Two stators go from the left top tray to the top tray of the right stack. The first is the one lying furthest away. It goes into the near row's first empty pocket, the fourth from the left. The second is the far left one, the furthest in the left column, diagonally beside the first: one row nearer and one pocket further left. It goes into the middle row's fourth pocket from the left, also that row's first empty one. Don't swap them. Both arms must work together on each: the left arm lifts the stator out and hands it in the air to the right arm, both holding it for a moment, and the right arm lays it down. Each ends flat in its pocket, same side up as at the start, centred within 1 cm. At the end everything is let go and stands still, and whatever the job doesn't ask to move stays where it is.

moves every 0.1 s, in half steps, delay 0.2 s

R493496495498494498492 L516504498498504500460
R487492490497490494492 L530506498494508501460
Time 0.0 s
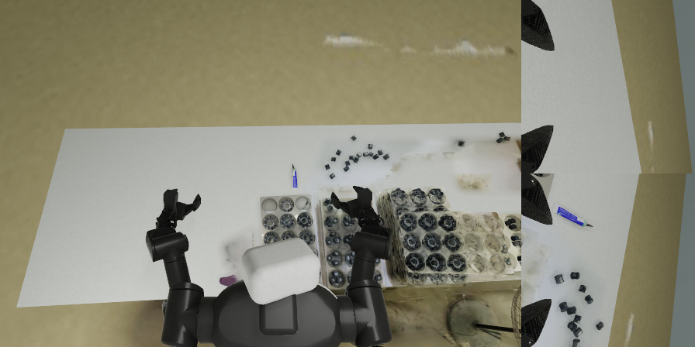C569 R588815356478558579596499528092e577775224 L418815355517559579597504476090e435775226

R482486482497484490494 L548510498492514501460e462492501
R475486475495478491500e572480481 L557508501492516503463e454490504
R473482473495474489500e582474482 L560514495489518505477
R470482469494472487500 L568514496488520503487
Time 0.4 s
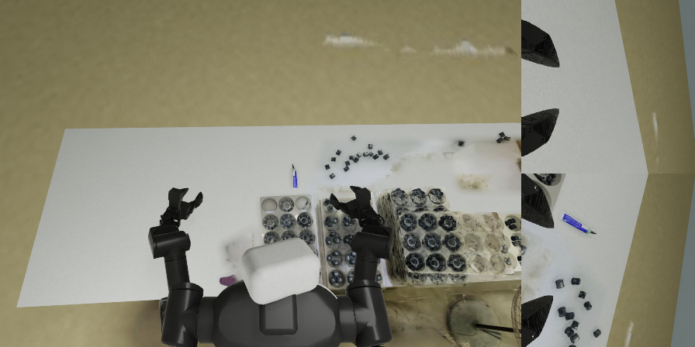C569 R584811352472561574592494540085e585773223 L427818354523564573594504467041e431775227

R466480470496474486500 L568510500491520505500
R470480469496474486500 L566510500491518505500
R468482470496474486500 L568512498490518503500
R470482471496474486500 L566512498492518503500e475492529
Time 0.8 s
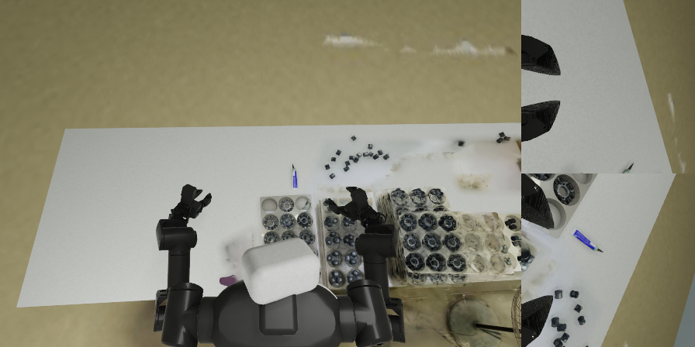C569 R578808347465566567583488555085e595769221 L439821354529570565590503456033e427774231

R468482470498474486500 L566514498491518505500e478492531
R470480471500476486500 L562516496491518507500
R468480470498474486500 L568514498491518505500
R468480470500474486500 L564518496491518505500
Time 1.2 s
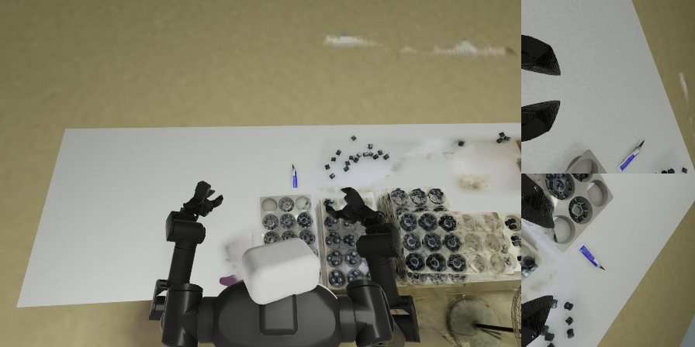C569 R571803340460571558568481571085e604764220 L454824353535575555583502444033e425773238

R473482473501478488500 L564516498493518507500
R473486473501478488500 L564518496491518507500
R479488480501484490500 L566516496491518505500
R484492484501488494500 L562516498493516507500
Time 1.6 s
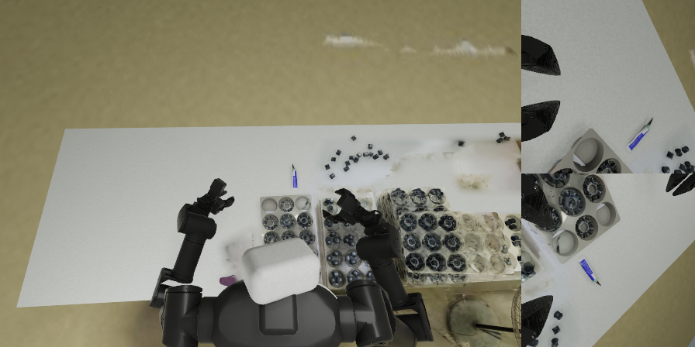C569 R567799336458574553556475579085e610760221 L466827352538580547576502435033e425772244

R491496491500492496500 L564518498493516507500
R498500496 L568518498493516505500
L564518498493516507500
L564520496493516507500
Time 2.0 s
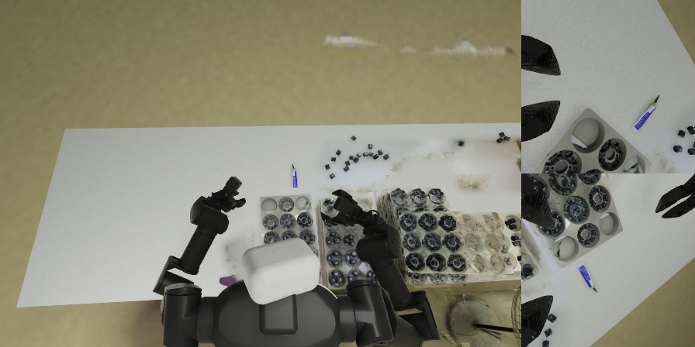C569 R564798334457575550550474582085e612758221 L478830352539584538568501427033e428771253

L566520496495514507500
L564522496495514507500
L564522496495514507500
L562522498495514507500
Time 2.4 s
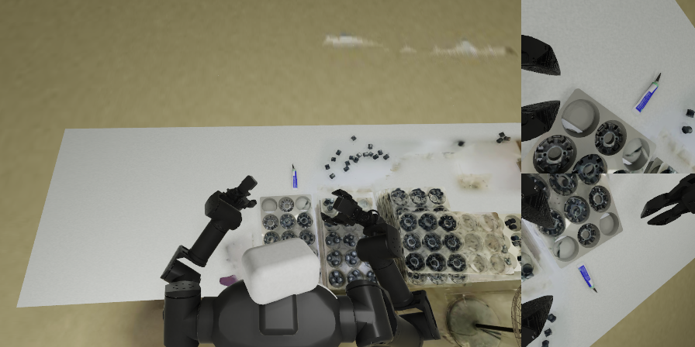C569 R564798334457575550550474582085e613758221 L491835351539587530560501420033e434770261

L564522496495512505500
L562522496495512505500
L560524497497510506500e537484536
L552522500497508504500
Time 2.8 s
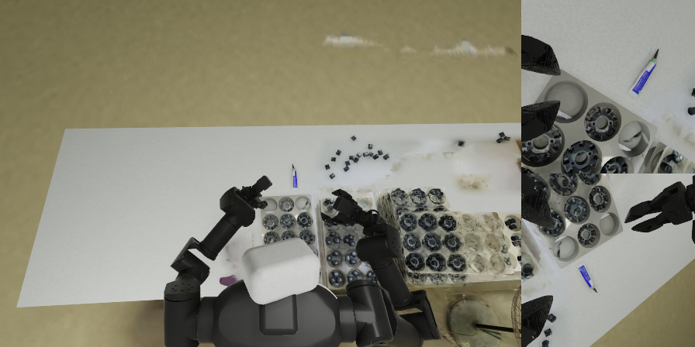C569 R564798334457575550550474582085e613758221 L504839350538590524553500415033e442768268

L534516500498506504500
L526514501500504502500
L526514499498504502500
L524514499
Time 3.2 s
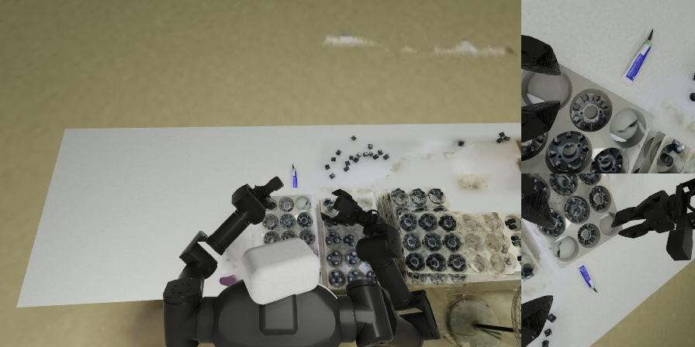C569 R564798334457575550550474582085e613758221 L513843350536591521549500413033e448766272

L520510502
L514508498e500490514
L510506501e494488517
L505506505
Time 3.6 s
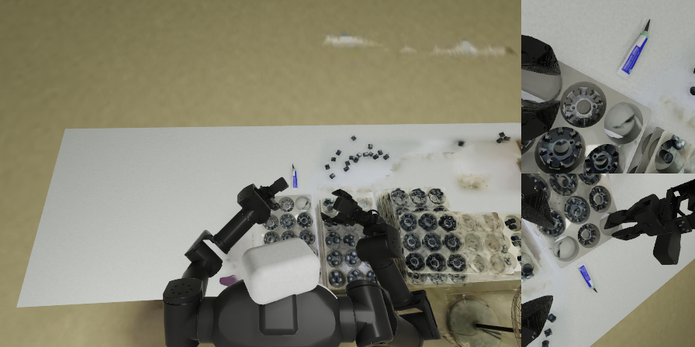C569 R564798334457575550550474582085e613758221 L518845349537591519548499413033e451765274

L508508501500502502500
L514508498
L510506501
L504504502
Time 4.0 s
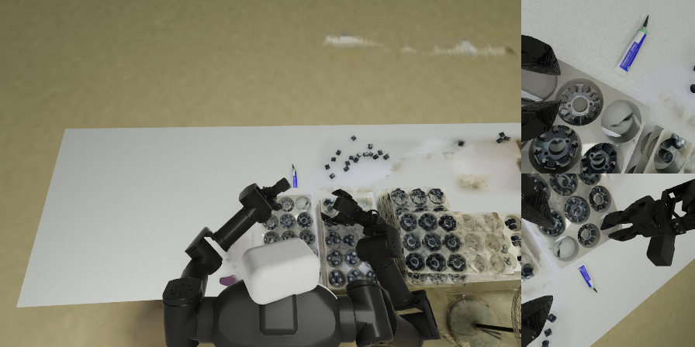C569 R564798334457575550550474582085e613758221 L519847349536591519548500412033e452764276

Le493494507
Le493496507
L495500505
hold
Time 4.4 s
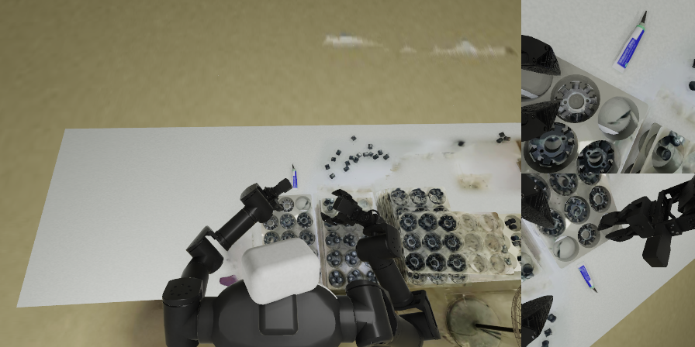C569 R564798334457575550550474582085e613758221 L520847349536591519548500412033e452763276

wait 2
L506504503
L517506506
L529508509
L534512512498500502500
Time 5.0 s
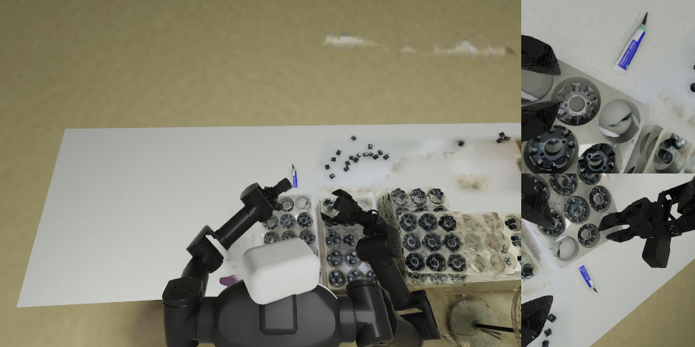C569 R564798334457575550550474582085e613758221 L522848350536591519548500412033e455762278

L529518509e532474528
L525518507e515466537
L505512507
L495510509
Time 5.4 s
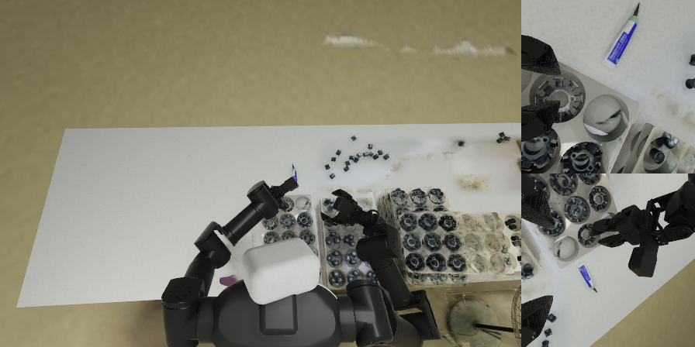C569 R564798334457575550550474582085e613758221 L528851351536592518548498412033e459759281

L500516504
L502516500
L498512502
L502510498
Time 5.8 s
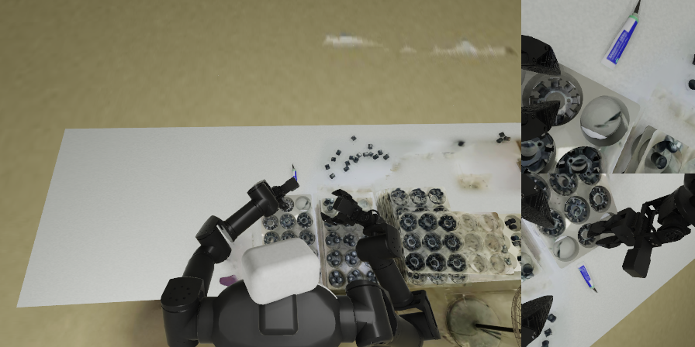C569 R564798334457575550550474582085e613758221 L528854352535592519548500412033e460756284

L502508498
L502506500
L500506504
L500504504500500502494
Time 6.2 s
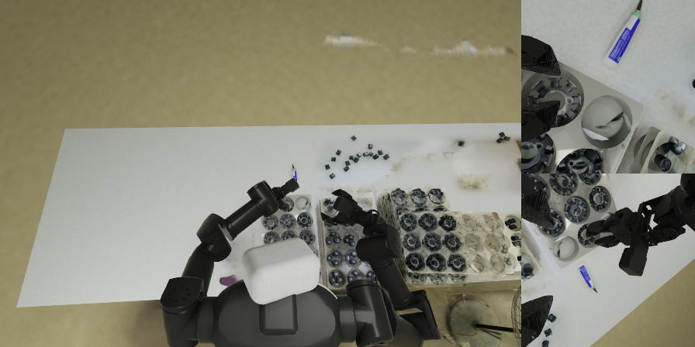C569 R564798334457575550550474582085e613758221 L528856352535592518548499412033e461754286

L500504502500502502494
L498506502502502502494
L500508500
L500506500500500500473
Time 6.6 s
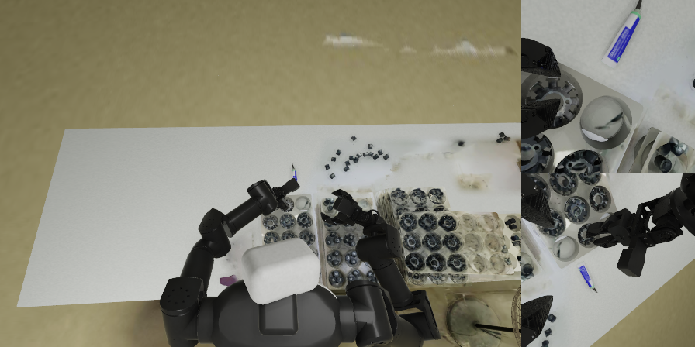C569 R564798334457575550550474582085e613758221 L528857352535592519547500412027e461751288

L498504500500500502474
L498504498500500502476
L498504498500500502477
L498502498498500500477
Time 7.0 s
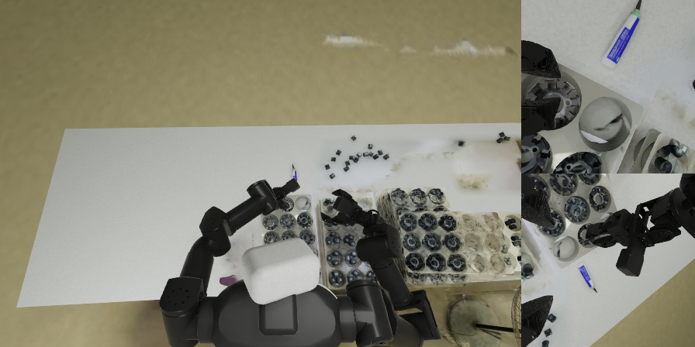C569 R564798334457575550550474582085e613758221 L529857352535592519548500412025e461750289

L498502498
L498504498
L500504498
L500502496
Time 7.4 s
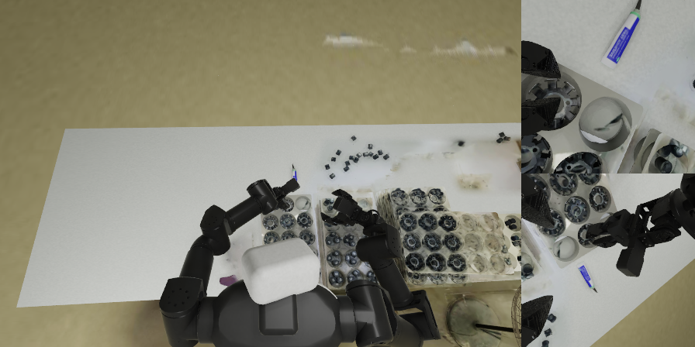C569 R564798334457575550550474582085e613758221 L529857352535592519547500412024e461750290

L498502496
L500502498
L500504498
L500504498e499508494
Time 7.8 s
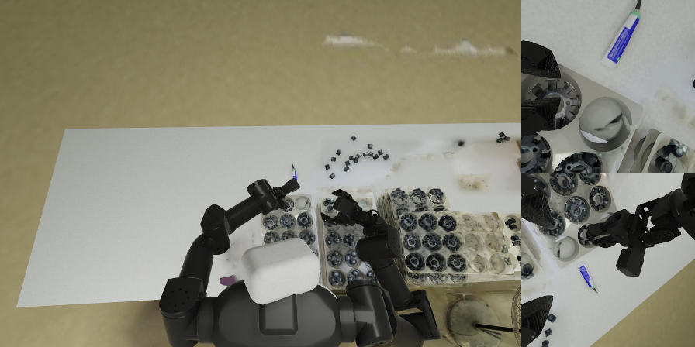C569 R564798334457575550550474582085e613758221 L529857352535592519547500412024e461749290

L498504496e499510492
L498502496
L498498498
L494496501
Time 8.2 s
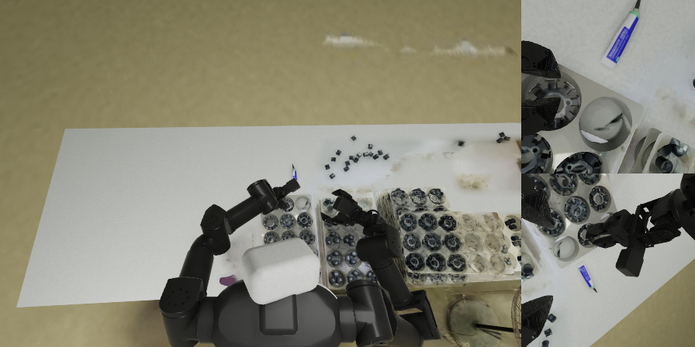C569 R564798334457575550550474582085e613758221 L529857352535592519547500412024e461749290

L495490505
L493482509
L495476509
L499474508
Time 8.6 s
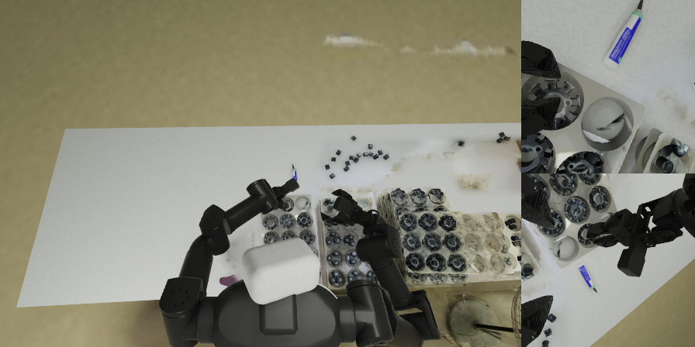C569 R564798334457575550550474582085e613758221 L527855353534592518548500412024e459749290

L504470503
L506464503
L512454503502502498490
L518444502503502496490
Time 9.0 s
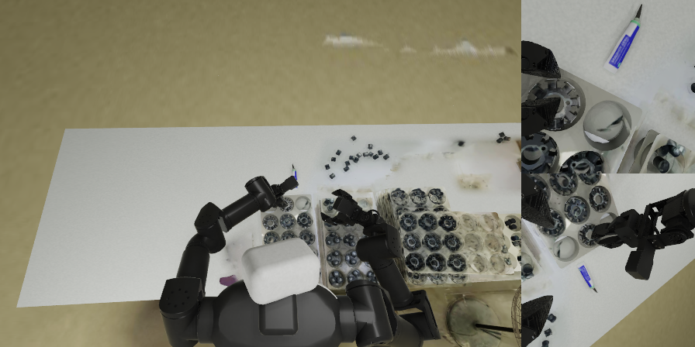C569 R564798334457575550550474582085e613758221 L526850353533593518548500412024e455748292

L532430496505504491490
L541424493506506487490
L559416489508508483490
L567412484510510481490
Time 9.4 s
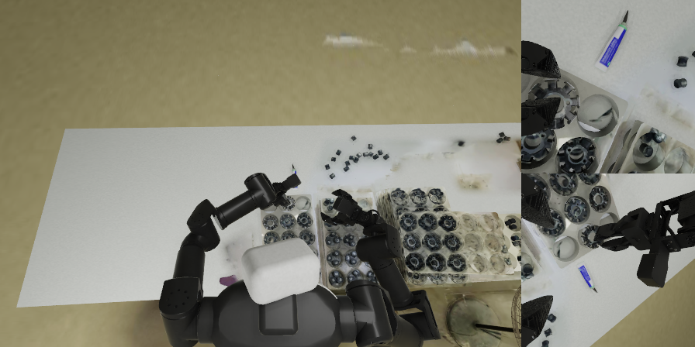C569 R564798334457575550550474582085e613758221 L531839352538590519546500411024e451747293

L576412481509512479490
L578416478509512477490
L574424479507512477490
L568430480508510479490
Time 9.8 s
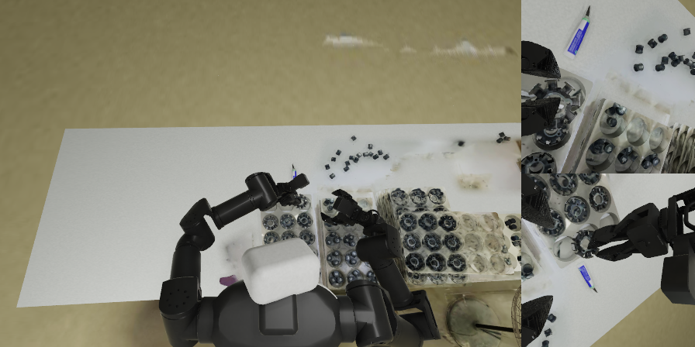C569 R564798334457575550550474582085e613758221 L547820348554582522538500407024e447747293

L558442483506508483490
L554450483504508485490
L543460487503506488490
L535466490503506490490
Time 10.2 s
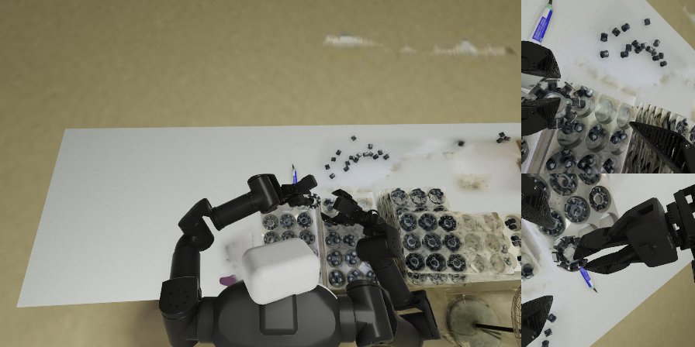C569 R564798334457575550550474582085e613758221 L556811345562575522533500406024e447747293

L519480494501504494490
L510490497
L506494497
L506494499
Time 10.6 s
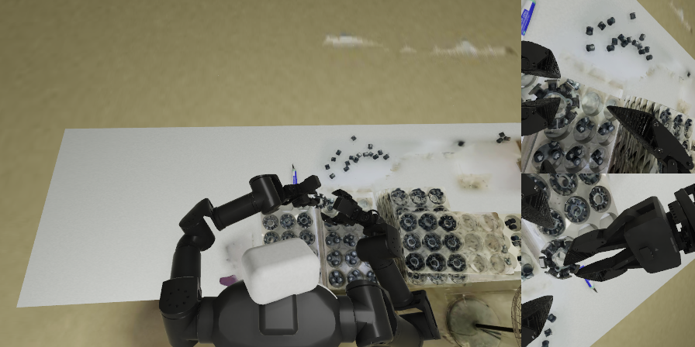C569 R564798334457575550550474582085e613758221 L560807344566572521531499405024e447747293

L506494499
L506494499
L504494500
L504494500
L504496500
L504496500
L504496500
L502496500
L502496500
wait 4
R495510505
R487522510
R484532514
R482530516
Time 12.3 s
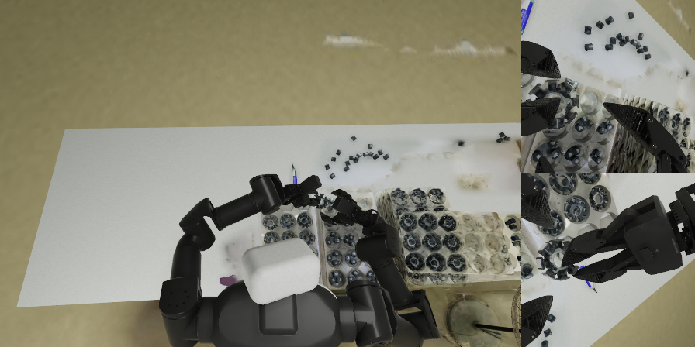C569 R563800335457575550550473582085e612758222 L560807344566572521530499405024e447747293

R484526514
R487520512
R489518509500502500500
R491514509
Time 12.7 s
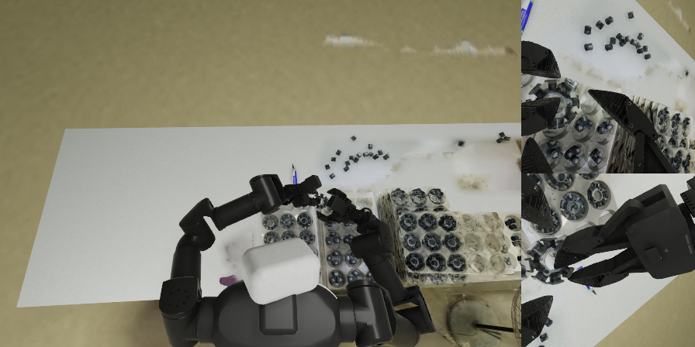C569 R560805338457575550550474583085e610760225 L560807344566572521530499405024e447747293

R491514507
R495510507
R495510507
R493510507
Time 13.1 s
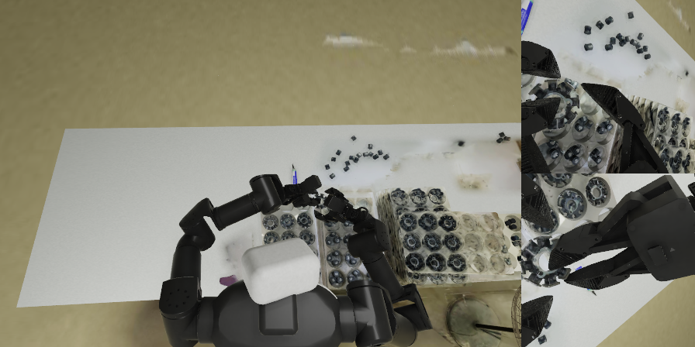C569 R559808339458575550550473582085e609761226 L560807344566572521530499405024e447747293

R495510505
R496504502500500500460
R498502502500500500460
R498502502500500500460
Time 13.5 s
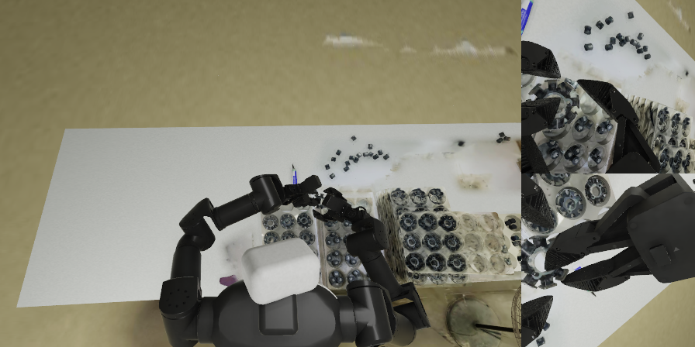C569 R558809340458575550550473582073e609762227 L560807344566572521530499405024e447747293

R500502500500500500460
R500502500500500500460
R500502500500500500460
hold
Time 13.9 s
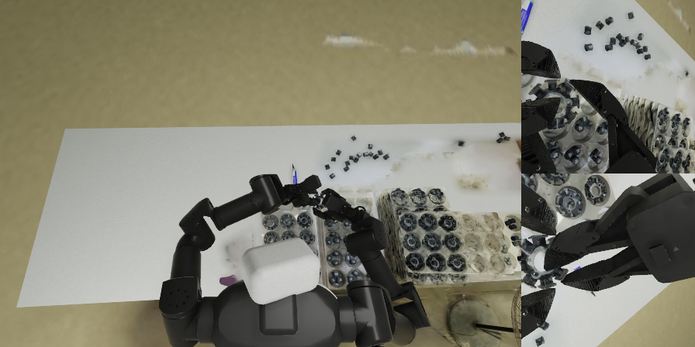C569 R558809340458575550550473582068e609762227 L560807344566572521531499405024e447747293

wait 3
L502500498500500500514
L502500498500500500509
L500500498500500500507
L496504502
L496506502
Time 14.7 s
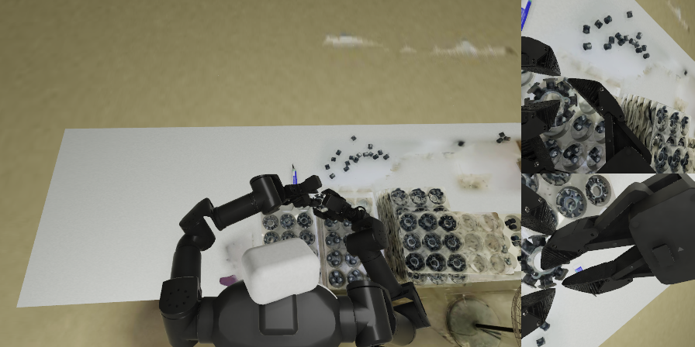C569 R558810340458575550550473582068e609762227 L561806343567572520530499405032e447747293

L494506503
L494506503
L488492499
L482480498
L469470498
L457468493
R511496493 L447482492
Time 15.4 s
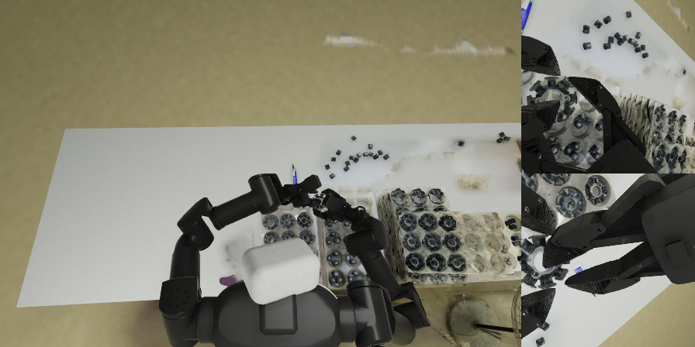C569 R558810340458575550550473582068e609762227 L559802342567572520530499405032e444746293

R523494487 L442496489
R540492479500506500490 L440518485499496506500
R551492476500510502490 L442530487497494510500
R559492473498512502490 L448534486497494510500
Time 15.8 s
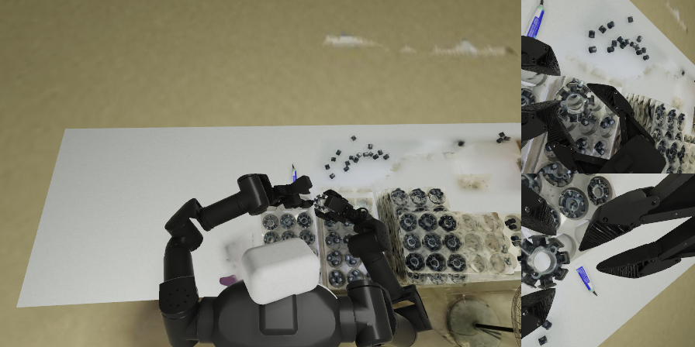C569 R562808338458575551552473581068e609761223 L548800340566572521531499405032e436747291

R567492474498514502490 L446536488497494512500
R567490474498516504490 L448540488496494515500
R567492474498516504490 L450540490496494515500
R568490476500516504490 L450540488494494515500
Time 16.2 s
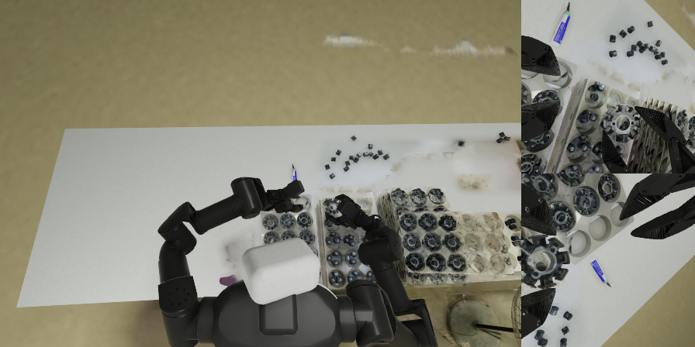C569 R575807333462575555560475576068e609758214 L538806337559578521534500406032e431748289

R570490477500518504490 L450542488494494515500
R570492477498520504490 L450542490496492515500
R568492478498520504490 L450544490494492515500
R568492478498520504490 L452544488494494513500
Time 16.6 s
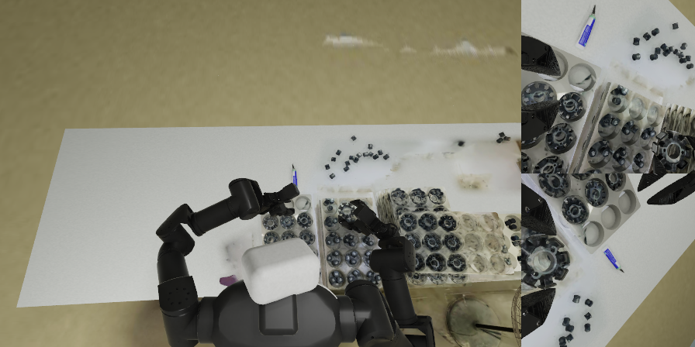C569 R589805328467574559570477568068e607757206 L529814334550584521538500408032e430749288

R568494476500520504490 L451546492494494515500
R570494475500520504490 L450550490494494515500
R570496475498520504490 L452548490494494513500e488496499
R572496477500520504490 L452550488494494513500e484494500
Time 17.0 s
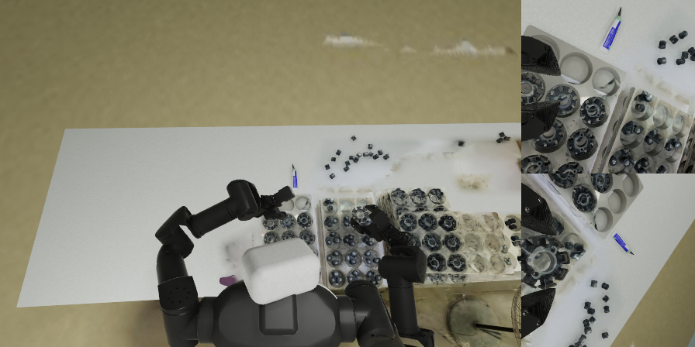C569 R602803324473573563579479557068e603757200 L521821332542589519542500409032e428750286

R570496475500520504490 L449550494495494513500
R569498473500520504490 L452550490497494510500
R570498475501520506490 L452552490497496510500
R569500473501520506490 L454556487495496511500e485498496
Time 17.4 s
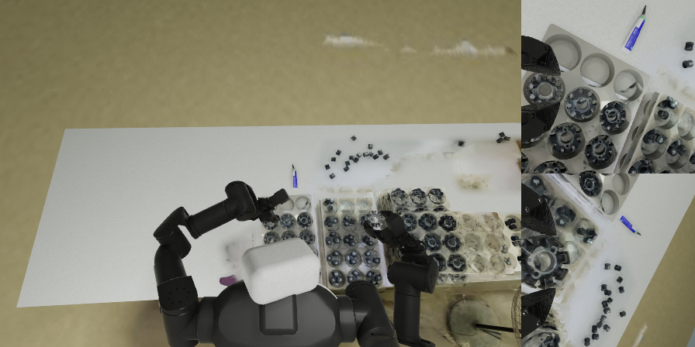C569 R618802318482572567588482544068e599757196 L512831330534592517545500411032e426750285

R569498473500520504490 L456554487495496509500
R567498474500520504490 L455554491497498508500
R569498473500520504490 L457554491499498506500
R570498475503520506490 L462550488
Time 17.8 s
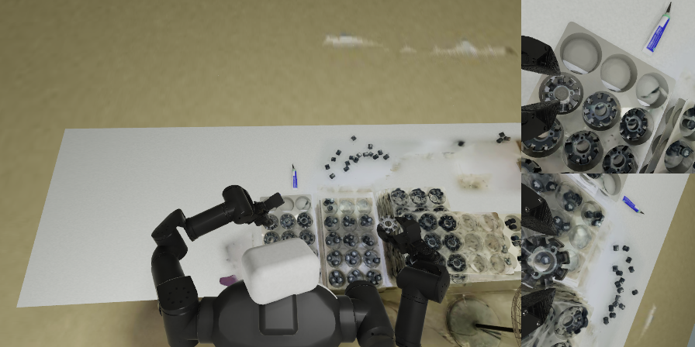C569 R630802314488571569593484532068e597758195 L506839329531594516547500411032e424750284

R568498476503522506490 L468542488
R567498474502522504490 L479526492
R568498476502520504490e503496496 L487514495
R570498475502520504490e508494497 L492506499
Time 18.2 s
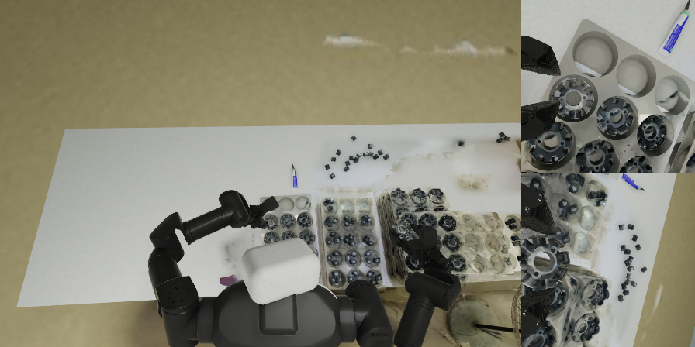C569 R645802308498570572598487516068e595758194 L501846327530594516547500412032e422751282

R571498471502520504490 L492506499
R569498471504522503490 L492506499
R567498474504522503490 L492506499
R565500474502520504490 L492506499
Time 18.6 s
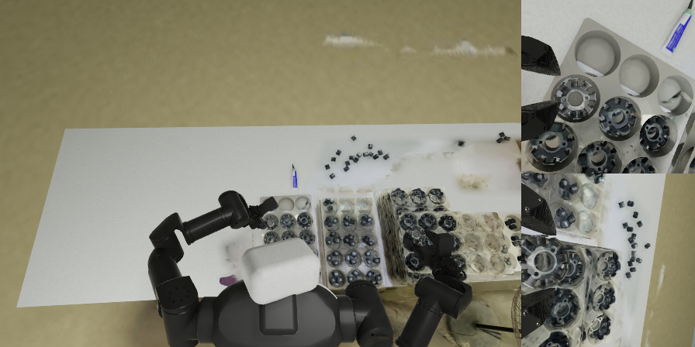C569 R659802302507568573599489501068e596759195 L501846327529594516547500412032e421751282

R567498474504522503490 L494504499
R567498474504522503490 L496502498
R567498472504520503490e513496505 L496502498
R567498472504520503490e517494504
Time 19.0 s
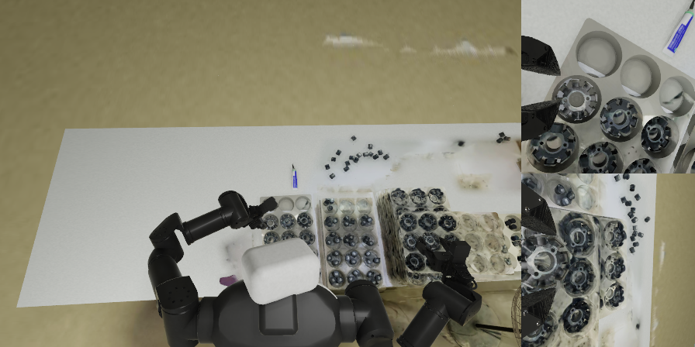C569 R670802297515567572599491488068e596759197 L500847327529594516547500412032e421751282

R569496471504520502490
R567498472504522503490
R567496474504522503490
R567494474504520502490
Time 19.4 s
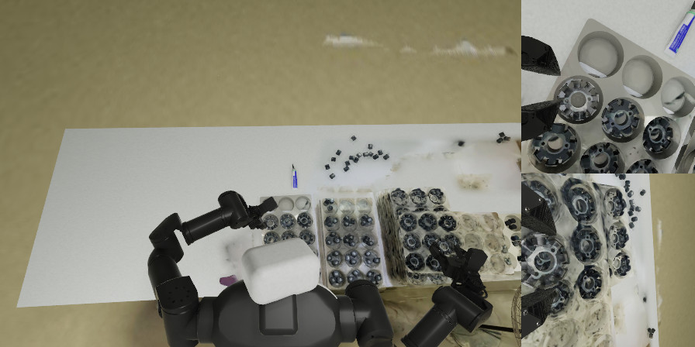C569 R684803291525566571596494473068e598759199 L500847327529595516547500412032e421751282

R567496474506520501490
R567498474506522503490
R565496474506522503490
R566494476506520501490
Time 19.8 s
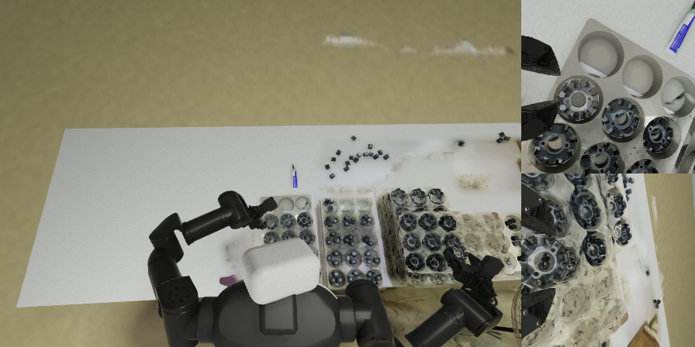C569 R697804284534565568591496458068e600760202 L500847327529595516547500412032e421751282

R560496477504518502490
R540494485504512500490
R533494488504510500490
R533496488504510500490
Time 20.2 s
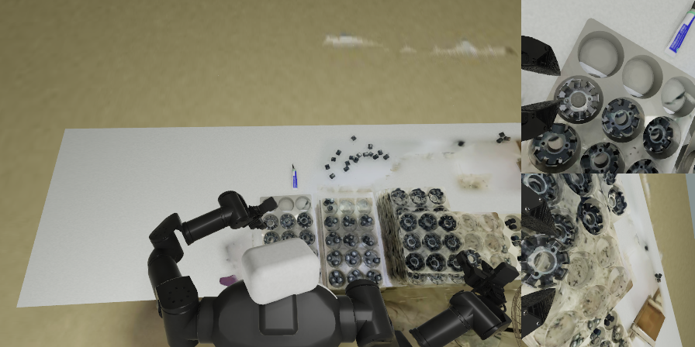C569 R708803280542563565585498447068e603760206 L500847327529595516547500412032e421751282

R531494490502508500490
R525494493502506500490
R519494494502506500490
R515496494
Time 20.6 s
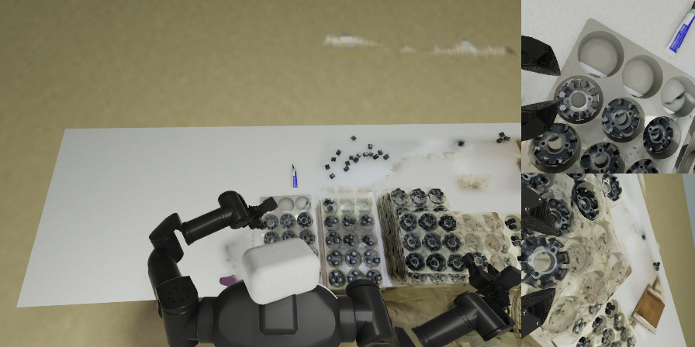C569 R713803277546562563582499442068e604760208 L500847327529595516547500412032e421751282

R516496496502504500490
R518494496502504500490
R518494496502504500490
R518494496502504500490
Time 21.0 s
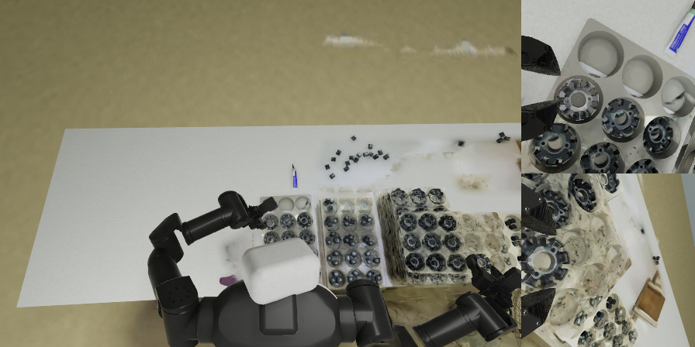C569 R716804276547562562580500440068e605760209 L500847327529595516547500412032e421751282

R510494499
R506494501
R504494502
R504494502
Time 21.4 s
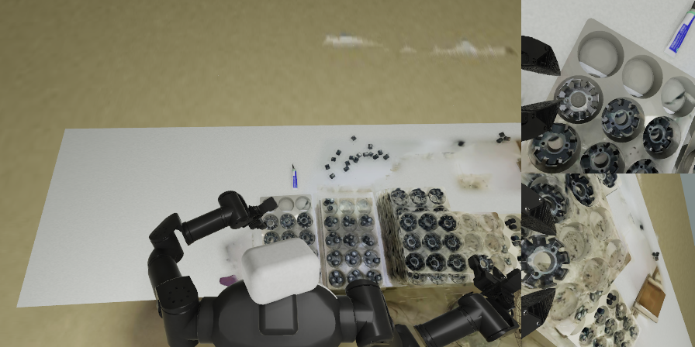C569 R717804275548562562579501438068e606759210 L500847327529595516547500412032e421751282

R504494502
R504494502
R504494502
R502496502
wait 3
R509506505 L513506506
R517514508 L524510513
R519526508 L532516516
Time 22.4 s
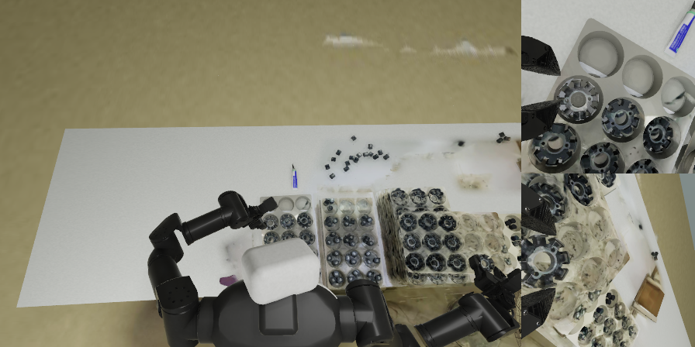C569 R719804275549561562579500438068e607759211 L501848328528595516547501412032e424752282

R517536508 L533522520
R509544505 L524526513
R500542502 L511524507
R496528500 L502514502
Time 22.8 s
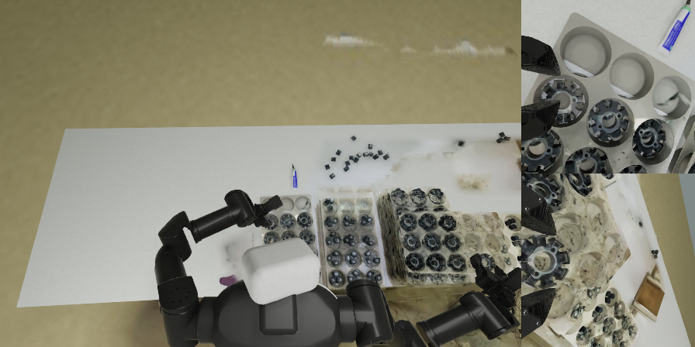C569 R722809277549561562579500438068e609758213 L507852331529594516547501412032e428753284

R496524500 L500510500
R498524500 L502510500
R496524498 L500508498
R496518500 L502508496
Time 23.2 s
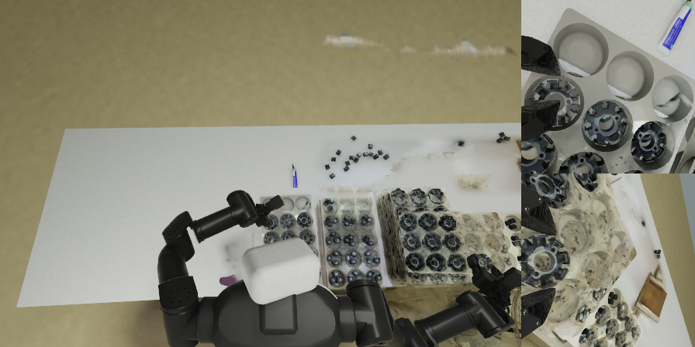C569 R722814277549561562579500438068e609759215 L507854331529594516547501412032e431753284

R498516500 L503508496
R498514500 L503508494
R498508500 L503508496
L503508496498500500495
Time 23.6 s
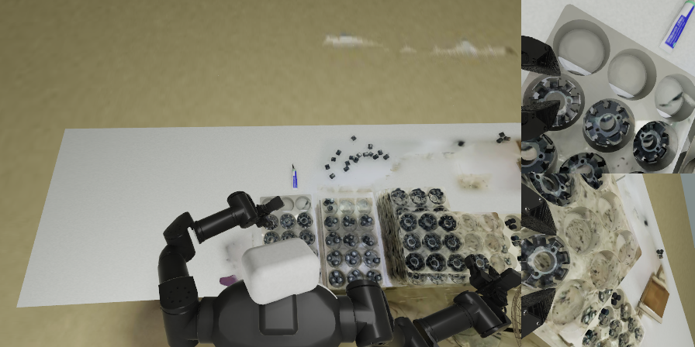C569 R722817276549562562578501438068e609759215 L507855330529594516547501412032e431754284

L502508496498500500495
L502508498500500500494
L502508498
L500506496498500500473
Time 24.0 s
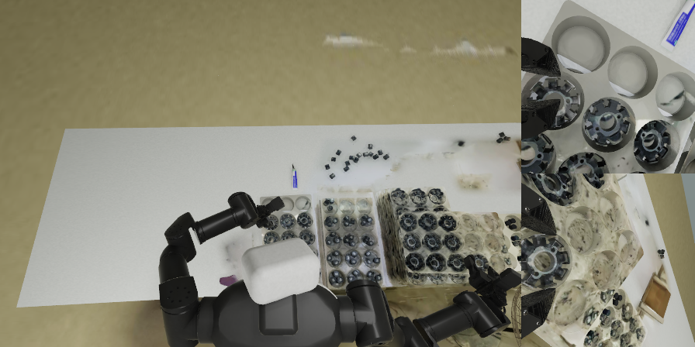C569 R722817277548562562579501438068e609759215 L508857330529594516547501412027e432754284

L500504498498500500474
L500502498498500500478
L498502498500500500477
L498502498500500500477
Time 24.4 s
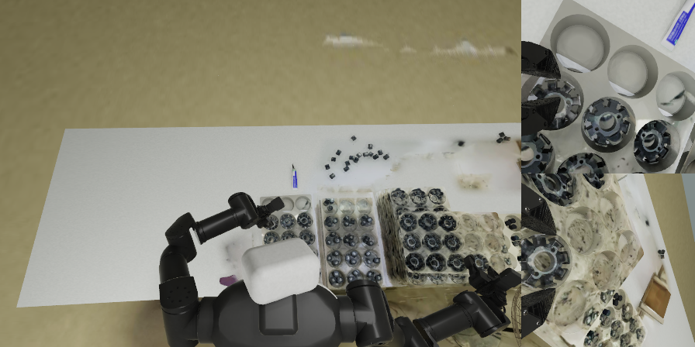C569 R722817277548562562579501438068e609759215 L508857330529594516547500412024e432754284

hold
hold
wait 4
R500500500500500500514
R500500500500500500507
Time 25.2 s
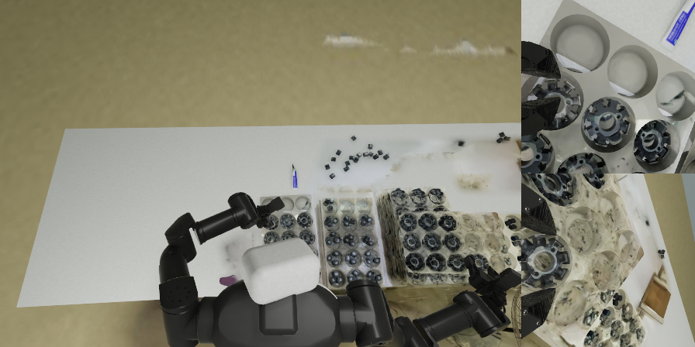C569 R722817277548562562579501438068e609759215 L508857330529594516547500412024e432754283

R500500500500500500505
R498502498
R498502498
hold
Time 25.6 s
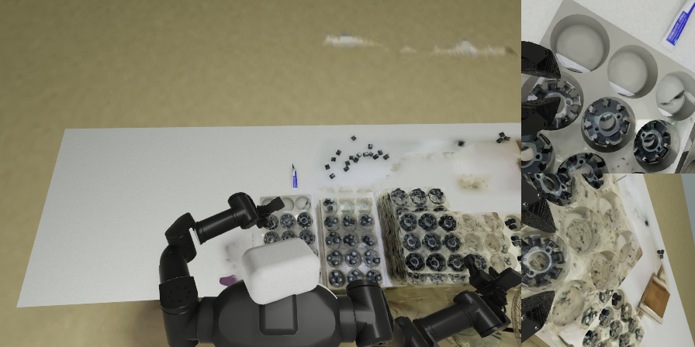C569 R722817277549561562579500438075e609759215 L508857330529594516547500412024e432754283

R498504498
R494486499500500500510 L498498502
R492468501500500500510 L498494504
R481452506498494498507 L497488506
R467448512498488498500 L497480510
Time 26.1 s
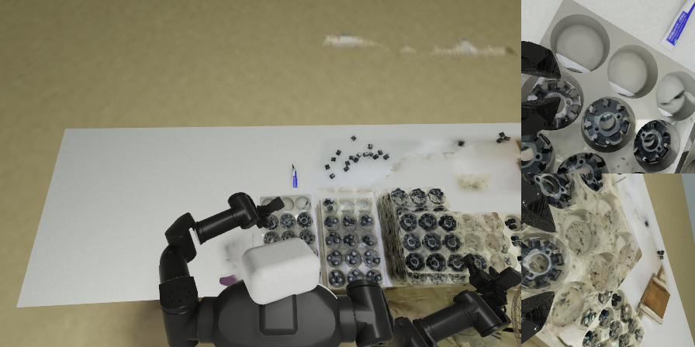C569 R721814277549562562579500438081e609759214 L508857330529594516547500412024e432754284

R454458518498484498500 L500474514
R444468521496482498500 L504468516
R436482524494480499500 L506464513
R435488528494480499500 L508458513
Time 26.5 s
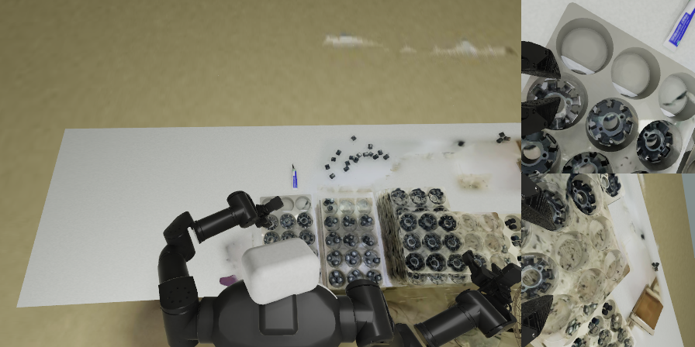C569 R711804282542563566586497448084e606759209 L506854330528595514547500412024e430753284

R433496526494480501500 L514450514
R431498529496478498500 L522444515503500496490
R431502527496478498500 L533440520505502491490
R430504525494480499500 L537442520507504491490
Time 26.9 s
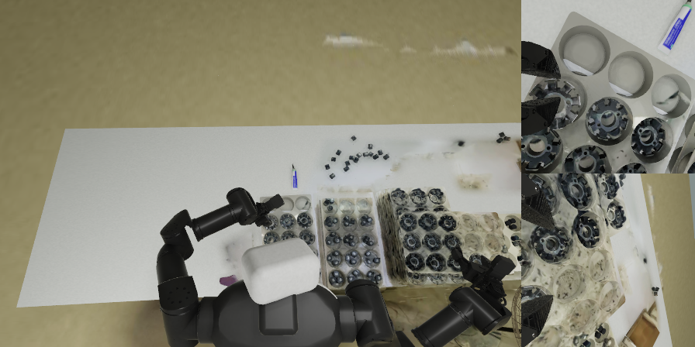C569 R698802288533565569592494462084e603759204 L508846330529595515547499412024e429751286

R433502526494480499500 L541446521507504491490
R430502525496478498500 L547450518507504489490
R432504522496478497500 L551450520507504489490
R432504522494480497500 L551452518507504489490
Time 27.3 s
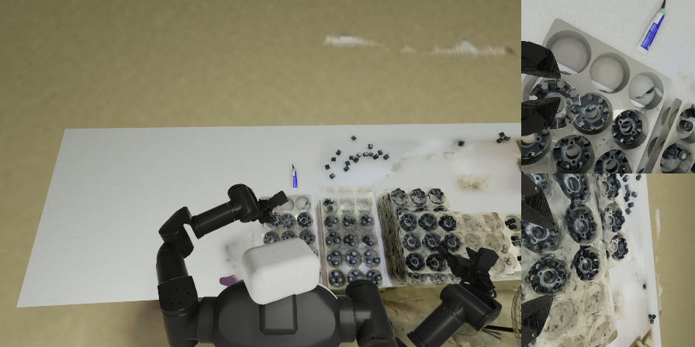C569 R684801294523566571597492476084e601758200 L515838332534593517544500410024e430750287

R430504525494480497500 L553452520506504487490
R430504523496478497500 L553454520506504487490
R428504523496478498500 L553454520507504489490
R430504521496480498500 L553454518507504489490
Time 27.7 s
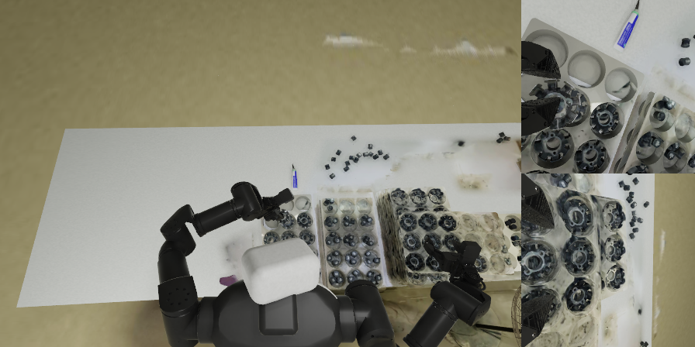C569 R672801299515568572599488490084e599758197 L522832334540590518542500409024e432749288

R430504523496480497500 L555454520506504487490
R430504521496480497500 L555456520506504487490
R430504523496480497500 L553456520506504487490
R430504523496480497500 L551458520506504487490
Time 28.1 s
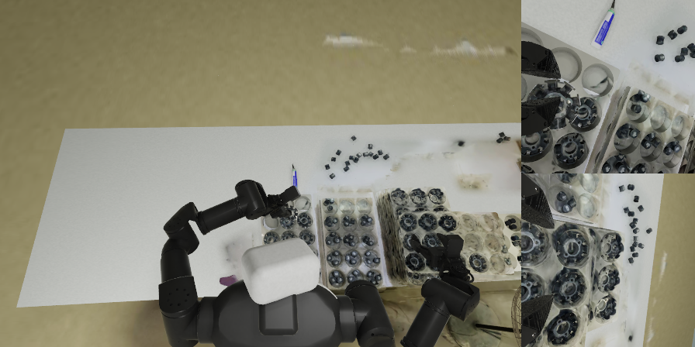C569 R657801304506570572599486506084e599756194 L533824337547586520539500408024e435748290

R430502523496478497500 L551460520506504487490
R430500523498478496500 L553460518507504489490
R430502523497480494500 L553460518505504489490
R430504521497480494500 L555460518505506487490
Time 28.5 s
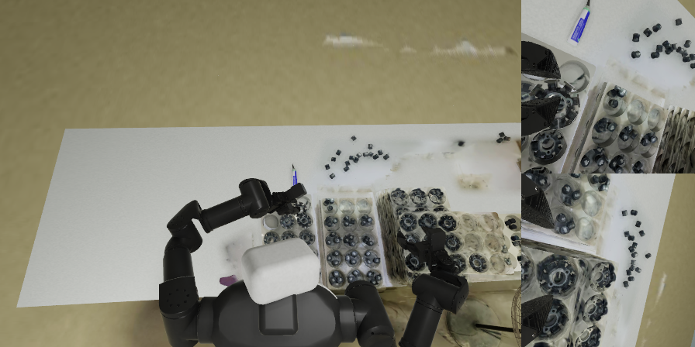C569 R643801309498571570596483520084e599755193 L543818339554582521536500407024e439747292

R428502521498478496500 L553460520506504487490e523500503
R430502521498480496500 L553462518506504487490e523500503
R430500521498480496500 L554460514505504487490
R430500521498480496500 L550462516505504489490
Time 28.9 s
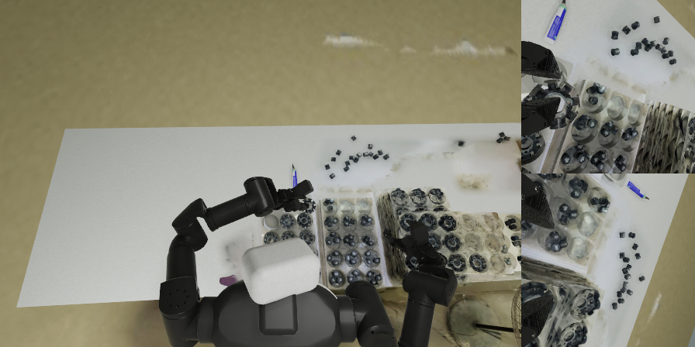C569 R629801314490572569592480534084e601754193 L552813341561577521533500406024e443746293

R430500521497480494500 L546464517505504489490
R430500521497480494500 L538470514505504489490
R430500519498480496500 L521480509503502494490
R430500519498480496500 L509486507
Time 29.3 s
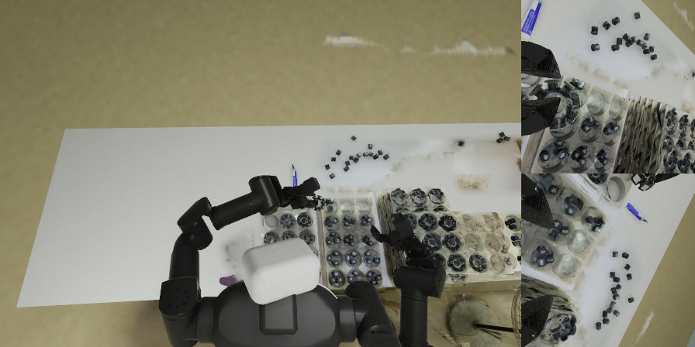C569 R615801318483574566585477547084e604753195 L560809343566573521531500405024e446746293

R430498521499480494500 L507486507
R430496521499480494500 L507486507
R428496521500480496500 L507488505
R430496523502480496500 L507488505
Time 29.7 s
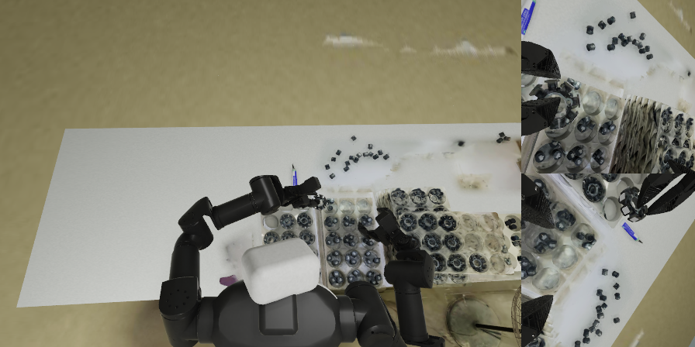C569 R603801322478575563578475557084e608752198 L560808343566572521531500405024e446746294

R430496521500480496500 L507488505e499486510
R430496519500480496500 L507486505e497486510
R428494521502480496500 L501488510
R430496519502482496500 L503488510
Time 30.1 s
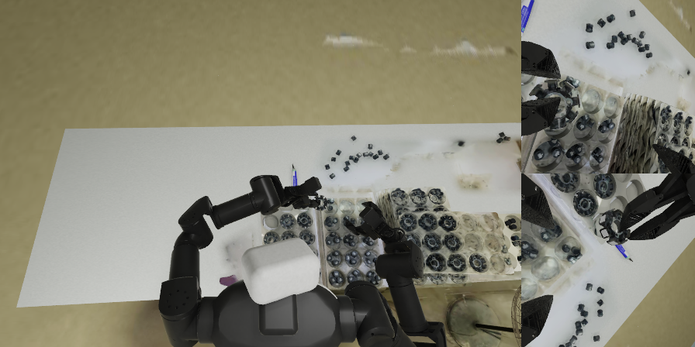C569 R587800327471576559567472569084e614751206 L560808343566572521530500405024e446745294

R430496519502480496500 L505488507
R438496518502482496500 L505486507
R459496513500488496500 L505486507
R465496510500490498500 L505486507
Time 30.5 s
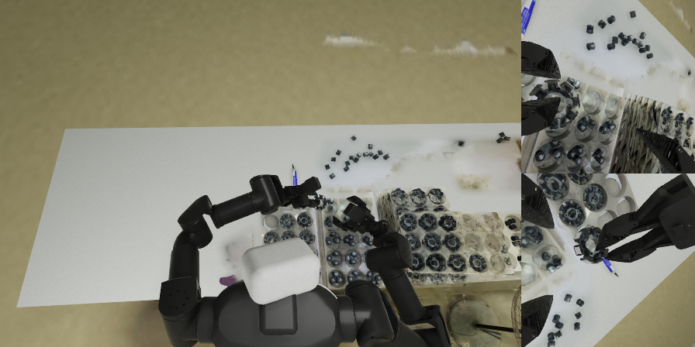C569 R575799331467576556557469576084e617751214 L560809343566573521530500405024e446744295

R467496510502492498500 L505486507
R471500508500492498500 L505486507
R474498505500492498500 L505490505e499486508
R482500504 L504494502e499486508
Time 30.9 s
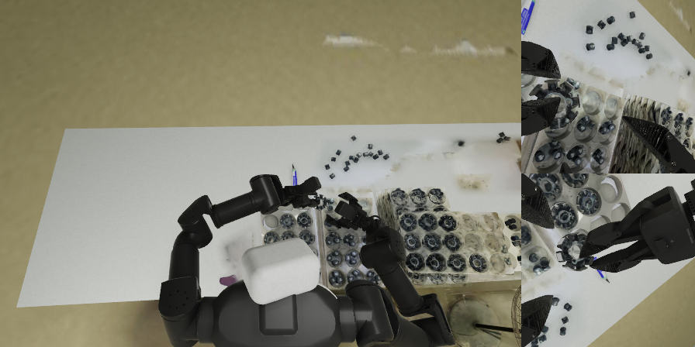C569 R569798332465576554552468579084e619751219 L560807343566572521530500405024e446744295

R486502502500496500500
R486500504
R486500504500496498500
R486500504
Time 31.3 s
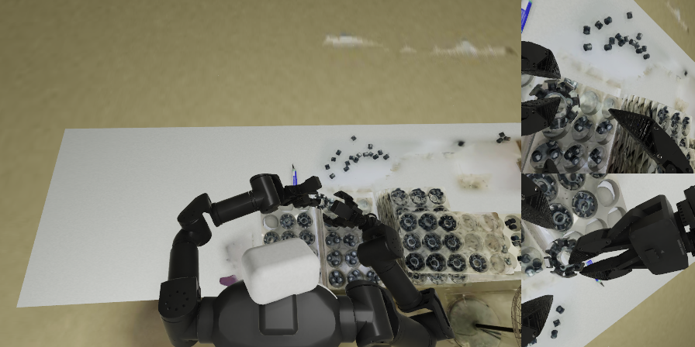C569 R566798333463576553550468580084e619752222 L561807343566572521530500405024e446743296

R488500503500496498500
R492500501
hold
hold
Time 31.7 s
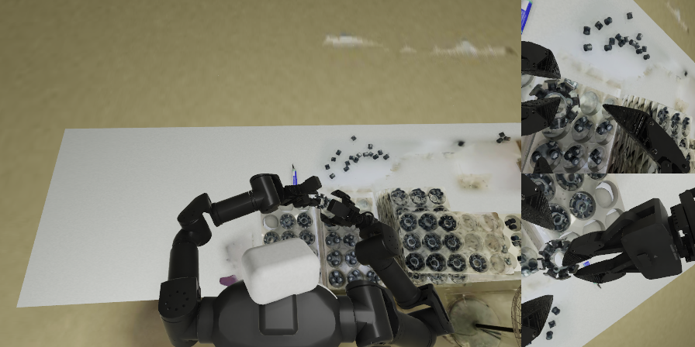C569 R564798334463577553548467581084e620752224 L561807344566572521530500405024e446742296

hold
R495510505
R489520511
R486528518
R484528518
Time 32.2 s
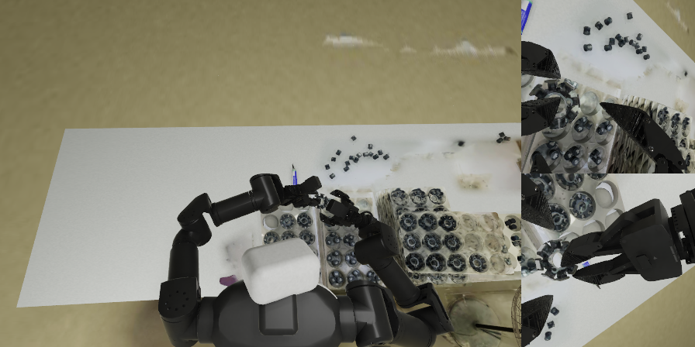C569 R562801335464577552547467582084e619753226 L561807344566572521530500405024e446742296

R488524514
R489520511
R491516509
R493512509
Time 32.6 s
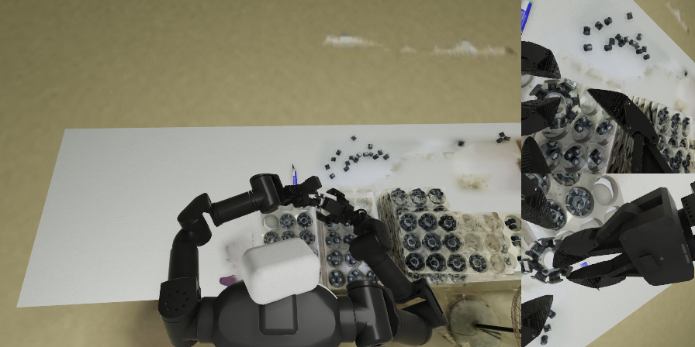C569 R560805338463577552547467582084e617754228 L561807344566572521530500405024e446742296

R493512509
R495508507
R495508505
R495510507
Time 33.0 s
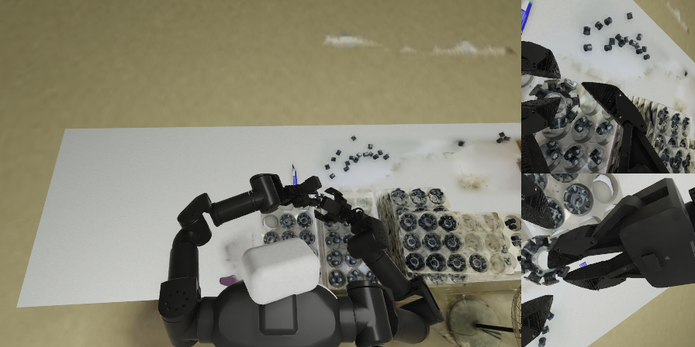C569 R559807339463577552547467582084e616755230 L561807344566572521530500405024e446742296

R497510504
R498504502500502502460
R498500502500502502460
R498500500500500500460
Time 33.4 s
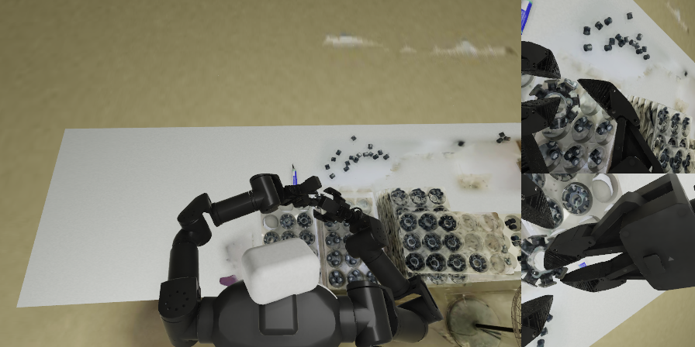C569 R558808340463577552548467582073e616756230 L561807344566572522531500405024e446742296

R500500500500500500460
R500500500500500500460
R500500500500500500460
hold
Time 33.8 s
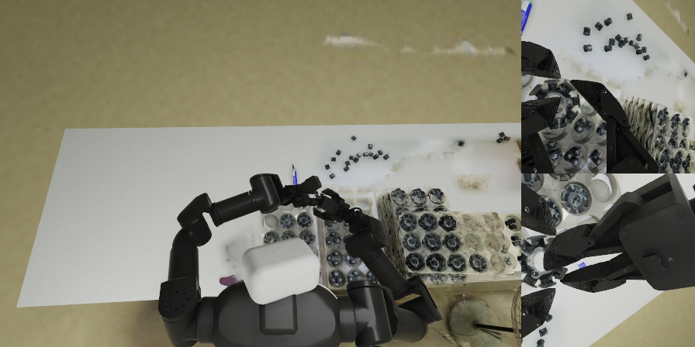C569 R558808340463577552548467582068e616756230 L561807344566572522531500405024e446742296

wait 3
L500500500500500500514
L500500500500500500509
L500500500500500500507
hold
hold
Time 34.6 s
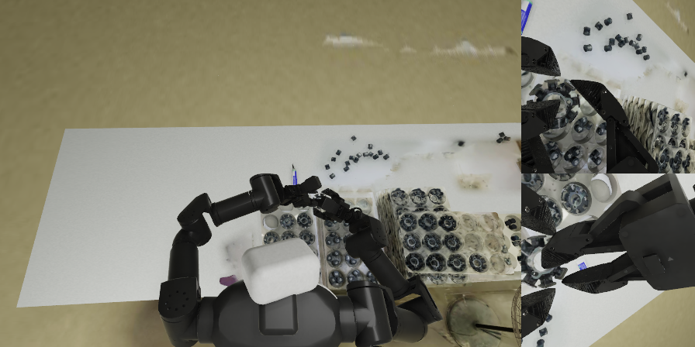C569 R558808340463577552548467582068e616756230 L561807344566572522531500405032e445742296

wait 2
L494490497
L485478496
L471470495
L463468492
R511498495 L456474489
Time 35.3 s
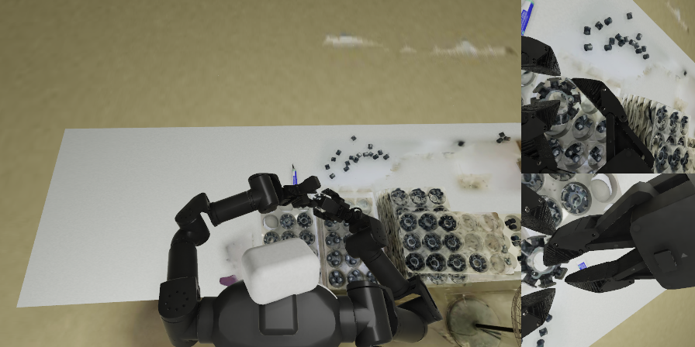C569 R558808340463577552548467582068e616756230 L557803342566572521530500405032e441742296

R523494487500502500490 L452478488
R540490481500506502490 L450484488
R548486478500508502490 L450490486
R562488478498512502490 L460494489
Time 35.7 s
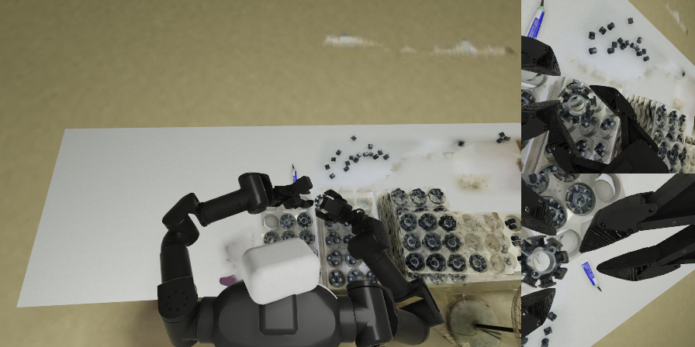C569 R562808338463577553549468581068e617755226 L549798340567572521530500405032e433741295

R564488480498512504490 L469498492
R568488482500516504490 L483500494
R568490482500518504490 L492502499
R566490482499516506490
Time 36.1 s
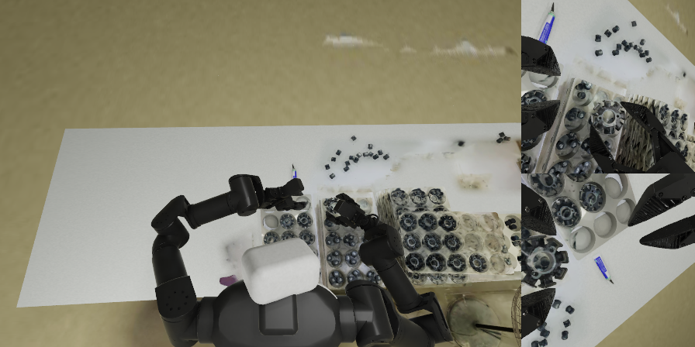C569 R576806334467576555557469576068e617752217 L542798338566572522530500405032e427740293

R569490484499518506490
R573492487500520504490
R571494485499520506490
R571494485499520506490
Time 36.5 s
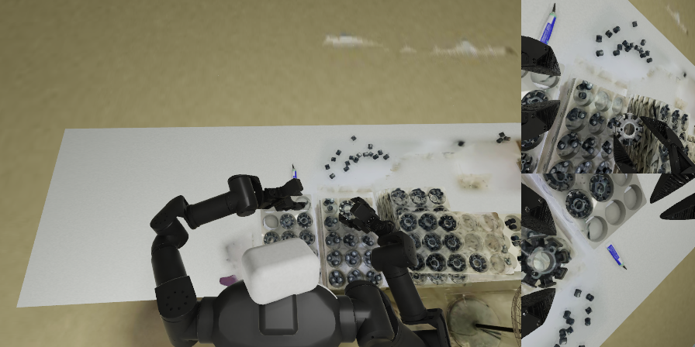C569 R589804330471575559567472569068e615751209 L542798338566572522530500405032e426740293

R571492485500520504490
R569492486501518506490
R569494484501520506490
R572496483501520506490
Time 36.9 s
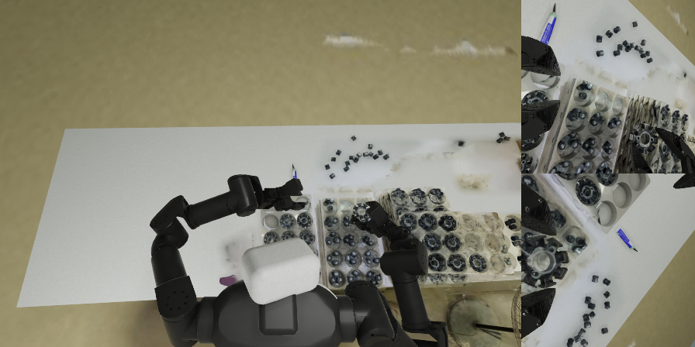C569 R605802327477575563578475558068e612752203 L542798338566572522531500405032e426740293

R570496483501520506490
R572496483500520504490
R570496483501520506490
R570498481503522506490
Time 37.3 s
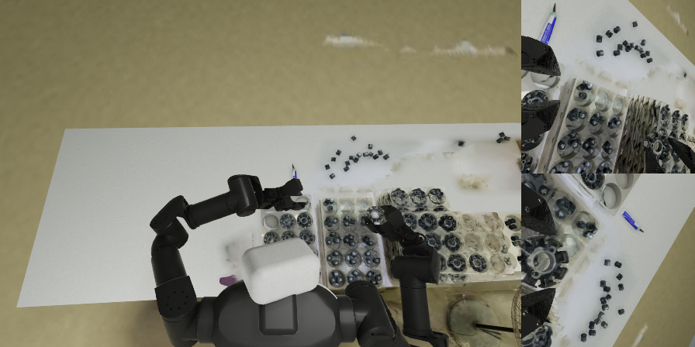C569 R619802324483574566586478546068e608753200 L542798338566572522530500405032e426740293

R570496483503522506490
R569496484503520506490
R570496483503520506490
R570496483503520506490
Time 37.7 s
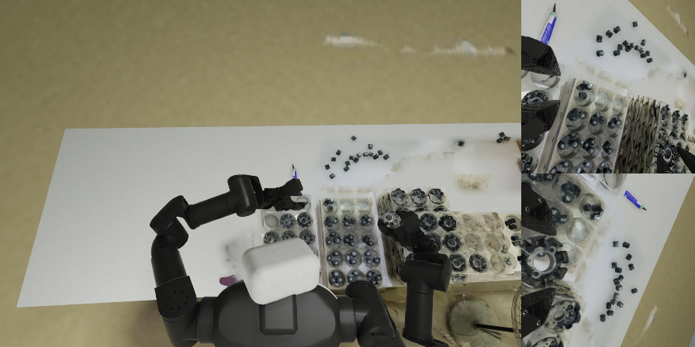C569 R632802320490573568592481535068e606754199 L542798338566572522530500405032e426740293

R570496483503520506490
R568496482505520505490
R568498482505522505490
R568498482505522505490
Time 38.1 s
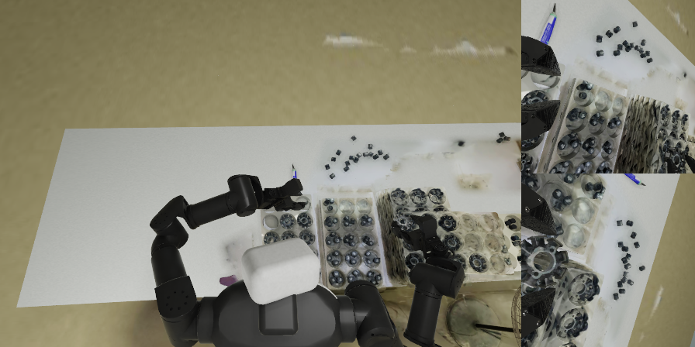C569 R646802316496571570596484521068e605755199 L542798338566572522531500405032e426740293

R568496482505520505490
R570496481505520505490
R570496481505522505490
R568498482505522505490
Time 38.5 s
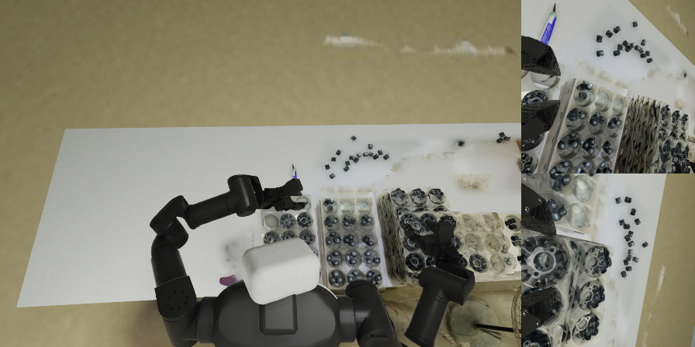C569 R661802312505569572599488505068e604756201 L542798338566572522531500405032e426740293

R568498480504520503490
R568498480504522503490
R568496480505522505490e501512522
R568496482507520505490
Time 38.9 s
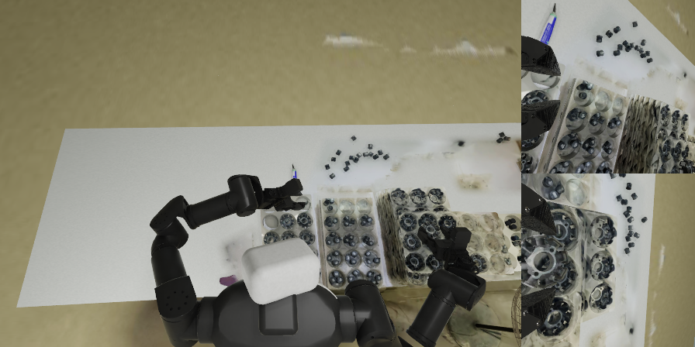C569 R674802308513568572599490491068e605758203 L542798338566572522531500405032e426740293

R570496481506522503490
R570498479506522503490
R568494482506520501490
R568494480506520501490
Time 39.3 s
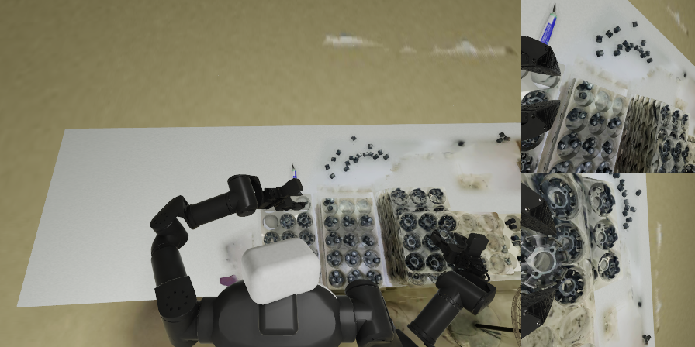C569 R687802303522566572597494476068e605759207 L542798338566572522531500405032e426740293

R568494482506520503490
R568494482506522503490
R560494483506520501490
R541496489506512501490
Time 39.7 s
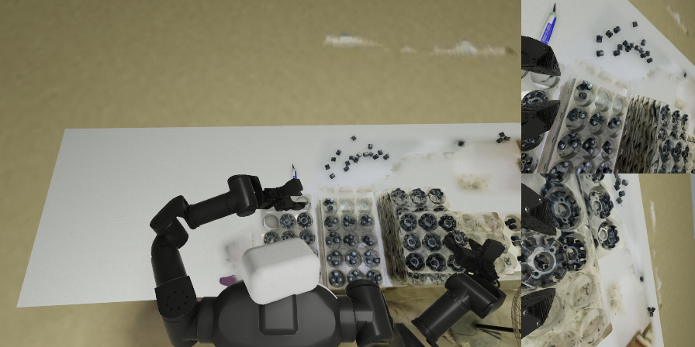C569 R701803298532564570592496461068e608759211 L542798338566572522531500405032e426740293

R533496492504510502490
R533494492504510502490
R530492494504508500490
R526494495504508500490
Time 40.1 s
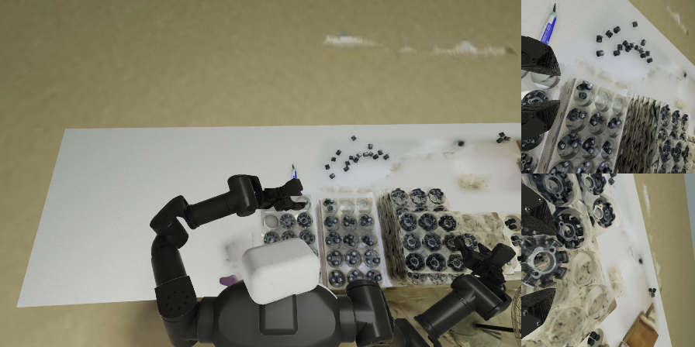C569 R709803295537563568588499453068e609759215 L542798338566572522531500405032e426740293

R518494498
R516494498502504500490
R516494498
R516494498502504500490
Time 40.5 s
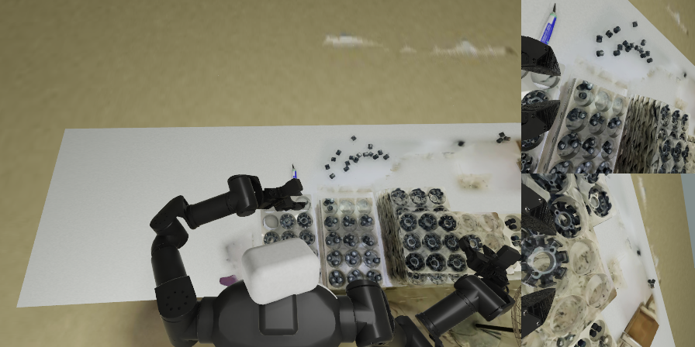C569 R713803294539562567587499450068e610758216 L542798338566572522531500405032e426740293

R518494496502506500490
R516494498
R508494499
R504494502
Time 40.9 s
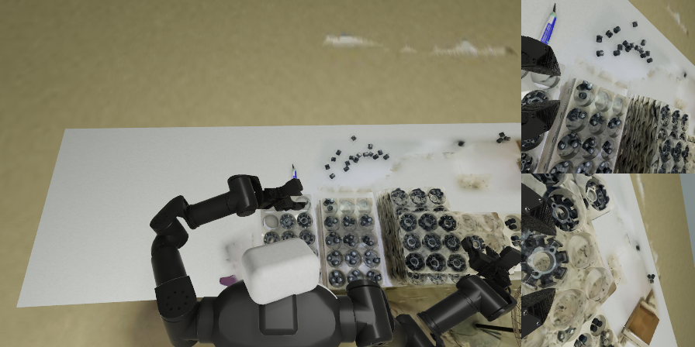C569 R715803294541562567585500448068e611758217 L542798338566572522531500405032e426740293

R502494502
R502494502
R502494502
R502494502
R502494502
R502496502
R502496502
R500496502
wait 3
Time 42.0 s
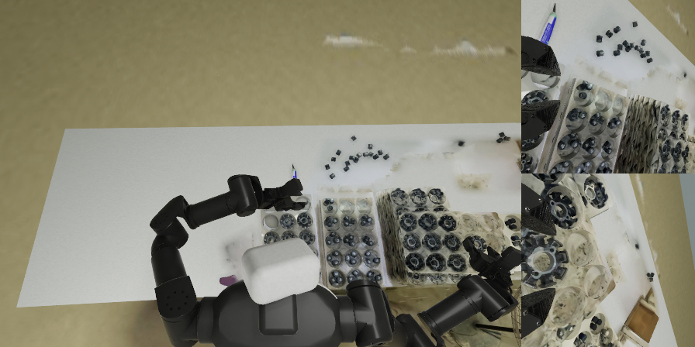C569 R715802294541562567585500448068e612758218 L542798338566572522531500405032e426740293

hold
R509504505
R518508512
R524516515
R524522517
R520534514
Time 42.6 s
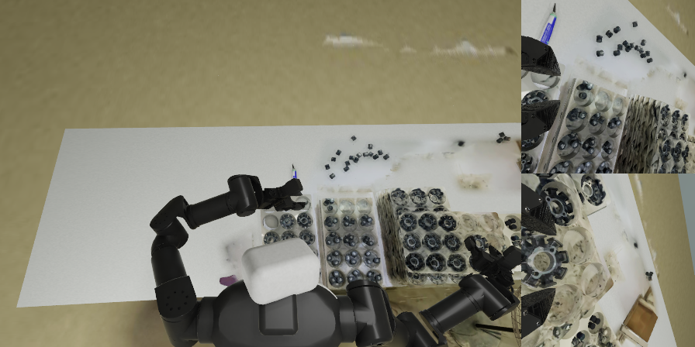C569 R719803296542561567585500448068e614757220 L542798338566572522531500405032e426740293

R516538512
R507530505
R502524502
R502524502
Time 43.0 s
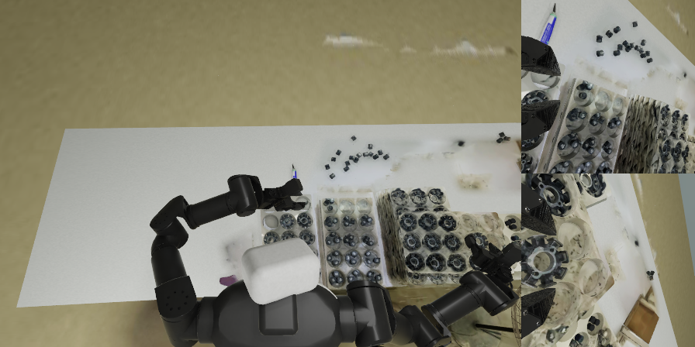C569 R722809298541562567585500447068e616755224 L542798338566572522531500405032e426740293

R498526500
R498516498
R498514500
R498518500
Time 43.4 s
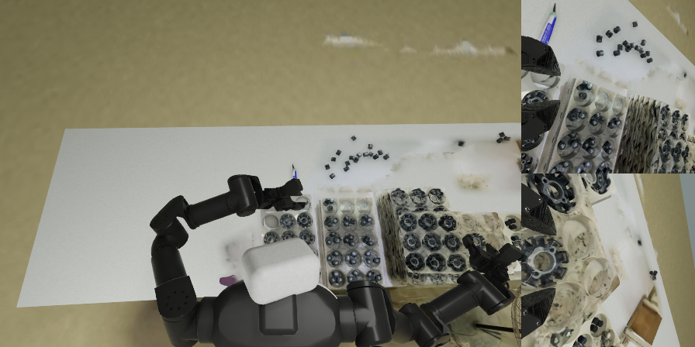C569 R722813298542561567585500447068e617755225 L542798338566572522531500405032e426740293

R498520500
R498514498
R500512500
R500514500
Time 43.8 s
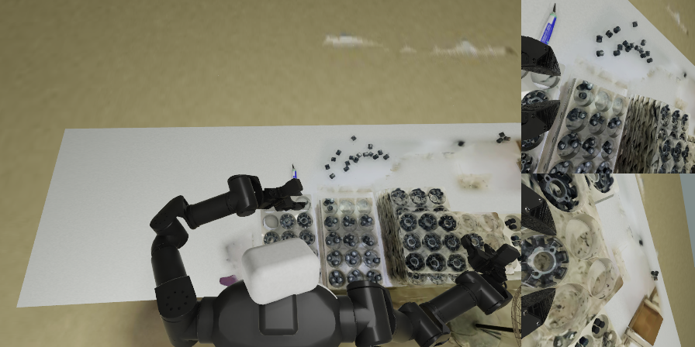C569 R722815298541562567585500447068e617755226 L542798338566572522531500405032e426740293

R498512498
R500504500
hold
hold
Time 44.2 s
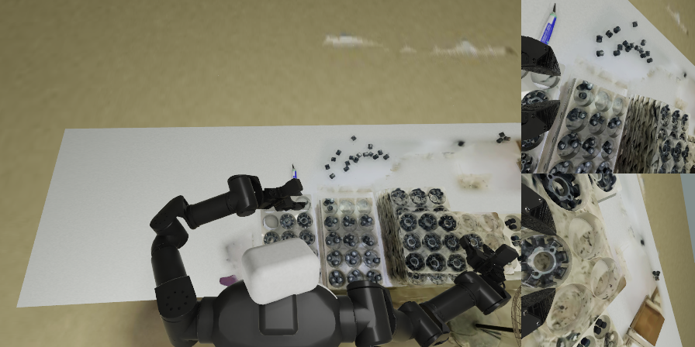C569 R722817298541562567585500447068e617755226 L542798338566572522531500405032e426740293

R500502500500500500514
R500502500500500500507
R500502500500500500505
R498504498
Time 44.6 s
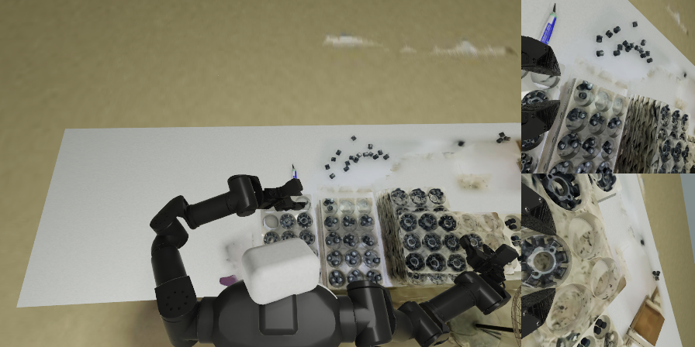C569 R722816298542561567585500447074e617755227 L542798338566572522531500405032e426740293

R498506498
R498506498
R498506498
R495486495500500502509
R495468493500500502509
R490448483500500500508
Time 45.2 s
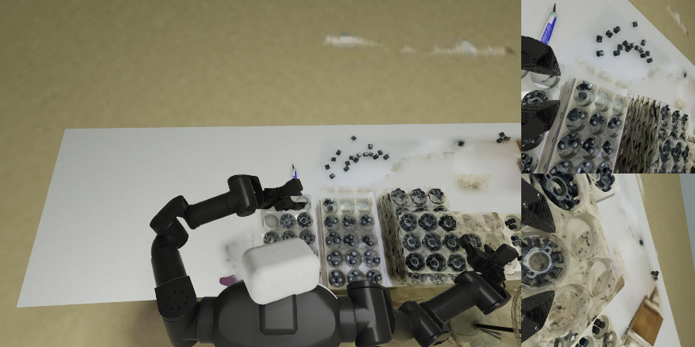C569 R722815298541562567585500447076e616755225 L542798338566572522531500405032e426740293

R482444472
R480450464
R477458460
R477474462
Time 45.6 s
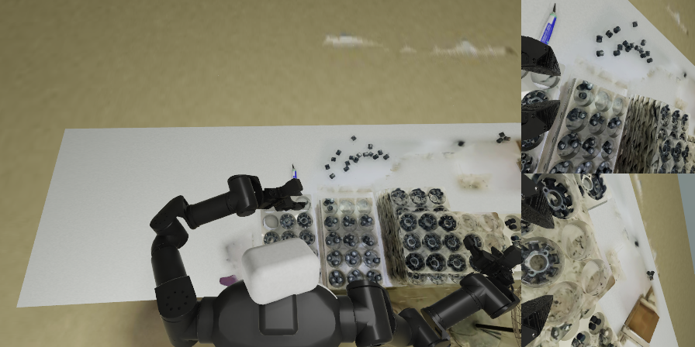C569 R719802293541561567585500447084e614756219 L542798338566572522531500405032e426740293

R484484470
R490496483
R495504491
R495506495
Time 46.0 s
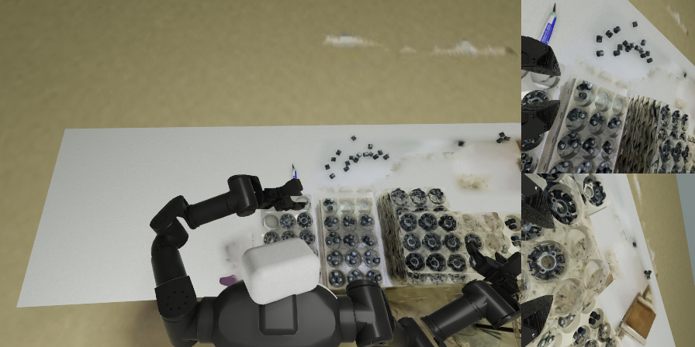C569 R717798289542561567585500447084e612757215 L542798338566572522531500405032e426740293

R496508497
R496508497
R496508497
R496508497
R496506497
R498504498
hold
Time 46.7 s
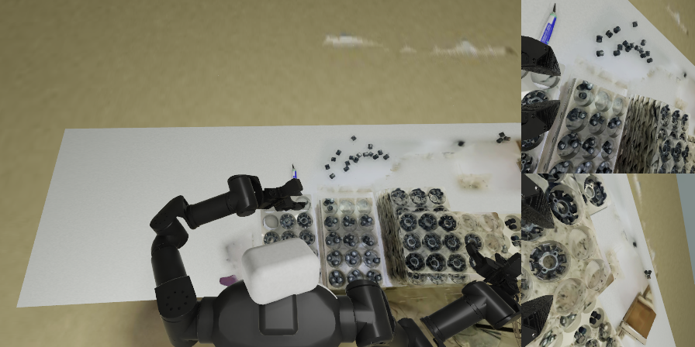C569 R716799288542561567585500447084e612757214 L542798338566572522531500405032e426740293

hold
hold
hold
hold
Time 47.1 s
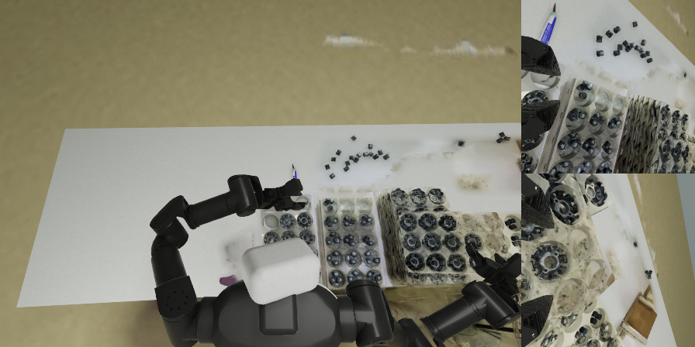C569 R716799288541561567585500447084e611757214 L542798338566572522531500405032e426740293

hold
hold
hold
hold
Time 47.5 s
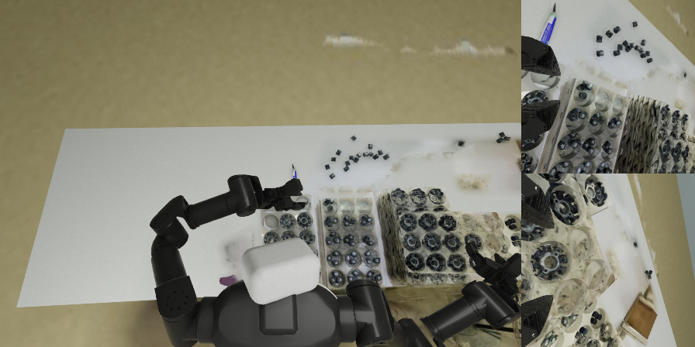C569 R716799288541561567585500447084e611757214 L542798338566572522531500405032e426740293

hold
hold
hold
hold
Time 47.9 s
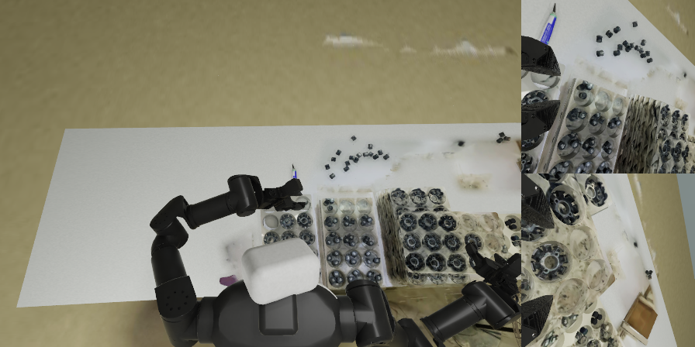C569 R716799288541561567585500447084e611757214 L542798338566572522531500405032e426740293

done
